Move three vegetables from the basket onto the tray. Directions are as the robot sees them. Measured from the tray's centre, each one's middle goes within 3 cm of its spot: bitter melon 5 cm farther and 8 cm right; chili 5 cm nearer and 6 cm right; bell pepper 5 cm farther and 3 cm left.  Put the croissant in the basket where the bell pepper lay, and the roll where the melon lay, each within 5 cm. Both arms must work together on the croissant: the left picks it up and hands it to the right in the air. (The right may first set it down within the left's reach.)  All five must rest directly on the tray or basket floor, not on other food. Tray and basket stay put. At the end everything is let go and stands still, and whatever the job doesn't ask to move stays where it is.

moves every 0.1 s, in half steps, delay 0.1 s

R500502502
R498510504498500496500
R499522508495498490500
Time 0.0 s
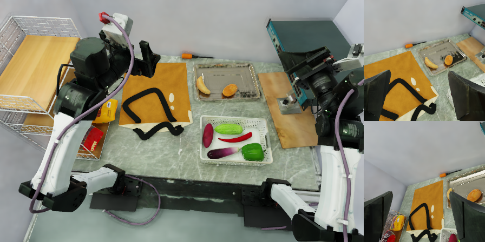C562 R584616367481500598576563515088 L474622372544512589590487458088

R497536514492496483500
R496552520490494473500
R492568527487492465500
R488580527484486459500
R484588525484482453500
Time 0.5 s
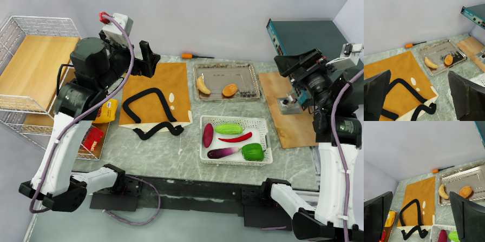C562 R584623370480508598582556512088 L474622372544512589590487458088

R484596523483480447500
R480604522483474443500
R479610518485470439500
R479616516484464435500
R479618510486460433500
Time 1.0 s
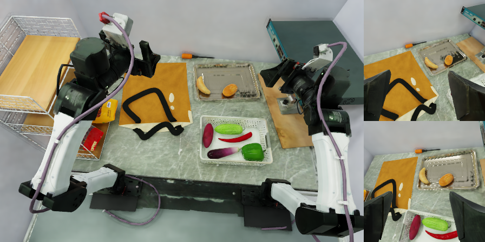C562 R582641375474526593593532517088 L474622372544512589590487458088

R474618506486454433500
R474620500488450433500
R473620494488446435500
R473620488491442437500
R473616484491438439500
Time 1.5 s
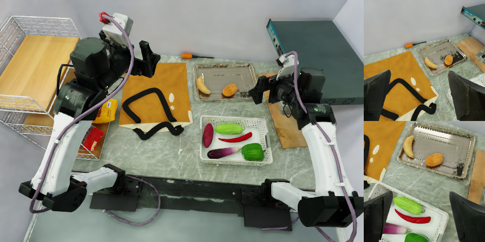C562 R577663376465548581592500539088 L474622372544512589590487458088

R472612480493434442500
R472606476493432446500
R471602470496430450500
R469598467496428454500
R469592465497428460500
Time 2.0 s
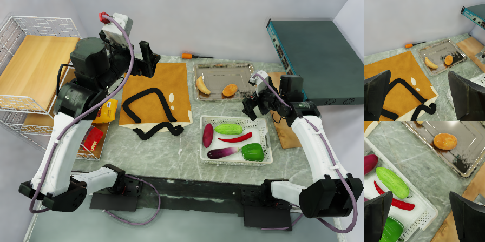C562 R573682374459564565572479566088 L474622372544512589590487458088

R469586463497428466500
R468580461495430470500
R468572459496434474500
R468564457496436480500
R470558456497442484500
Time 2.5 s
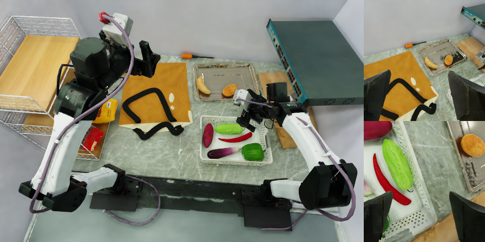C562 R567699367454577544532468589088 L474622372544512589590487458088

R472552458497446488500
R475544462495452492500
R475538464495460494500
R477528468494468499500
R479520472494474501500
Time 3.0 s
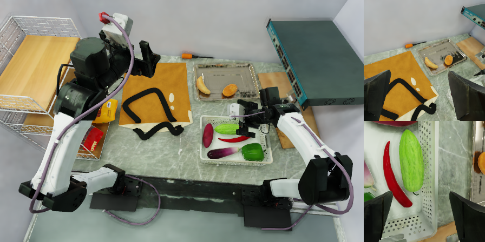C562 R564707363452581533507466594088 L474622372544512589590487458088

R482512477494482503500
R484510479492488505500
R484508479492490505500
R486508479493492507500
R486508479491492507500
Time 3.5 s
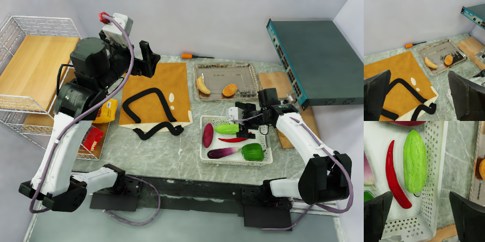C562 R563708361451582530499466594088 L474622372544512589590487458088

R486508483492494505500
R491504489494496505500
R494502495
hold
hold
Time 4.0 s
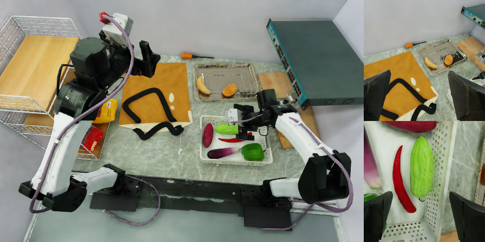C562 R561709359448582525497469595088 L474622372544512589590487458088

hold
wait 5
R484500505500502502491
R465502509499504506491
R447508515499506512480
R437514519497510516486
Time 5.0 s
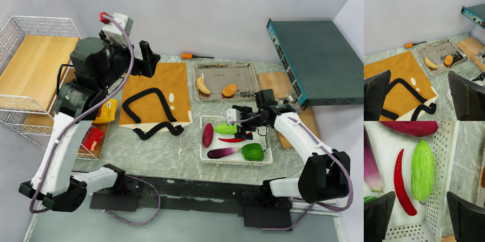C562 R558710359447581524496470595078 L474622372544512589590487458088

R444526525499512516483
R450534528502512518492
R464542527503510514495
R476546528505508512500
R482542530509506507500
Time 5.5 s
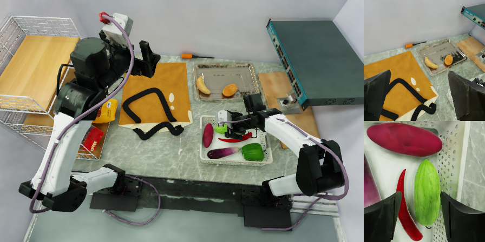C562 R551719359443579522502474597059 L474622372544512589590487458088

R484542527511504507500
R488534523508502505500
R490528519506502505500
R490510521508502505500
R490496519508502505500
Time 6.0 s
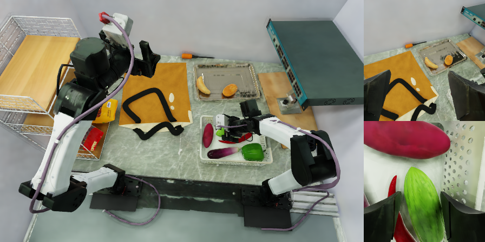C562 R550729361442578523503474596059 L474622372544512589590487458088

R493496515506502503500
R495496512
R495496510
R495496510
R495496510504502502460
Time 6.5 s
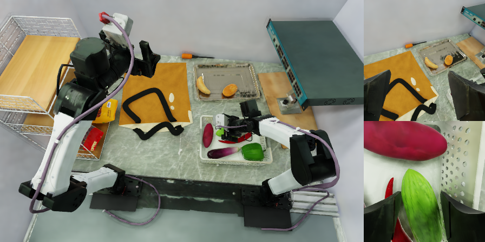C562 R550728362441577525504472596059 L474622372544512589590487458088

R497496508504500502460
R499496506502500500460
R500498500500500500460
R500498500500500500460
R500498500500500500460
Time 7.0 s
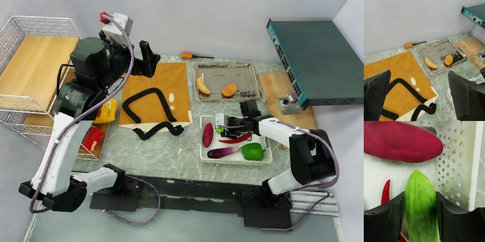C562 R549728363441576526504470595042 L474622372544512589590487458088

R500476496
R499454492
R501420488
R499386488
R499374492
R501384484
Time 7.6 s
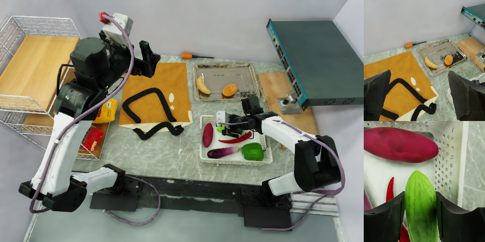C562 R549719362440576527504470595042 L474622372544512589590487458088

R506414475494500497490
R508434473492502497490
R508456477494502497490
R507470483
R505478490
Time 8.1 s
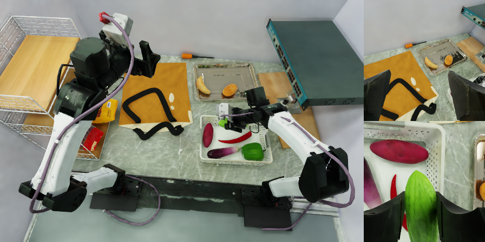C562 R548706361440576525504471596042 L474622372544512589590487458088

R504478498
R504476502
R504476504
R502478504
R502484504
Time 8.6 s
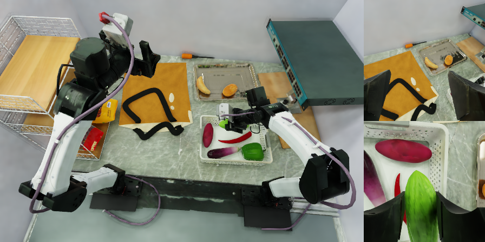C562 R548705360441577525504472596042 L474622372544512589590487458088

R502494502
hold
hold
hold
hold
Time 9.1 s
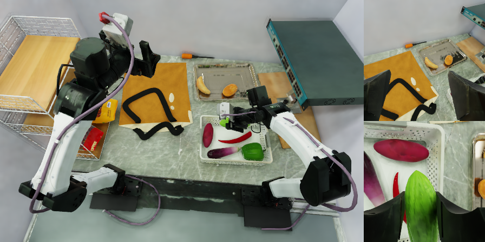C562 R549703360441576526504471595042 L474622372544512589590487458088

R506494522
R512484543
R517478563500504500490
R522482570500506500490
R524488564498508500490
R522488564498510500490
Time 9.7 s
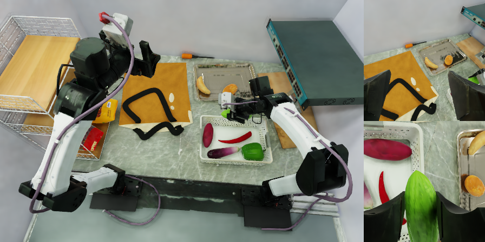C562 R551698369442576530508469595042 L474622372544512589590487458088

R522488566498512500490
R522490568498516500490
R526494570498518500490
R528498570498520500490
R530500574498522500490
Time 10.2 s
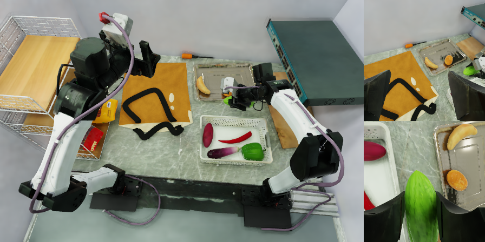C562 R554693383444575536516467593042 L474622372544512589590487458088

R531502576498524500490
R531502578498524500490
R531502580500524500490
R531504582500524500490
R533508583502524500490
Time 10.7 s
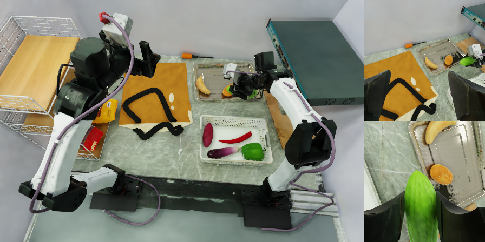C562 R558691396449575543527466590042 L474622372544512589590487458088

R533512585502524502490
R533514585502524502490
R534516587504524502490
R534518589506524499490
R534522587506524499490
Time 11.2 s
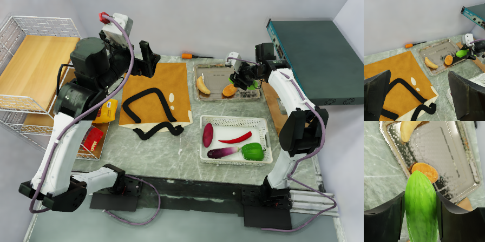C562 R562692409454575548537466587042 L474622372544512589590487458088

R534526589506524499490
R536532589506524501490
R536536587506524501490
R535540585506524501490
R535542583506526499490
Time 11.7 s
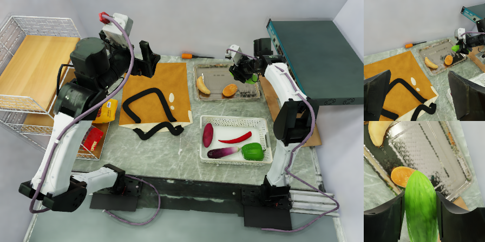C562 R567697424461574555548465580042 L474622372544512589590487458088

R533544583508526499490
R533546581508526499490
R535546581508526501490
R537546583510526501490
R539546583510524501490
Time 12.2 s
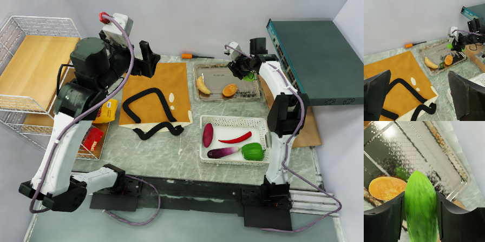C562 R570705436469573560558464573042 L474622372544512589590487458088

R539546581510524499490
R537548579508522499490
R535550577508520499490
R534556571506516499490
R534564565504514500490
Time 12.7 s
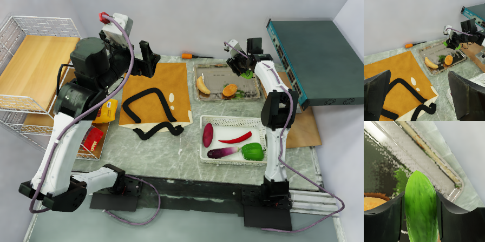C562 R574713449476571566565462566042 L474622372544512589590487458088

R533572551504510500490
R527578538500508500490
R524572524
R520554526
R518532525506504499490
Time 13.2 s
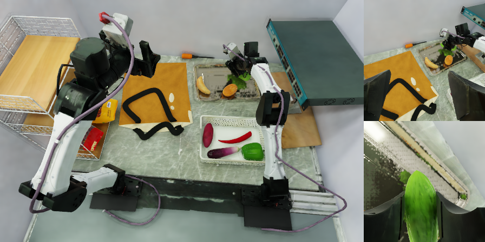C562 R576725455478572565567463564042 L474622372544512589590487458088

R518512523508504499490
R518504523510504499490
R518504521508504499490
R518508519508504499490
R517508515506504499490
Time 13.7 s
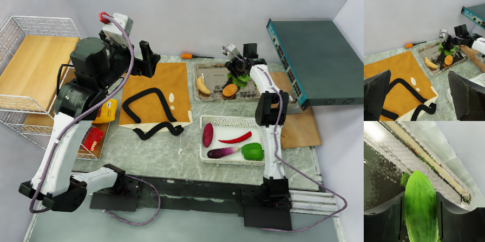C562 R576726456478572566568463564042 L474622372544512589590487458088

R517510513504504500526
R515514507502502500526
R508516501498502498525
R500512498
R495510494
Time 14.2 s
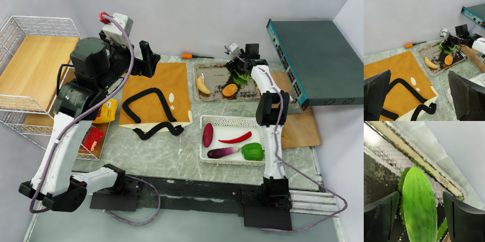C562 R579726459479569569569460561067 L474622372544512589590487458088

R495510494
R495510494
R497482486
R498454476
R489422461
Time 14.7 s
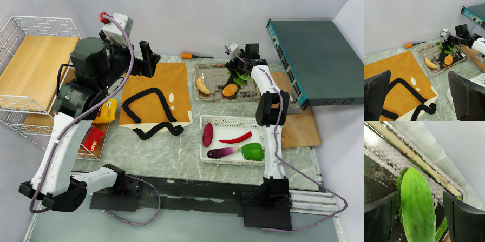C562 R579726459480569569569460560067 L474622372544513589590487458088

R477392444
R459382439496502504500
R441370449501504508500
R428382458501508512500
R426410456495514514500
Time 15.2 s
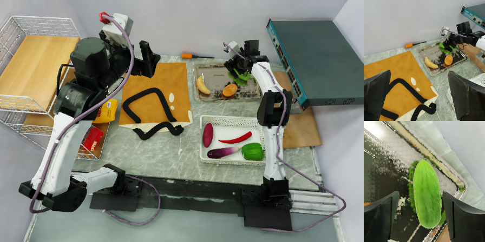C562 R575718452480573566570463561067 L474622372544512589590487458088

R430434454491518517500
R432434456492522519500
R432428460494522521500
R430424462496522520500
R429420464496522522500
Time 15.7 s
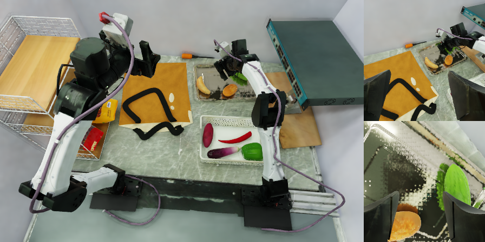C562 R562719445481578559578475558067 L474622372544513589590487458088

R427424464498524522500
R427432464496524522500
R428442462494524521500
R430446462494524521500
R433450466494524521500
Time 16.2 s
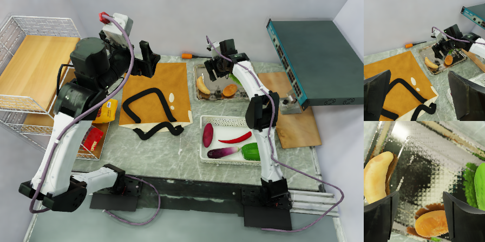C562 R548717439480580556586487549067 L474622372544513589590487458088

R453462472495518516500
R460466475495516514500
R464472479495514512500
R464474479495514510500
R466476483497510508500
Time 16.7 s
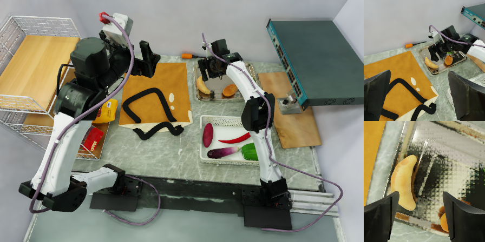C562 R540715434480581555592496540067 L474622372544513589590487458088

R468490481497506506500
R474500480496504504500
R479500484
R481500486
R479490488500502502500
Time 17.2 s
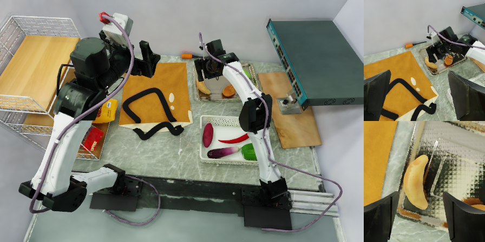C562 R535715432479582554593500537067 L474622372544513589590487458088

R477490488
R481490490
R487490491
R492490495
R496490496
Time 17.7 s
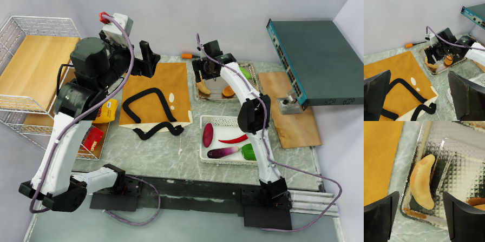C562 R532715431479582553593500536067 L474622372544513589590487458088

R496490496
R496490496
R496490496
R496492496
R498492496
R500492498
R502490498
R500486500
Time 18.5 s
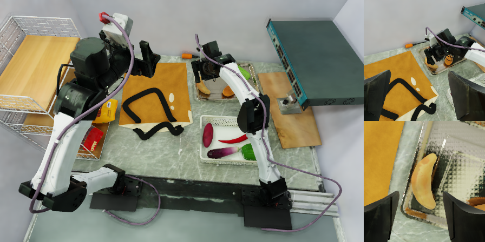C562 R532716430479582553593500536067 L474622372544513589590487458088

R500486502
R500484502
R500484502
R498502502504502502505
R496522502504504504505
R494540505
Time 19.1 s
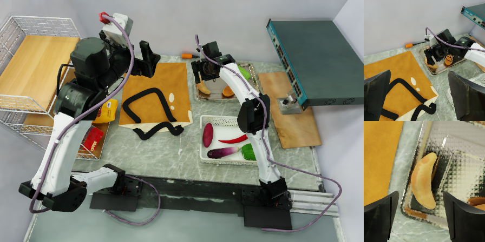C562 R532718429480583552593500536070 L474622372544513589590487458088

R489546513506502503500
R486542519508500503500
R486538523508500503500
R488538521506500503500
R489542517
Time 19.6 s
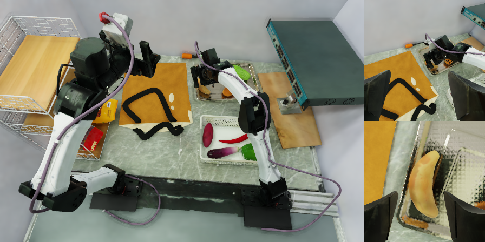C562 R531725430480582554594501535071 L474622372544513589590487458088

R493544511
R496546504
R498546500
R498546498494500497500
R500546498494500497500
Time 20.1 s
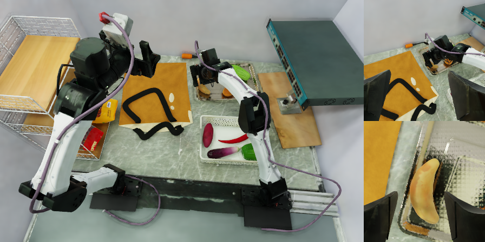C562 R531724432478580557594501535071 L474622372544513589590487458088

R500544498494500497500
R500542498494500497500
R500532498
R498516500498500500460
R498496502502500502460
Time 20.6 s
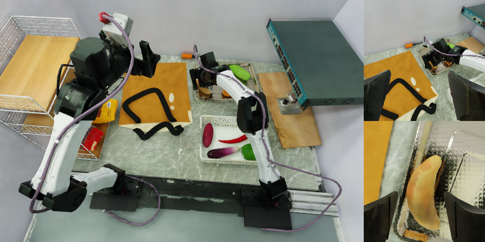C562 R531731431480582554594500534066 L474622372544513589590487458088

R498492502502500502460
R506492503502500500465
R506494503502500500468
R504494502502500500469
R504494502502500500469
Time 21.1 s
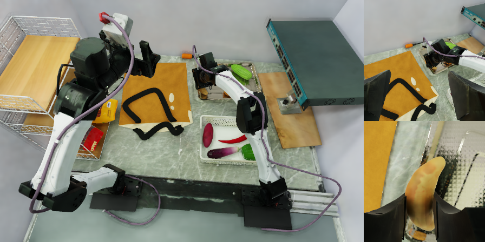C562 R529731431479582554594501535032 L474622372544513589590487458088

R506468497
R507442493
R509412489
R511382485
R511370487
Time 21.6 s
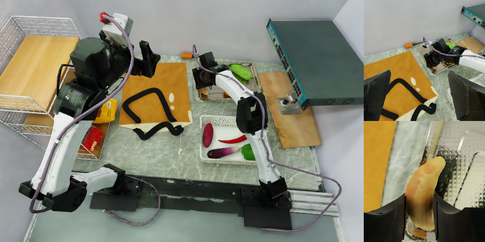C562 R530729430480582553594501535032 L474622372544513589590487458088

R511372487
R513402485
R513430485
R511452487
R509456491
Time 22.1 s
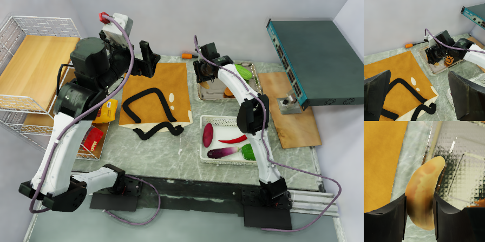C562 R530717430479582554594501535032 L474622372544513589590487458088

R508454495
R508452497
R506452499
R504456502506500501490
R500470504
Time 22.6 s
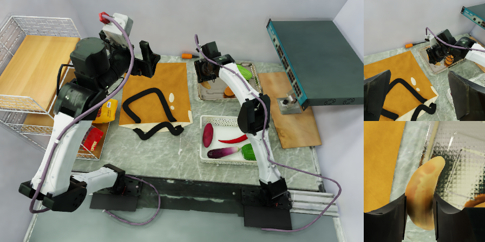C562 R531714428480582553594501534032 L474622372544513589590487458088

R498492502
R500514498
R502522496
R500520496
R500520498
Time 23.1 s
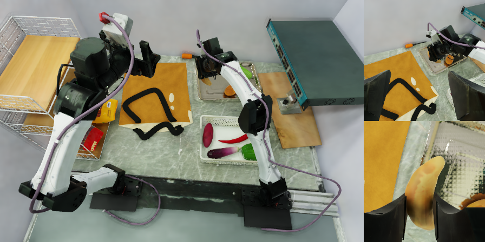C562 R531709429479580556594501535032 L474622372544513589590487458088

R500518498
R500518498
R500518498
R500518498
R500516498
R498514498
R498510500
R498508502
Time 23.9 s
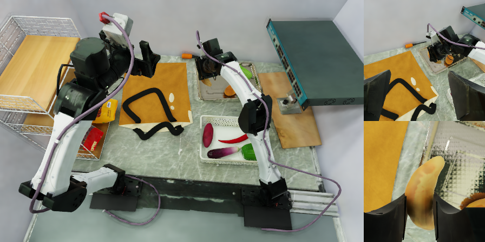C562 R531710429480581555594500535032 L474622372544513589590487458088

R498506502
R498506502
R498506502
R498506502
R498506502
R498504502
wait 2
R498494502
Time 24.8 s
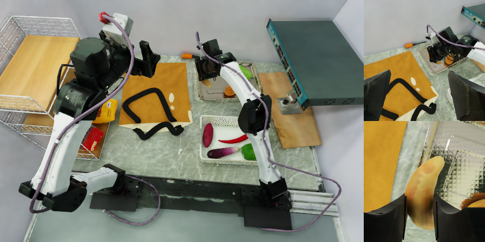C562 R531712429480582554594500535032 L474622372544513589590487458088

R498494502
R498494502
R517496507500512502490
R535500509498526502490
R545508510498538504490
R555516509496550504490
R557530507496552504490
R551522508499552506490
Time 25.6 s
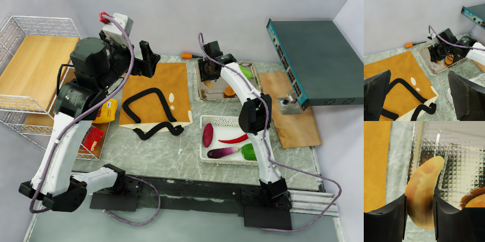C562 R537716429488583554598500521032 L474622372544513589590487458088

R535528509503538506490
R523530510505526506490
R513536511506516505490
R509532511508510505490
R505520514508508505490
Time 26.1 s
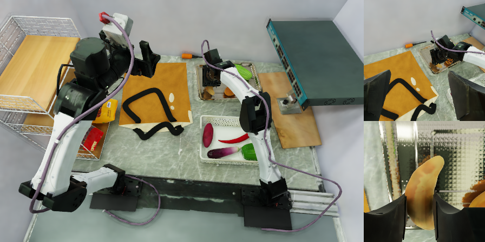C562 R542729428497585553600500505032 L474622372544513589590487458088

R505510514508508505490
R505496514508506505490
R508496505504506504490
R510496499502506502490
R512498495498506500490
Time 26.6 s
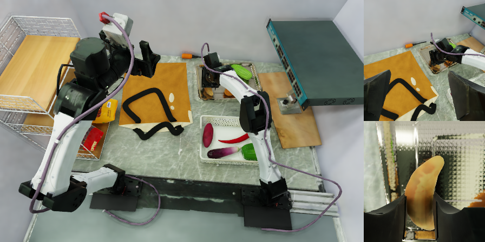C562 R541731431496582557600502504032 L474622372544513589590487458088

R511498493498506500490
R511498491496506500490
R511498491496504500530
R511498491496504500530
R511498491496502500528
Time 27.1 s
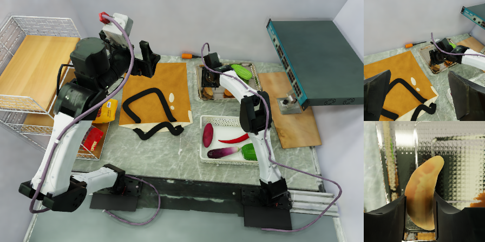C562 R541731431496582558600502503045 L474622372544513589590487458088

R509500491
R507500493
R501500494
R499500494
R499472494
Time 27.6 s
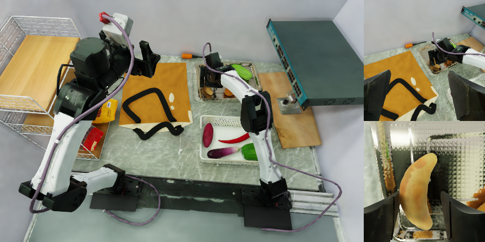C562 R543731431497582557600503502060 L474622372544513589590487458088

R499446494
R503404494500502500500
R504362500504504504500
R514354503507518507505
R526372496503532510505
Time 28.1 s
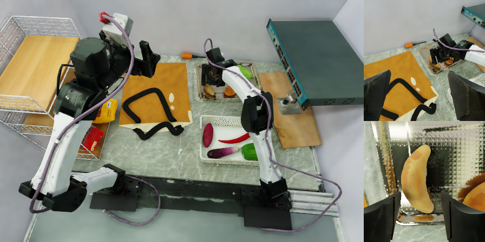C562 R545722428499585553600501500061 L474622372544513589590487458088

R547416482495542510508
R558450475491548511500
R566488476487550509511
R569492480489552511508
R563490487495552510506
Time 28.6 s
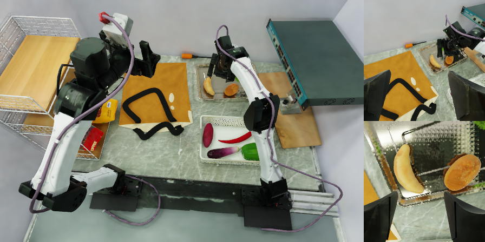C562 R555711424507588547597505475074 L474622372544513589590487458088

R559490491499552512500
R538486497503538508500
R532484499505532508500
R525482506507528507500
R524486504507528507500
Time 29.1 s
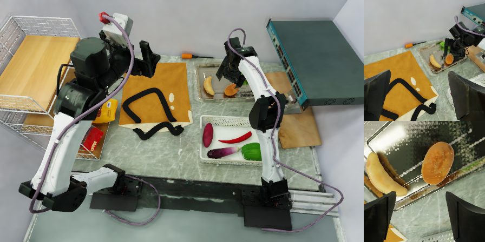C562 R566714419515592536586506450077 L474622372544513589590487458088

R521484506508524505500
R521484506508518503500
R515480511510512503500
R511478513512508503500
R511478515514506501500
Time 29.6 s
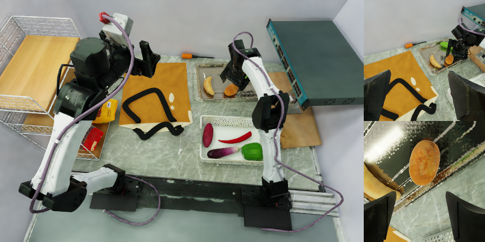C562 R571717416518594531579505439077 L474622372544513589590487458088

R510480519514506501500
R508478523516506503500
R504476528516504503500
R502476526516502501500
R496472526516500501500
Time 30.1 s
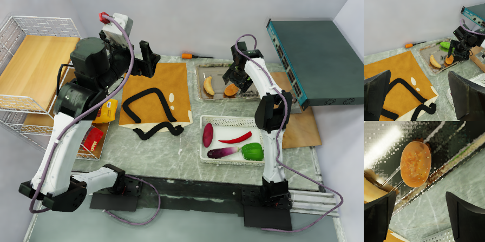C562 R574718414518594529577505436077 L474622372544513589590487458088

R492472527516500501500
R492472525516500501500
R492472525516500501500
R494472523514500501500
R495480516510500499500
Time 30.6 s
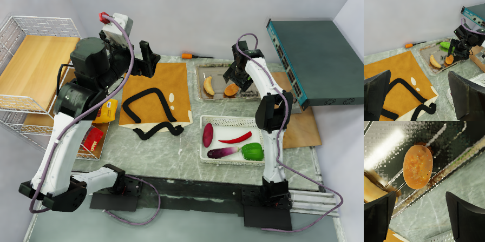C562 R574716416518593532576507436077 L474622372544513589590487458088

R497490510
R497496506
R498496504
R496500504
R496502500
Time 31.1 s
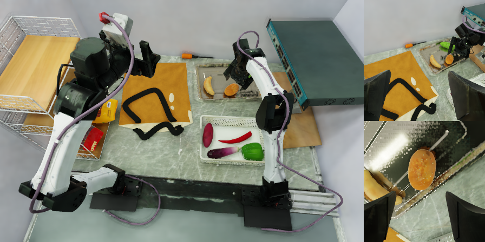C562 R574714418519592535576509436077 L474622372544513589590487458088

R498504500
R498508498
R498510496
R498510496
R499512494
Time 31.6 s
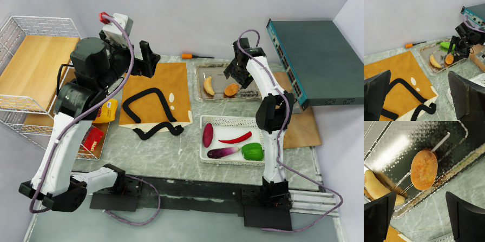C562 R574713418519591537576510436077 L474622372544513589590487458088

R499512494
R500512496
R502512496
R500530498496498498500
R498548502494496497500
R499568506494496497500
R499580512496496496500
R501586514
R502582518
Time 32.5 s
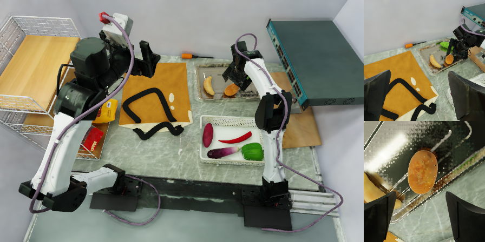C562 R573720418519592534576508436077 L474622372544513589590487458088

R502566520
R504554520
R503538514
R505528510
R506522505
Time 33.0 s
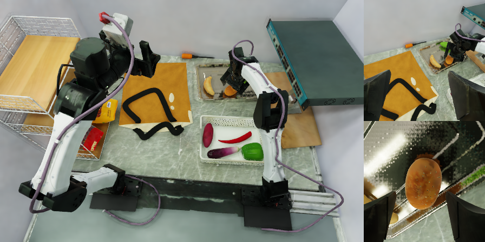C562 R573728420519592535576509436077 L474622372544513589590487458088

R506522501
R506522499
R506522499
R506520499
R506514499
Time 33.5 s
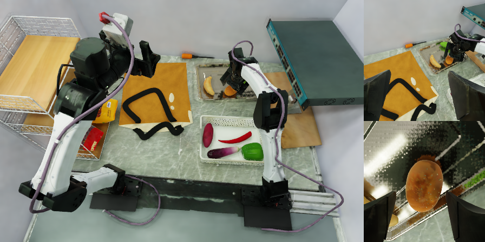C562 R573729421519592535577508437077 L474622372544513589590487458088

R504508500500500500460
R502500500500500500460
R500496502502500500460
R498494502502500500460
R500494502502500500460
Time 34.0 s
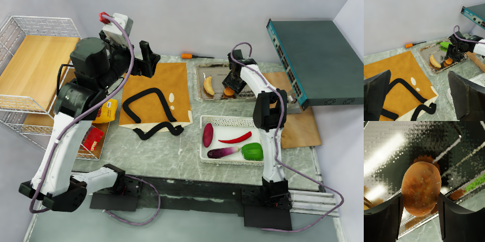C562 R573731420519592534578507437047 L474622372544513589590487458088

R500494502500500502460
R500468496
R497442490
R497412486
R495388484
R496386482
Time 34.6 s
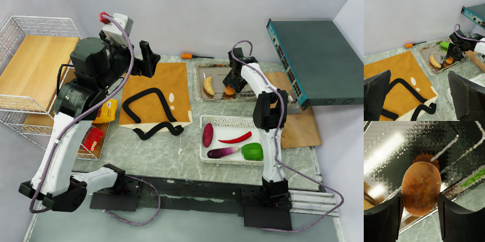C562 R573727420520592534578507437047 L474622372544513589590487458088

R498396476
R500426474
R500448476
R498462482
R497462488
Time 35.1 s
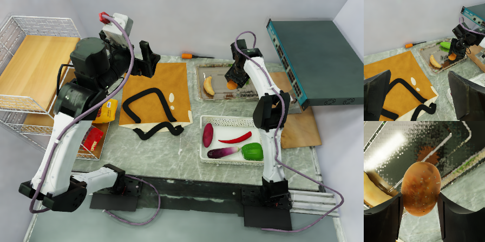C562 R574717419520592533578506437047 L474622372544513589590487458088

R495460494
R496464496506502501490
R496470498506502501490
R496476498
R496486500
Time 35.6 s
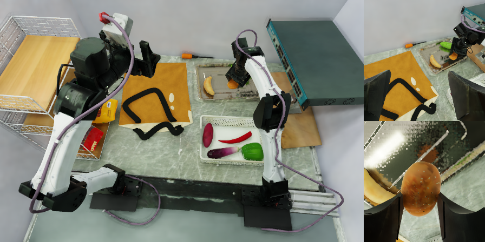C562 R574713418520592534578506437047 L474622372544513589590487458088

hold
R498506500
R500508500
R502508500
R502508500
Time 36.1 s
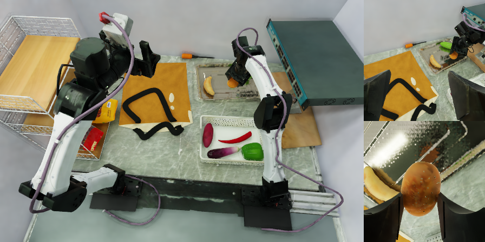C562 R573711418519592535577508437047 L474622372544513589590487458088

R502508500
R502508500
R502506500
R502506502
R500504502
hold
R496490476500504502490
R492476449502508502490
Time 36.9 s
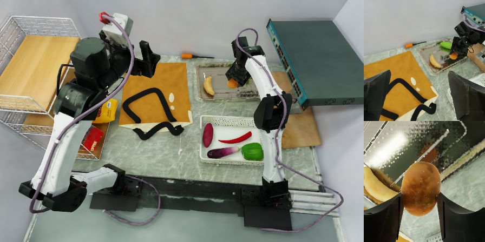C562 R573712417520592534577507437047 L474622372544513589590487458088

R487458425502512504490
R486442449510510505490
R484434457517514507490
R488450449515520507490
R490468427507526507490
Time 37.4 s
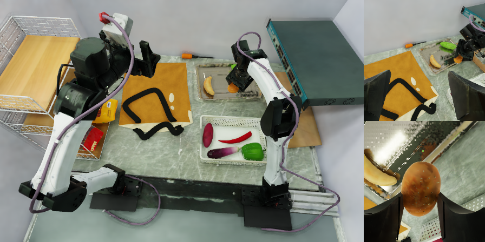C562 R571707406520592534574508434047 L474622372544513589590487458088

R489472443507522507490
R487468445509524507490
R489472437509526507490
R491480418505528508490
R491480437505522506490
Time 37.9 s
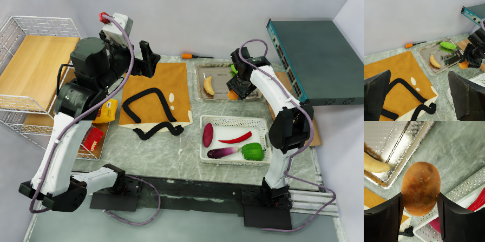C562 R569702390522592533564513424047 L474622372544513589590487458088

R491482443506522505490
R495492442505524506490
R496510426500524504490
R491510424503524506490
R492514428503526506490
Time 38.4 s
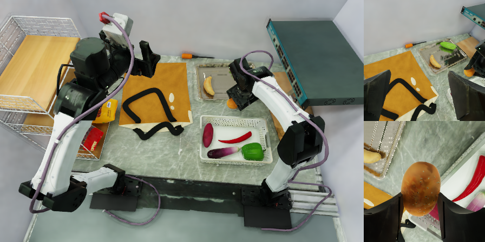C562 R567699377522591534554517418047 L474622372544513589590487458088

R492522432505526506490
R493534440505528506490
R493542444505528506490
R492550455505526506490
R491556463505526506490
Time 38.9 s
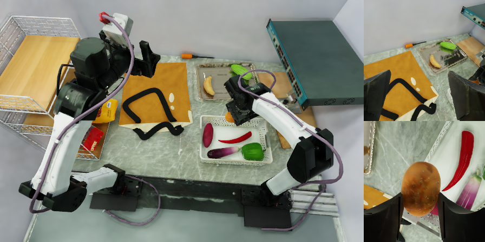C562 R564705362524592532542520412047 L474622372544513589590487458088

R492564475504522504490
R491570485504518504490
R492572499504512502490
R493574509504508502490
R491574515504506500490
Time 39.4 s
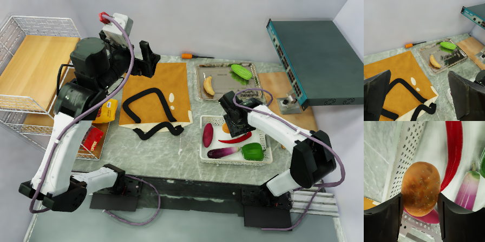C562 R563717355525592531533522408047 L474622372544513589590487458088

R491580517
R493574515
R495564512
R497542510
R500528504
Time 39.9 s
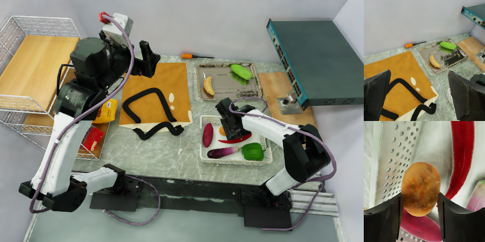C562 R561728357524591533531525408047 L474622372544513589590487458088

R504522500496500496490
R506522495494500495490
R507522493492500495490
R507522491491500493490
R507518491492500495520
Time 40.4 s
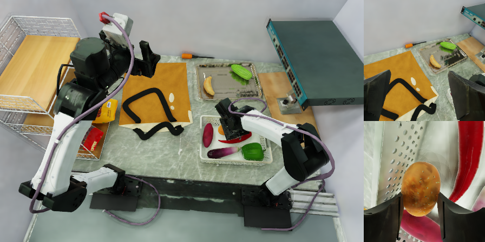C562 R561729359524591534530527409047 L474622372544513589590487458088

R507512493494500495520
R504504498498500498519
hold
hold
hold
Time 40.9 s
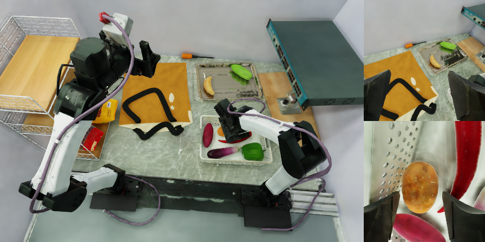C562 R561731358525591533531524408065 L474622372544513589590487458088

hold
R505472492
R509444485
R516412477500494500500
R518382478504488502500
R516396481506472503500
R516428481504458504500
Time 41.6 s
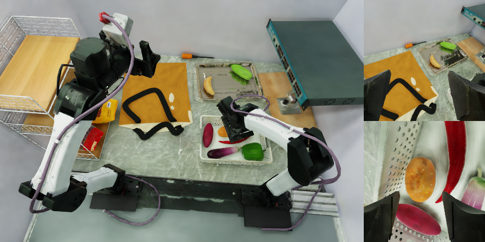C562 R563721355525591534533525409065 L474622372544513589590487458088

R515464483502448502505
R506484481498440502505
R497490484500436504505
R489484493505434508500
R488480497507432511500
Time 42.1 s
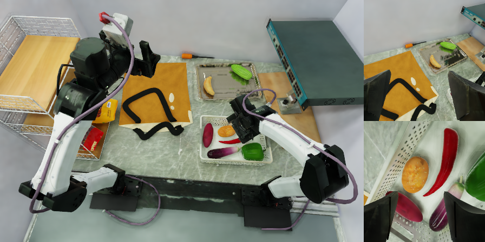C562 R568715353516591538556523421071 L474622372544513589590487458088

R486478497509432511500
R486478499509430511500
R484480497509430511500
R484480497511428511505
R484482495511428513505
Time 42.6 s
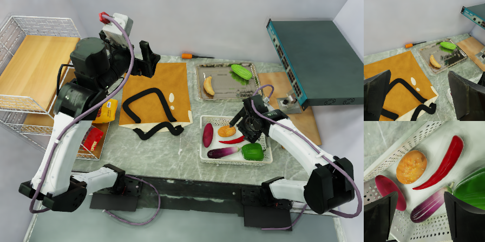C562 R570714352500591541578525443072 L474622372544513589590487458088

R484480495511428513506
R484478497513428513500
R484480497513428513500
R484478495515428515500
R484480495515428515509
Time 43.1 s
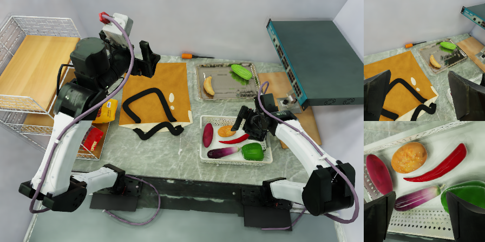C562 R571713352484591538592528473078 L474622372544513589590487458088

R483480493515428515509
R485482491513428513507
R485482491511428513500
R485482493511428515500
R486476497513428515500
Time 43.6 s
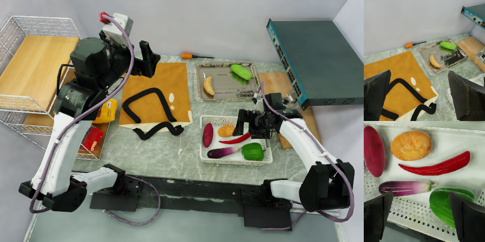C562 R572714350469590530595531506087 L474622372544513589590487458088

R486474497514428517500
R486476495514428517500
R488478495514430519500
R487478493512430519500
R487478493512430519500
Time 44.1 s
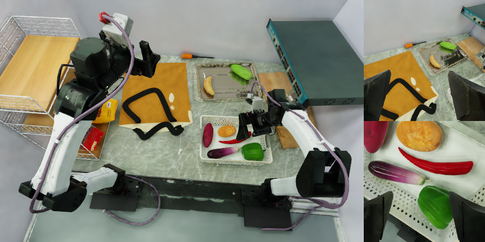C562 R573714349457589517586534539087 L474622372544513589590487458088

R487476493512432519500
R487478489512432521500
R489478487512434521500
R489480487510434521500
R489480489510436521500
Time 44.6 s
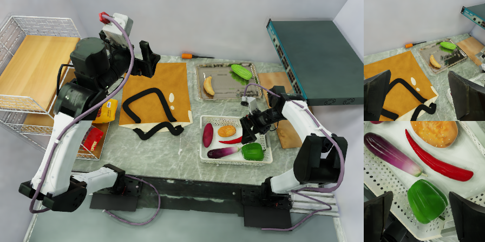C562 R573714348452588503567535566087 L474622372544513589590487458088

R489480489508436523500
R491480487508438523500
R493480485506448524500
R493480485506458522500
R495480484506464520500
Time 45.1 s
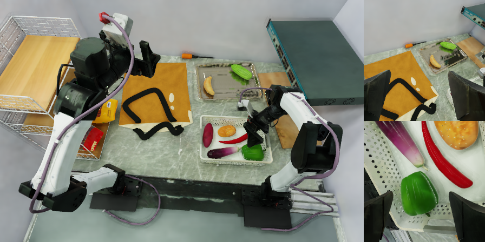C562 R574714346451586485535536586087 L474622372544513589590487458088

R495482486506472518500
R491482491503480516500
R490484495501490514500
R488484499501496512500
R488484501501498512500
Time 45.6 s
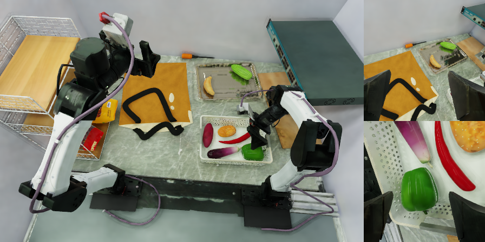C562 R575714344450584479521536591087 L474622372544513589590487458088

R488484501501500512500
R488484501501500512500
R488486503501502510500
R486488501501502510500
R486492501499502508500
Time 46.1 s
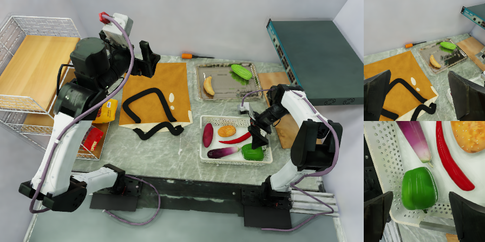C562 R575713344449583479519535591087 L474622372544513589590487458088

R490496501501502506500
R494498501
hold
hold
hold
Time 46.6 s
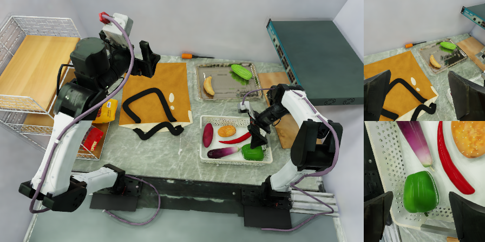C562 R573712344446581479519536591087 L474622372544513589590487458088

hold
R505518490504498500500
R510534479506496501500
R515550469508496501500
R518556470510496501500
R518556480514496499500
R519556488514496499500
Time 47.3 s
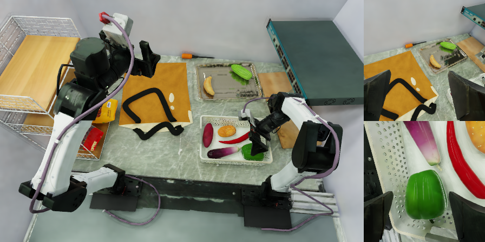C562 R574719338444580477518538591087 L474622372544513589590487458088

R517550492512496497500
R516542497512496497500
R512528501510496497500
R510518503508496495500
R510510503506498495500
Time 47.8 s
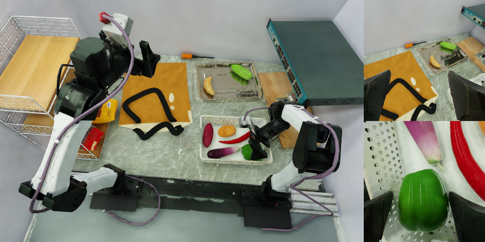C562 R576726335444580479517536592087 L474622372544513589590487458088

R508508499504498496500
R508508497
R508508497
R508506497502498496460
R508504497502498496460
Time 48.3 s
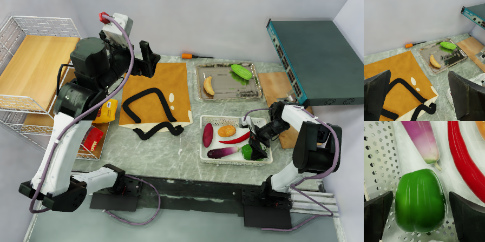C562 R576726336444580480517534592082 L474622372544513589590487458088

R506502497502498496460
R506502497502498496460
R504502500502500496460
R504502500500500498460
hold
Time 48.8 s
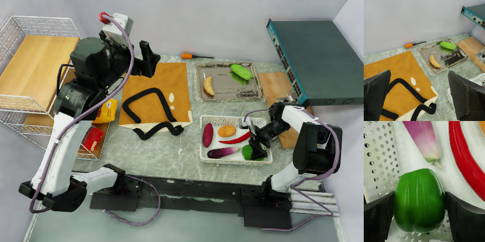C562 R577726335445581481516533593074 L474622372544513589590487458088

hold
R499478506
R497456508
R491422515
R484390519
R479380514
R476384502492502505490
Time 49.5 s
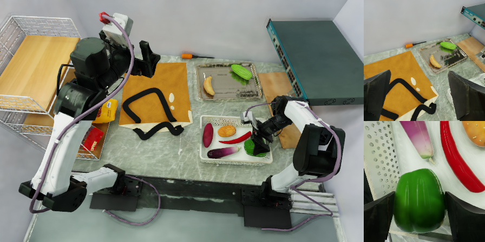C562 R578718340447583484516528594074 L474622372544513589590487458088

R475404488486504505490
R477418484484504505490
R478442482486504505490
R481460484489504507490
R483476483491504507490
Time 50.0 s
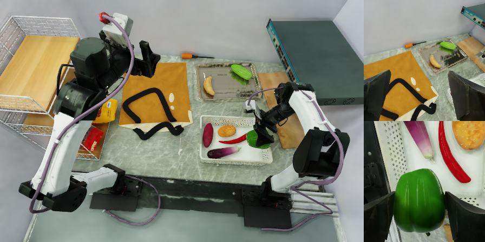C562 R577705342448584484516529594073 L474622372544513589590487458088

R483480487493502507490
R483480491495504506490
R483482493495504506490
R484482495497502506490
R486486499499502506490
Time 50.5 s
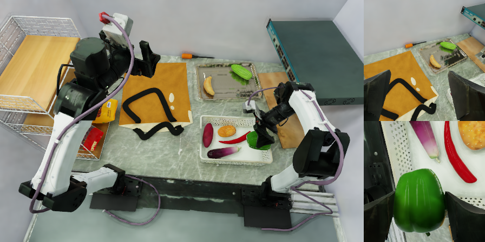C562 R576704341447583481517532593073 L474622372544513589590487458088

R488490499
R494496501
R496498502
hold
hold
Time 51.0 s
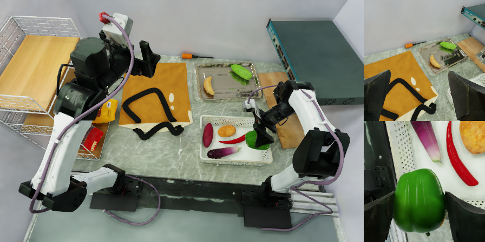C562 R574702340445581481517534593073 L474622372544513589590487458088

hold
hold
R483496517502502500490
R465494533
R450490548502508500490
R443496559500516502490
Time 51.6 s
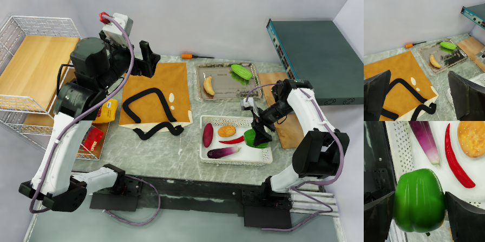C562 R571700342445582482516532593073 L474622372544513589590487458088

R445502565496526504490
R448506569496532504490
R446504575498538504490
R447504579501542506490
R447504583501544506490
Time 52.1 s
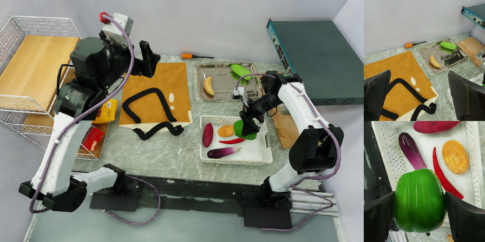C562 R562697352443581489528532591073 L474622372544513589590487458088

R449506589501546506490
R450506595503546506490
R452506596503546506490
R456506600505546506490
R459506604506546505490
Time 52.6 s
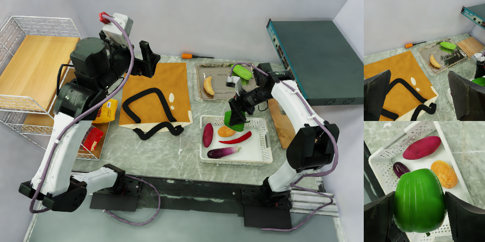C562 R553696363440580502548534581073 L474622372544513589590487458088

R465508609506548503490
R472510613508548501490
R480512618508548501490
R484512620510548499490
R488512621510548499490
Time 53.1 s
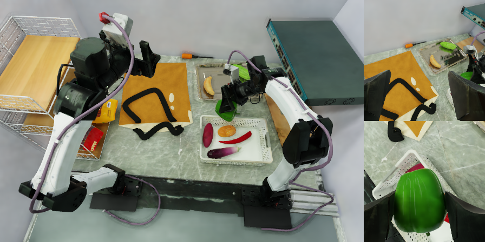C562 R547696376439578516565537566073 L474622372544513589590487458088

R492512621512548499490
R499514623512548499490
R503514624512550499490
R509514626512550499490
R515514625514550499490
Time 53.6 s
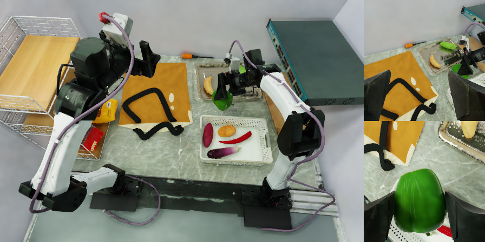C562 R546697391444577530579538548073 L474622372544513589590487458088

R521516623514550499490
R527516624514550499490
R533516624514550499490
R537514625516550499490
R543516623516552499490 L511516509
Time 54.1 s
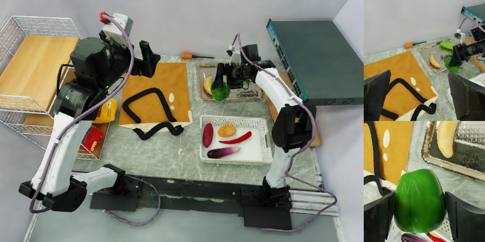C562 R548700405452577542588539529073 L474622372544513589590487458088

R547516624516552499490 L523534516
R549516624516552499490 L534550525498496500500
R549518624516552499490 L541556529498494498500
R551520622516554499490 L539546531500488496500
R551520620516554499490 L535542535499484494500
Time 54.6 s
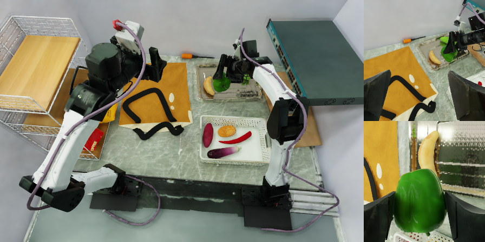C562 R552702418462576552592539509073 L478630374544517588590487458088

R550524618516554499490 L534542539497480494494
R550524618516554499490 L534546541497478494494
R550528614516552499490 L534550539495476494493
R552532614516550497490 L533554537495476494500
R551538608514544497490 L533552537495476494500
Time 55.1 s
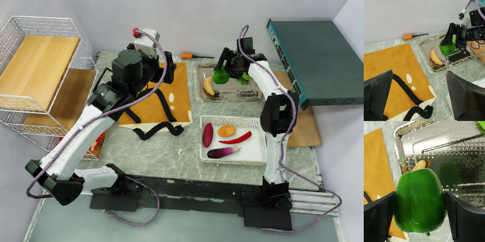C562 R556707433476575561590540486073 L486641379536520591593486466081

R551542604514540497490 L533552537495476492500
R548554592512534495490 L533552537493476493495
R547564582507528493490 L535554535493476493495
R540572569507522493490 L535554533494476495495
R535576559507518493490 L535558533494476495500
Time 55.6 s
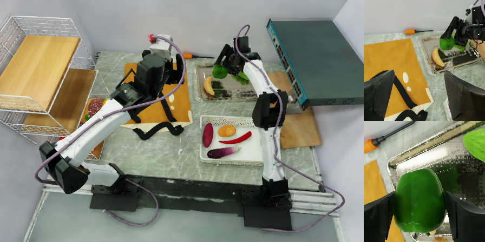C562 R559715447484573566587542474073 L494652385526525593596484478076

R534568545507516493490 L533560531494476495500
R530550548511514493490 L533560531494476495500
R530524548515512493490 L533560529494478495495
R530506548517512492490 L535560529494478497495
R530504542515512493490 L537556529494478495494
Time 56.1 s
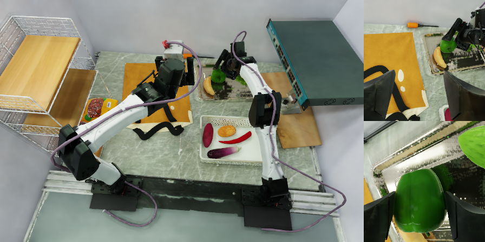C562 R559726449486576563587541471073 L501664390516530594598483489072

R532506539515512493490 L537550529495478494500
R531508535513512493490 L539540529497476492500
R531510533513512493490 L539530531499476490500
R529510532511510493515 L539528531499476490489
R522508526510508495515 L537532529497476492489
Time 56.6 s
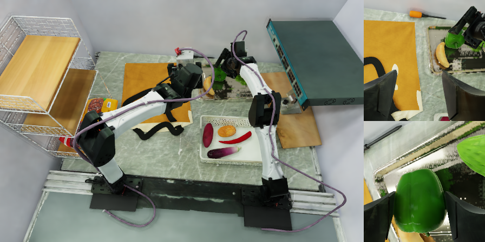C562 R561725451488574566586541470073 L509678394505536593599483501067

R514478519512506497514 L534538527495476494492
R505444514514502501500 L532544525494478497500
R500424496512500501500 L530552522492478499500
R500414480508498501500 L530556522492478501500
R503394462506498501500 L530556520492476501500
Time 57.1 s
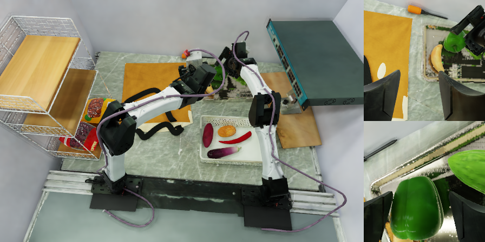C562 R564726454492572569586540468087 L517687400497540592597480512058

R506364453510498503500 L530556518492476503500
R506354451512498503500 L528556518490476503500
R506358453512498503500 L525556516490476503500
R506366451508498505500 L523558514490478505500
R507384441501498506500 L519558510491478507500
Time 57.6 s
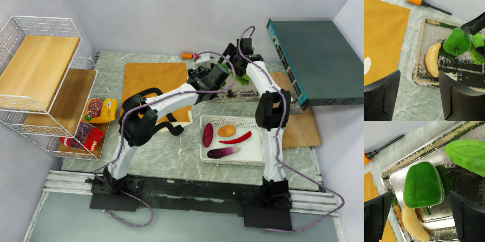C562 R566714447493571570586540468087 L525696405489544589595479522058

R505412443495498506500 L508546503493482507500
R502422432485498509484 L510546503493484509500
R495428424479498514484 L510546505493484509500
R490438433481496514489 L508532505495486508500
R488426431483496515500 L508540501495488508500
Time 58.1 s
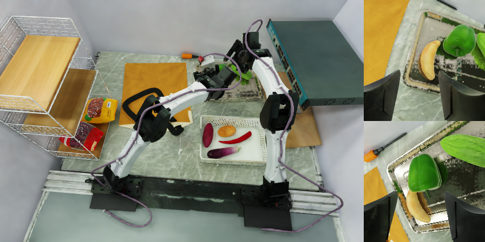C562 R569703441493574567584540465072 L532706410482548586592478532058

R486422433485496515500 L502542496495490512500
R486418433485496517500 L504534500497490510500
R487420441491496515500 L502526500499492510500
R487428443491496513500 L498524496497492510500
R487436445493496511500 L495520494499494512500
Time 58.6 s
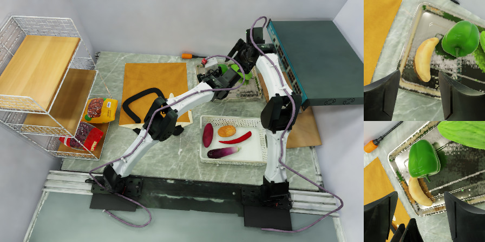C562 R569699434490579561582541460071 L536713412479551584591479535058

R486436449495496510500 L498514496501494510500
R486436451497496510500 L495518494499494512500
R486432453497496510500 L497518494499494510500
R488432453499496510500 L498518496499494510500
R488434457499496510500 L493518493499496512500
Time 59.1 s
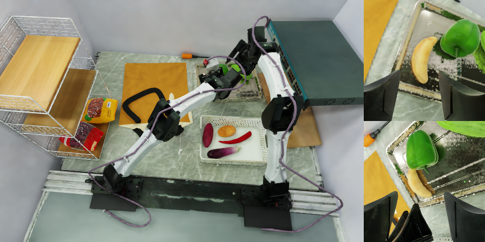C562 R569697430489582557581540458071 L538715413478551583591478537058

R489438461501496510500 L491512491499496512500
R489444465501496510500 L489508489501496512500
R487448469501496508500 L489504489501496512500
R487450469501496508500 L489504489501496510500
R487452471501496508500 L489504489501496510500
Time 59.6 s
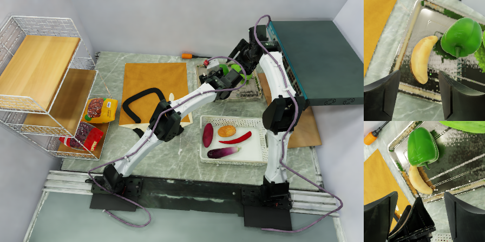C562 R569695428488582556580541457071 L538716413478551583591479537058

R488452475503496506500 L491504491501496510500
R490460483504496504500 L491504493501498508500
R493478493 L494504497
R496498500 L494502501
R496512502 L496502500
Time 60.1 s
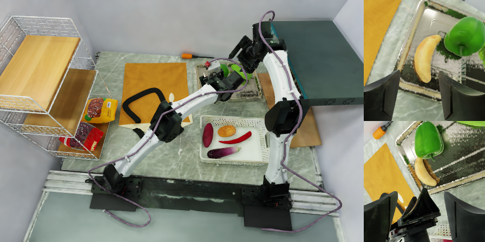C562 R567687425485580557579545459071 L537716412475550583591483538058

R498518504
R498518504
R500518504
R500518504 L500494502
R502518504 L500492502
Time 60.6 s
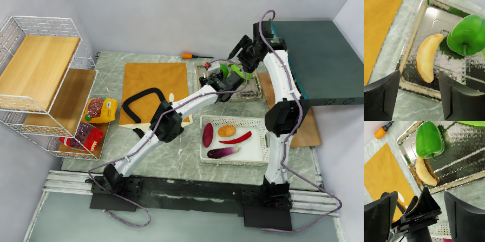C562 R567686425484580558579545459071 L536718412474550583591484538058

R500516504 L502490502
R500516504 L502490502
R500516504 L502484504
R502512504 L502486504
R502506502 L502486504
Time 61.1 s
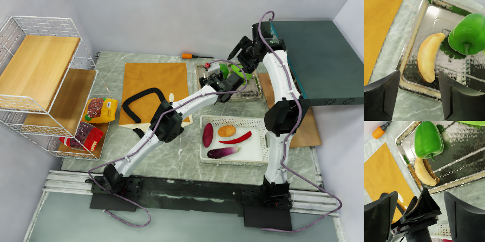C562 R567688425484581557579544459071 L536719411473550582591485538058

L502486504
L502488502
L502488500
L505506510
L508524517500504498500
L510542525
L511564531
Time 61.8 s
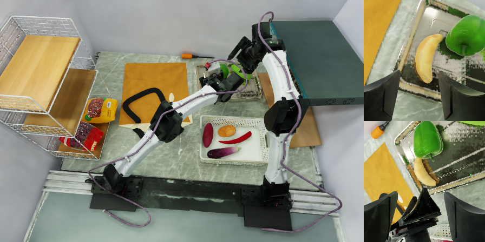C562 R567689425484581556579544458071 L537718412475549583591483538058

R500496500 L505584534
R500494500 L501606534495502506500
R500494500 L499612530493502509500
R500494500 L502602524493504507500
R500496500 L503572516494504503500
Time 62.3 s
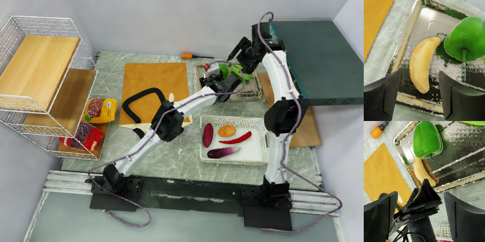C562 R567689425484581556580544458071 L538725417475548584591482537058

R500494500 L505550512
R500494500 L503546508494502503500
R500496500 L498550504492502505500
R500494500 L496550502492502505500
R500496500 L494556501491502507500
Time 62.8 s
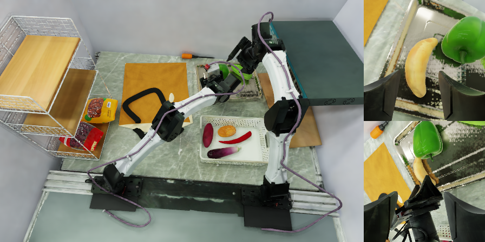C562 R567689425484581556580544458071 L539726419477547585591479536058

R500496500 L494554501491502507500
R500496500 L494548501493502507500
R500496500 L496526498494502505460
R500496500 L500496500500500500460
L500494500500500500460
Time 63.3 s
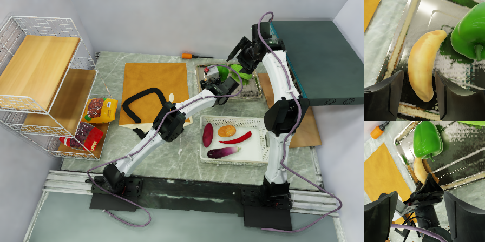C562 R567689425484581556580544459071 L538733419476550583592484536047

L500492500500500500473
L500492500500500500473
L500492500502500500473
L499468492
L498446482
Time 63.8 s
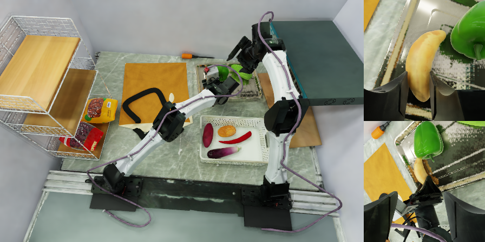C562 R567689425484581557580544459071 L538733419476550583592484536027

L498416472
L499388464
L499372464504498496490
L507364465507498493490
L512384473509498491490
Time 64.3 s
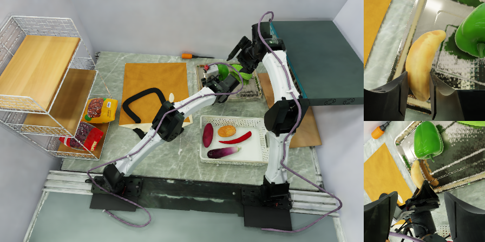C562 R567689425484581557580544459071 L536728416474552581592489537027

L508414475507498493490
L502444480506498495490
L501452484506498495490
L505450490507498493490
L505448490509498493490
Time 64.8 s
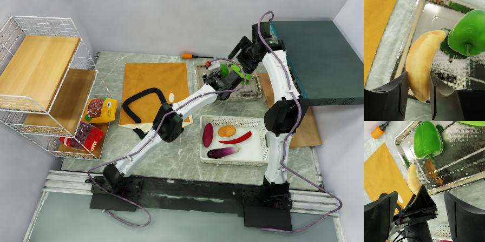C562 R567689425484581556580544459071 L536721414475552581592488536027

L507448491509498493490
L505458494508498495490
L506476499508498495490
hold
L496510504
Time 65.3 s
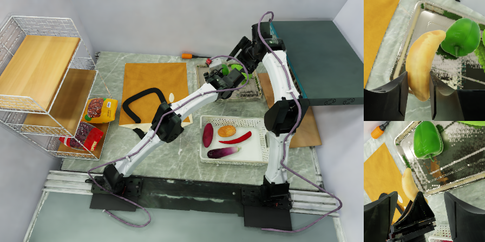C562 R567689425484581556580544459071 L538714413477550583592483536027

L498508504
L500506504
L500502504
L498504504
L498504502
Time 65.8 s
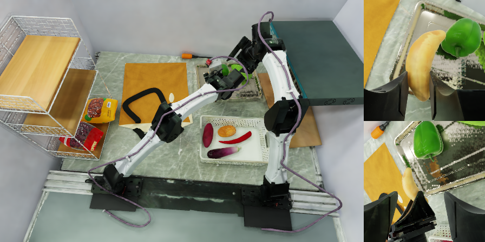C562 R567689425484581556580544459071 L538715413476550583592483536027

L498504502
hold
L498496502
hold
L485488485502506504490
L469480471505510506490
R485498483496500502500 L456468458509520511490
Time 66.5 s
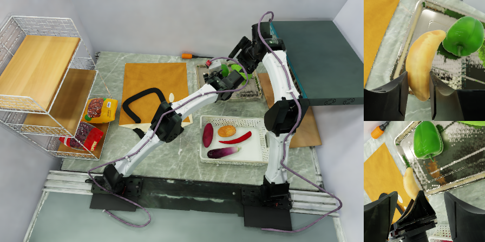C562 R567689425484581556580544459071 L536717411475550583592487536027

R469494467492500505500 L467438465521530506490
R457492449485502509500 L477434470527536506490
R444490433479502514500 L483446467527540510490
R441484425475504516500 L491458463525544514490
R443482423473504518500 L496466456523546516490
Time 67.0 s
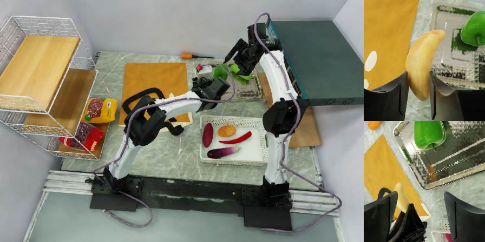C562 R562689420482584552579543457071 L522709402483542589597493522027

R445480420471506519500 L504466449521548516490
R445478424472506521500 L511462447521548516490
R459476441479506516500 L521468464517538511490
R461478445479504516500 L527474464515536511490
R465482449481504514500 L529484465513534511490
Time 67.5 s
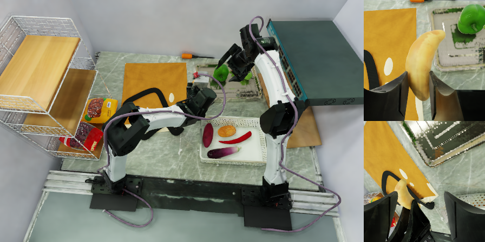C562 R553688409476589539575543450071 L516702394498531595600502501027

R466482451481504514500 L522498456509534513490
R468492459483504512500 L525500464507530511490
R471490462487504509500 L529496469506524505490
R475490468489504507500 L532498475504520504490
R477490470491504507500 L530506473502518504490
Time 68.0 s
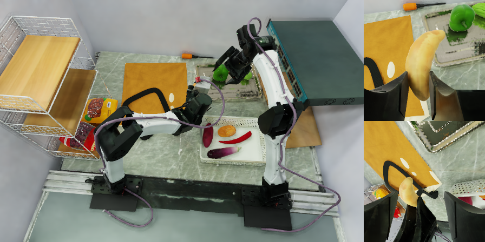C562 R548687404473590533573542446071 L516699389507525597599508491027

R479488470493502507500 L528510474500516504490
R479488470495502506500 L526510474500516504490
R481488468493502507500 L524510474500514504490
R483488471495502506500 L522512478500514504490
R486490481497502506500 L521512482498512504490
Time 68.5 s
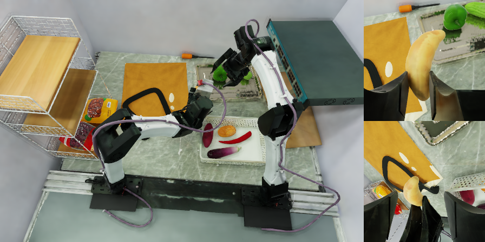C562 R546686400471591531572541444071 L518698386511524596599509486027

R488494483494502505500 L517514488498510504490
R491494487496504504500 L515514491498510504490
R491494489 L515514491498510504490
R491494489 L515514491498510504490
R493494489 L515514491498508502490
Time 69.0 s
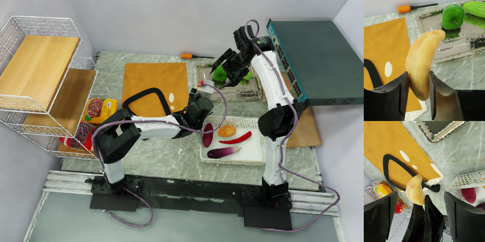C562 R545686399471591530571542443071 L519698385512524596598510485027

R493496489 L513514493498508500490
R495496490 L508510497
R498498496 L504508502
L502506502
L500504504
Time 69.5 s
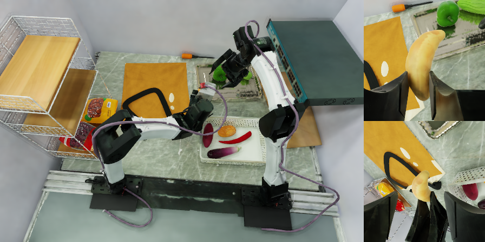C562 R544685398470591529570542442071 L521699384516524596598510481027

L498504504
L498506504
L498506502
L498506502
L498506502
L498506502
L498506502
L498504502
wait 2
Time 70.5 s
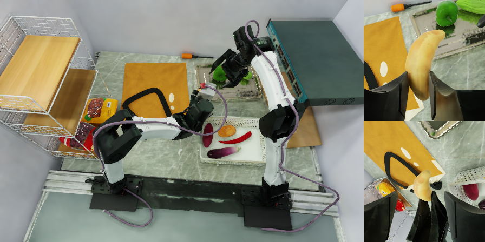C562 R544685398470591530570542442071 L521699384517525596598510481027

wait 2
R488518497500498500500
R473534494502496500500
R463548491504496502500
R455536492510494503500
R462506501516498505500
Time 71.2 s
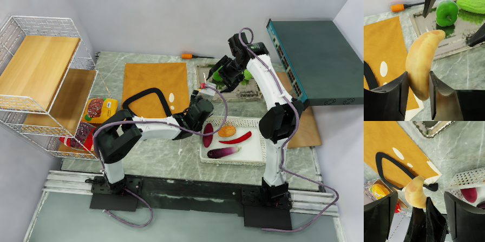C562 R541694395470592524572539442071 L521699384517525596598510481027

R469492511518500504500
R477492514514502505500
R481500508510502503500
R482504504506502501500
R486500499506502499500
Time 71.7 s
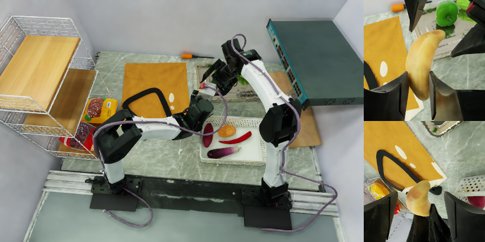C562 R536698396467590528572543445071 L521699384517525596598510481027

R486496499506502499500
R488500499506504499500
R490502499
R492500499
R496492498506504499500
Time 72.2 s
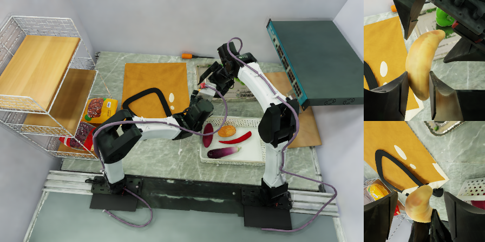C562 R533701396467590528572543445071 L521699384517525596598510481026

R498486500506502499500
R502482500
R502482500
R502482500
R502482500
R502482500504502500460
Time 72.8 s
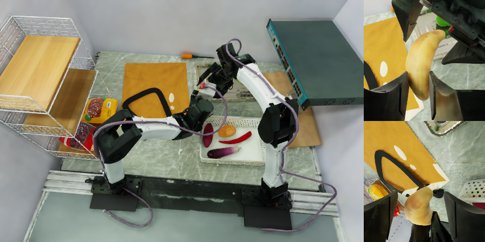C562 R532702396467590529571544445071 L521699384517525596598510481026

R502486498504502500460
R500492498502502500460
R500498498500500498466
R500500498500500500469
R500500498500500500472
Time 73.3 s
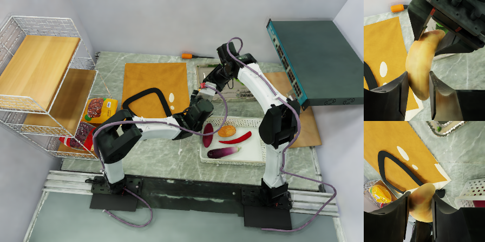C562 R532700396468589531571545445029 L521699384517524596598510480026

R500500498500500500472
R500500498500500500472
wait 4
L500502498500498502537
L500502498500498502537
L496492478500498502534
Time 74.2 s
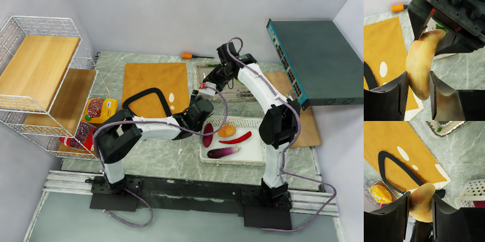C562 R532699396468589532571545445029 L521699384516524596598510481044

R500504498 L496482458
R500508500 L491472439
R500508500 L489460423
R517512485498498498490 L473454420501502492500
R533518469498496496490 L462460427501500494500
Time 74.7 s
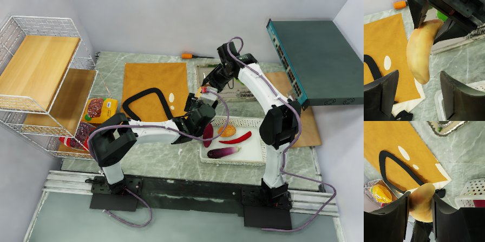C562 R532699396468589532571545446029 L520697376515525596597513481062

R548520456497490492490 L446474434
R553506459503486492490 L441484441
R556500469507480489490 L435490445
R559506467507476487490 L431490450
R557514465505474486490 L430490452
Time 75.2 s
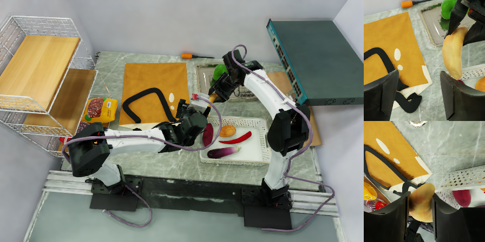C562 R540702385471592526576539448029 L511691366515524596598512482062

R559518459503472484490 L432492452
R559518459503472484490 L432494452
R560518457500472482490 L434496452
R564518454500472482490 L432500454
R564520454498470480490 L430502454
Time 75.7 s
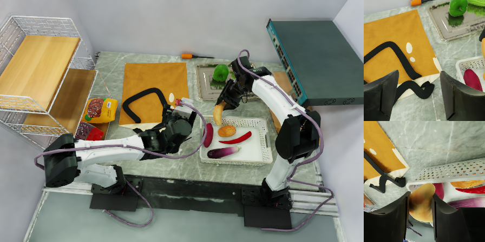C562 R550705377474594522586533460029 L498687358516523596598510482062

R566522450498470480490 L432506456
R568522450498472478490 L434508458
R568524448496472478490 L455514470
R568522450496472478490 L474520480494500505500
R568524450496472478490 L489526489495500506500
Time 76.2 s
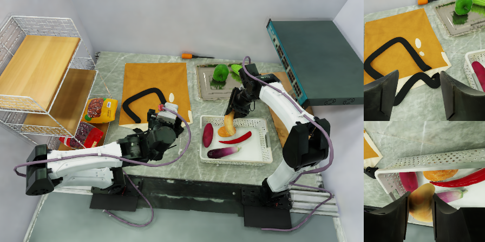C562 R560707368480596518594524475029 L487683352516522596598508482062

R570526448496472478490 L497526492496502504500
R570524448496472478490 L499520494
R570522448496472478490 L501516494
R568522450496472478490 L501512494
R568524448494472478490 L504504496
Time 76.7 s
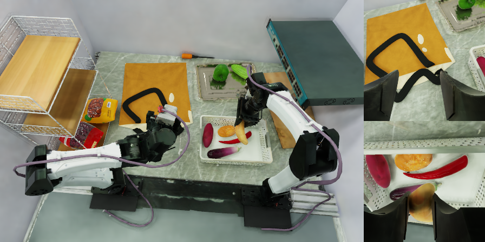C562 R570710358487598516598514489029 L486686351515524596598511482062

R568528448494472478490
R568530448492474479490
R560542453492478483490
R553550461495484486490 L502496500
R540564472497488490490 L502496500
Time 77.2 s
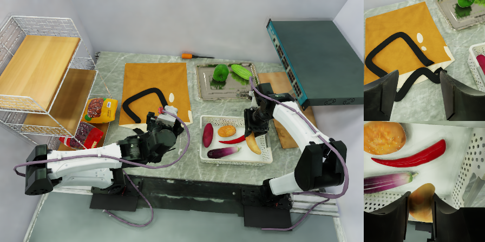C562 R580715348495599512600505503029 L486687350516524596598511481062

R527572488499492494490 L502496500
R516572503502494496490
R511572511
R509562515
R509558513
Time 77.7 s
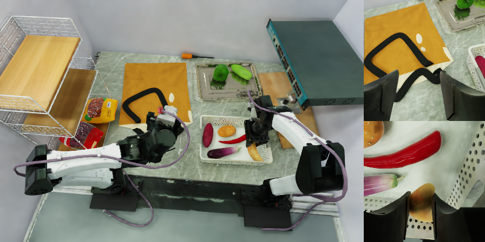C562 R583726343496599511600503507029 L486686350516524596598510481062

R509540513
R509528511
R509518509
R508516503
R510518499494500497490
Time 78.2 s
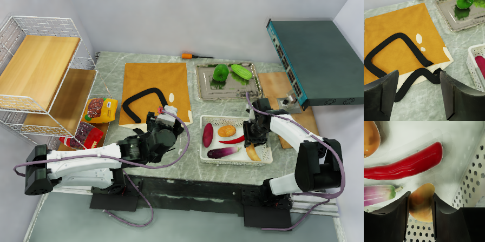C562 R583730345496599514600503507029 L486686350516524596598510481062

R510518499494502497490
R510516497494502497527
R506508497496500498527
R504502498500500498525
hold
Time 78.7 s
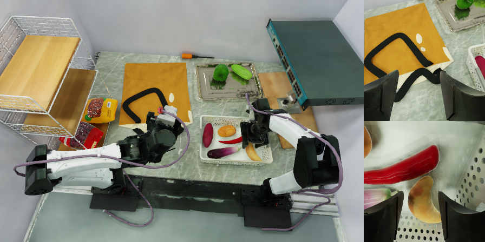C562 R584732345497599511600502507054 L486686350516524596598510481062

hold
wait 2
R499472506
R499444512
R495416516
R492396523
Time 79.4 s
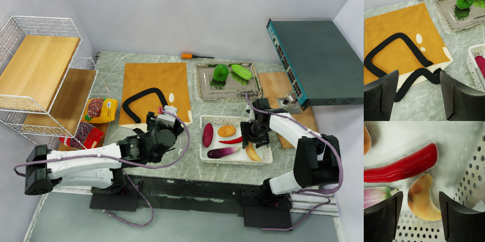C562 R585730345498599510600501507055 L486686350516524596598510481062

R489398517
R492422501
R487444491498514500495
R481456488500526500495
R479462492506540499495
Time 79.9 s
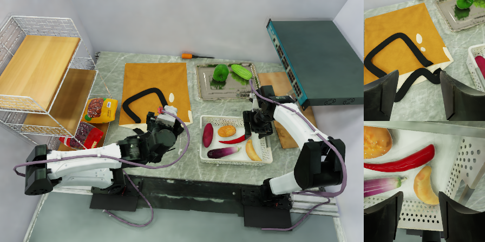C562 R584717349498599512600501505052 L486686350516524596598510481062

R480464502514550501500
R486468505516558501491
R488474505516560501492
R488480503516562499494
R488486501516562499500
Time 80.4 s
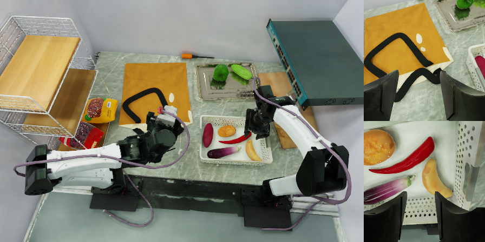C562 R582713348504598517598500479042 L486686350516524596598510481062

R488488501516564499500
R490490503516564499500
R490490505518564498500
R492490503518564498500
R492490503518564498500
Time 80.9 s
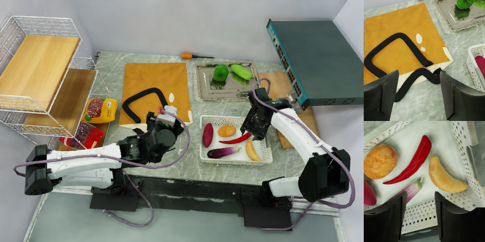C562 R580712347512597522586501449041 L486686350516524596598510481062

R494490503518566498500
R496492500516566499500
R498492496516566497500
R498494496514564497500
R495494494514564495500
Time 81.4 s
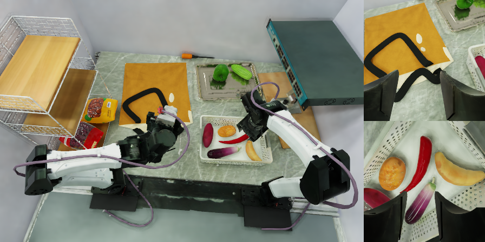C562 R577712347520595525564507423041 L486686350516524596598510481062

R500494496510548495500
R504496498508534495500
R508494501504520496500
R508492501504512496500
R508492499502508496500
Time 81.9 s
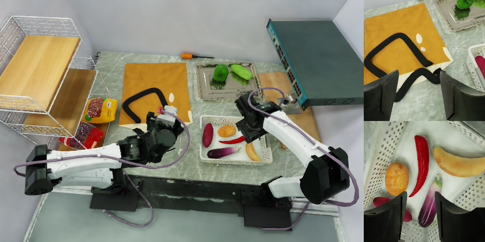C562 R575712346526593525547511412041 L486686350516524596598510481062

R508492499501506494500
R506494499500504496500
R502494502
R500494502
hold
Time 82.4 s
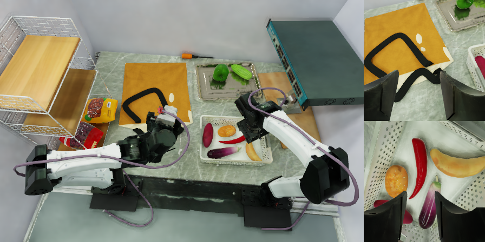C562 R576711345528593524544510411041 L486686350516524596598510481062

hold
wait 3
R496518504500500498500
R497536508
R497556510500502496500
R501570510499504494500
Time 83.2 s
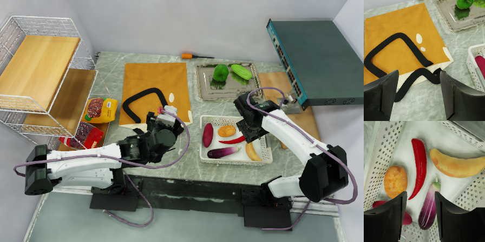C562 R576713346530593523544508411041 L486686350516524596598510481062

R503576510
R503574514
R503568516
R503564516506502501500
R505556516506502501500
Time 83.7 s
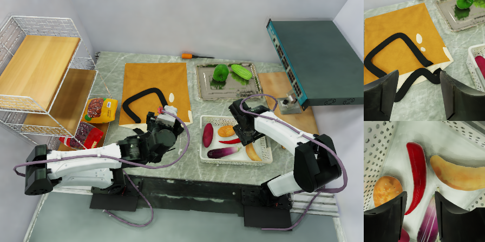C562 R576725347532592521543505410041 L486686350516524596598510481062

R505548512
R507532509
R506520505
R508514501
R510512497
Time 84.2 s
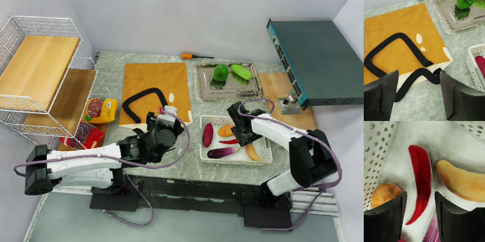C562 R576730349531592523543508410041 L486686350516524596598510481062

R512514495
R511514493
R511512493498500498460
R506506497498500500460
R502502500500498500473
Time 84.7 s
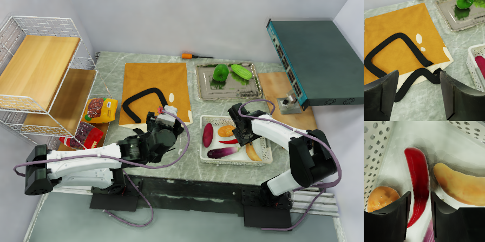C562 R577732348532592523542508410025 L486686350516524596598510481062

R502502500500498500480
R502502498500498500480
R502502496498500500480
R499478494
R499454492
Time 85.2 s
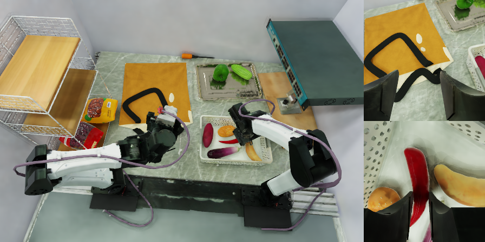C562 R577732349532592523543508410021 L486686350516524596598510481062

R497420492
R495386492
R492372497
R493378489
R498404478
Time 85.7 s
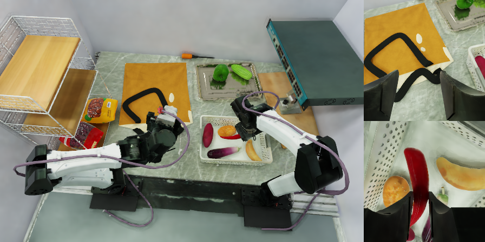C562 R577721349531592524543509410021 L486686350516524596598510481062

R500422476
R498444480
R495460486
R493470491
R492472495504502504490
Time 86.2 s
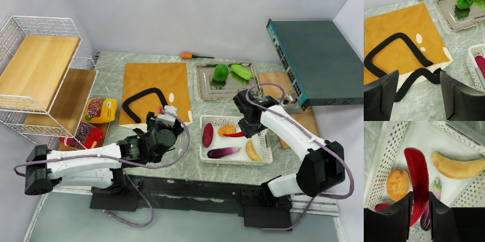C562 R577710347533592521543505410021 L486686350516524596598510481062

R490472501506502503490
R490472503508502503490
R490476503508502503490
R496484502506502503490
R500494500
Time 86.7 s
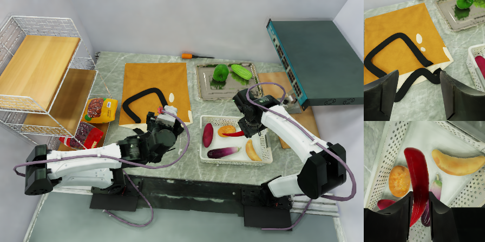C562 R576707346532592523543507410021 L486686350516524596598510481062

hold
hold
hold
R496498524
R490496547
R486496567
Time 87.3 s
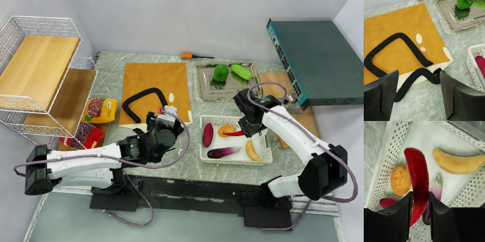C562 R576706348531592524542509410021 L486686350516524596598510481062

R486504573
R490508573496498496490
R490506575
R490506575
R494508575498496500490
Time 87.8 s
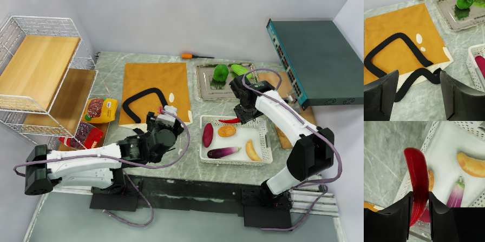C562 R572704361532592524540510409021 L486686350516524596598510481062

R498512574
R500514574498498500490
R499516576
R498518574498496502490
R500522574498496504490
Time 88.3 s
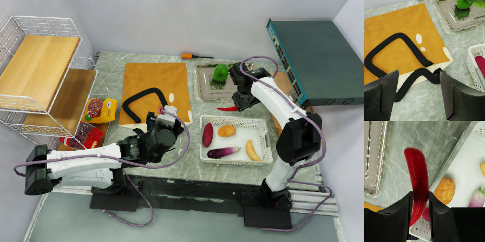C562 R572704376532591525539511409021 L486686350516524596598510481062

R504524574
R506526574498496504490
R506530574498496504490
R510534569499496506490
R514536571499496506490
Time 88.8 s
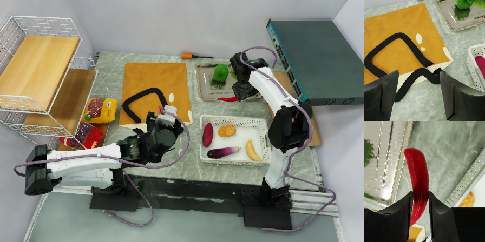C562 R574706390533591526538512408021 L486686350516524596598510481062

R518538569499496508490
R520540571499494508490
R522544568501494508490
R522544568501494506490
R524546568501494506490
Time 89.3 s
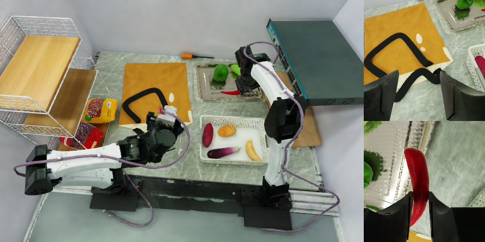C562 R580710401532591526535514408021 L486686350516524596598510481062

R524546570501494508490
R524548568501494508490
R526550564501494506490
R521558560501492506490
R519564557499492506490
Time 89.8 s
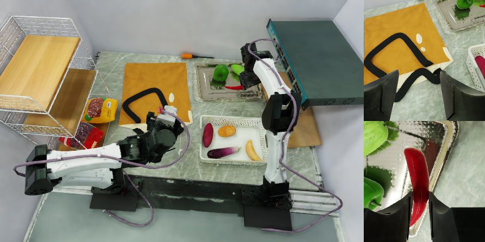C562 R586716413531591526534515407021 L486686350516524596598510481062

R512572545499492506490
R507576538499492506490
R500572524498492504490
R496564518500492504490
R495554512498492504490
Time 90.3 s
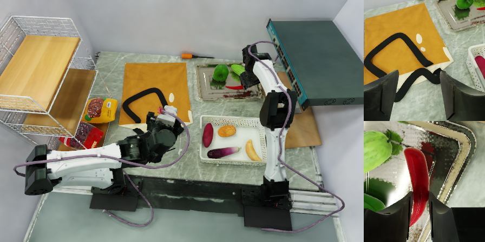C562 R590725419531591527535515407021 L486686350516524596598510481062

R495548506498494504490
R495538506498494504490
R494536505496494504490
R496532502496494504490
R496532502496494504490
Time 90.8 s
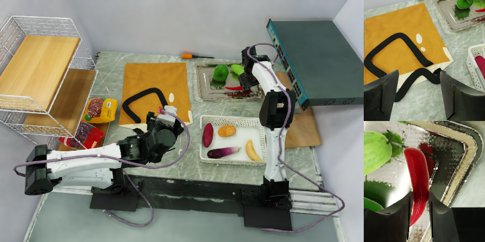C562 R589728420531591528535516408021 L486686350516524596598510481062

R496530500496494504526
R498524498496496504526
R500514498498498502524
hold
hold
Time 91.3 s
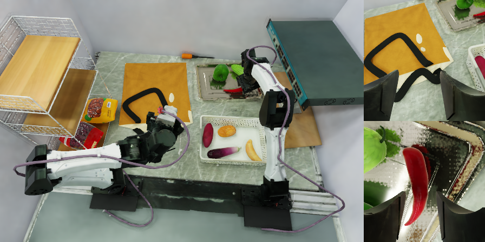C562 R589732420528592527537515409046 L486686350516524596598510481062

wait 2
R499476494
R497454490
R494422482
R492390477
R490370477
R490362473
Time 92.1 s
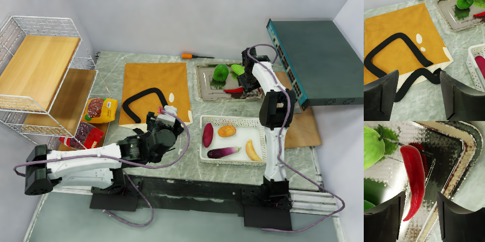C562 R589728419528593525537513408046 L486686350516524596598510481062

R491370469
R489380467
R490404475
R488426481
R491442487
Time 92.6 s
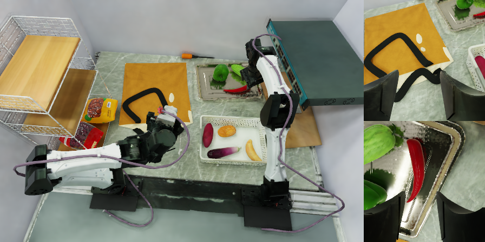C562 R589715416528593524538513408046 L486686350516524596598510481062

R491448491506502501500
R492446495508502501500
R490446497510502501500
R490454497508502501500
R492466497506502501500
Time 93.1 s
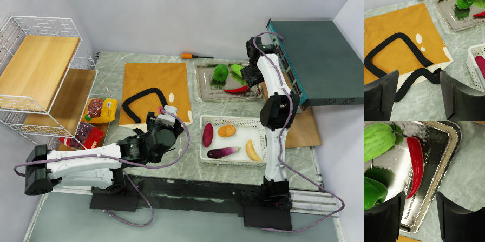C562 R588712415528593525537513408046 L486686350516524596598510481062

R498478500
R504492502
R506494503
R507494507
R506494505
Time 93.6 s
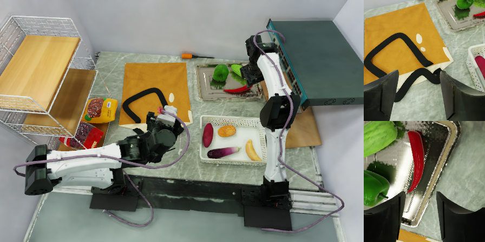C562 R587709414527593525537514408046 L486686350516524596598510481062

R506494505
R505494506
R503496506
R503496506
R503496506
R503496506
R486496501
R469498495
R455498490
R446502483
R458506484
R466524477494500499500
R472540474488500499500
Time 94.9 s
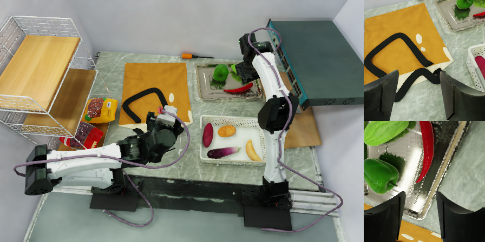C562 R579704414527591532537521409046 L486686350516524596598510481062

R470548473484500499500
R472544476486498499500
R472542476486498499500
R476542474484498499500
R478540474484498499500
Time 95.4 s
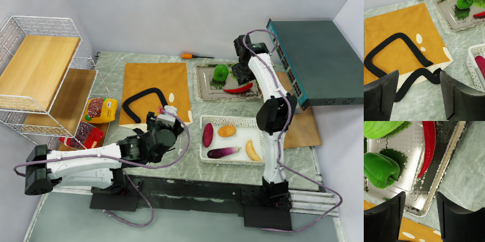C562 R575704413528590533536522409046 L486686350516524596598510481062

R478540474484498499500
R477542472484496499500
R481542471484496497500
R488542473482496498500
R492538477484498497500
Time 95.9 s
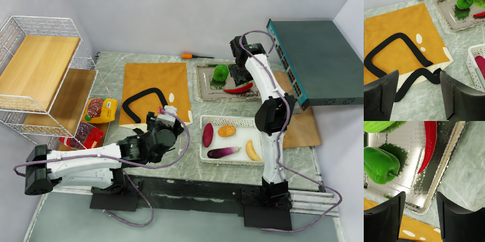C562 R572705412528590533536522409046 L486686350516524596598510481062

R496538478484498499500
R496538478484498499500
R496538478484496499500
R496536478484496499500
R496536480484496499500
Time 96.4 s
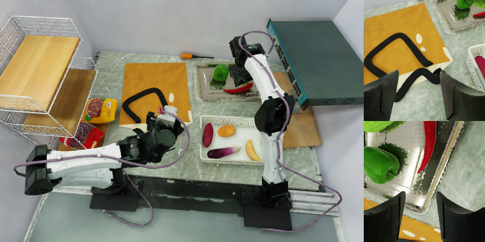C562 R572705412528590532535521409046 L486686350516524596598510481062

R495528484488496499500
R493526491490498501500
R494524495492498501500
R496520498
R498516502
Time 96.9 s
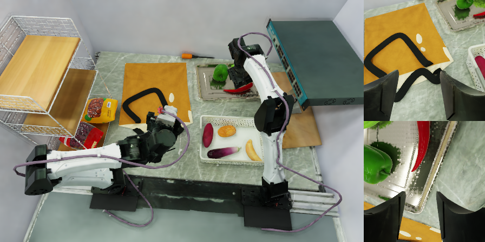C562 R571707409528592528536517408046 L486686350516524596598510481062

R500508502
hold
R500492504
R500492504
R500492504
R500492504
R500492504
R500492504
R500494504
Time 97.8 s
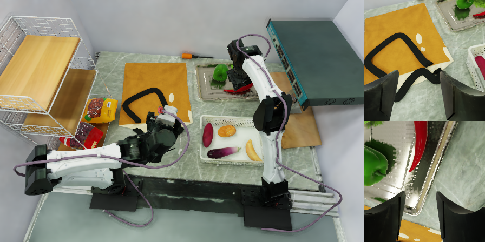C562 R571709409528592526536515408046 L486686350516524596598510481062

R502496502
hold
hold
hold
hold
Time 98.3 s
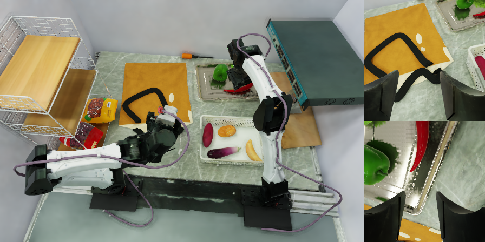C562 R571709410528592527537516408046 L486686350516524596598510481062

hold
hold
hold
hold
hold
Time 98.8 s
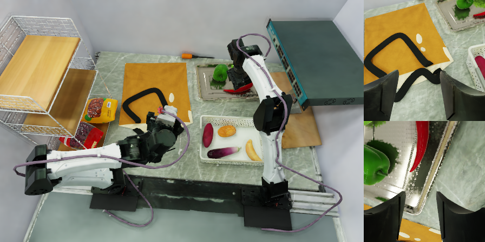C562 R571709410528592527537516408046 L486686350516524596598510481062

hold
hold
hold
hold
hold
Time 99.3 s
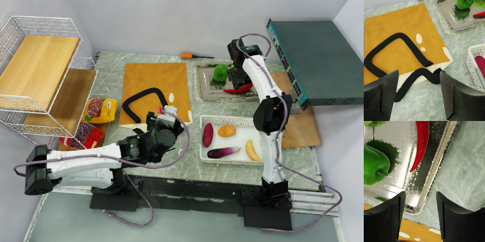C562 R571709410528592527537516408046 L486686350516524596598510481062

done
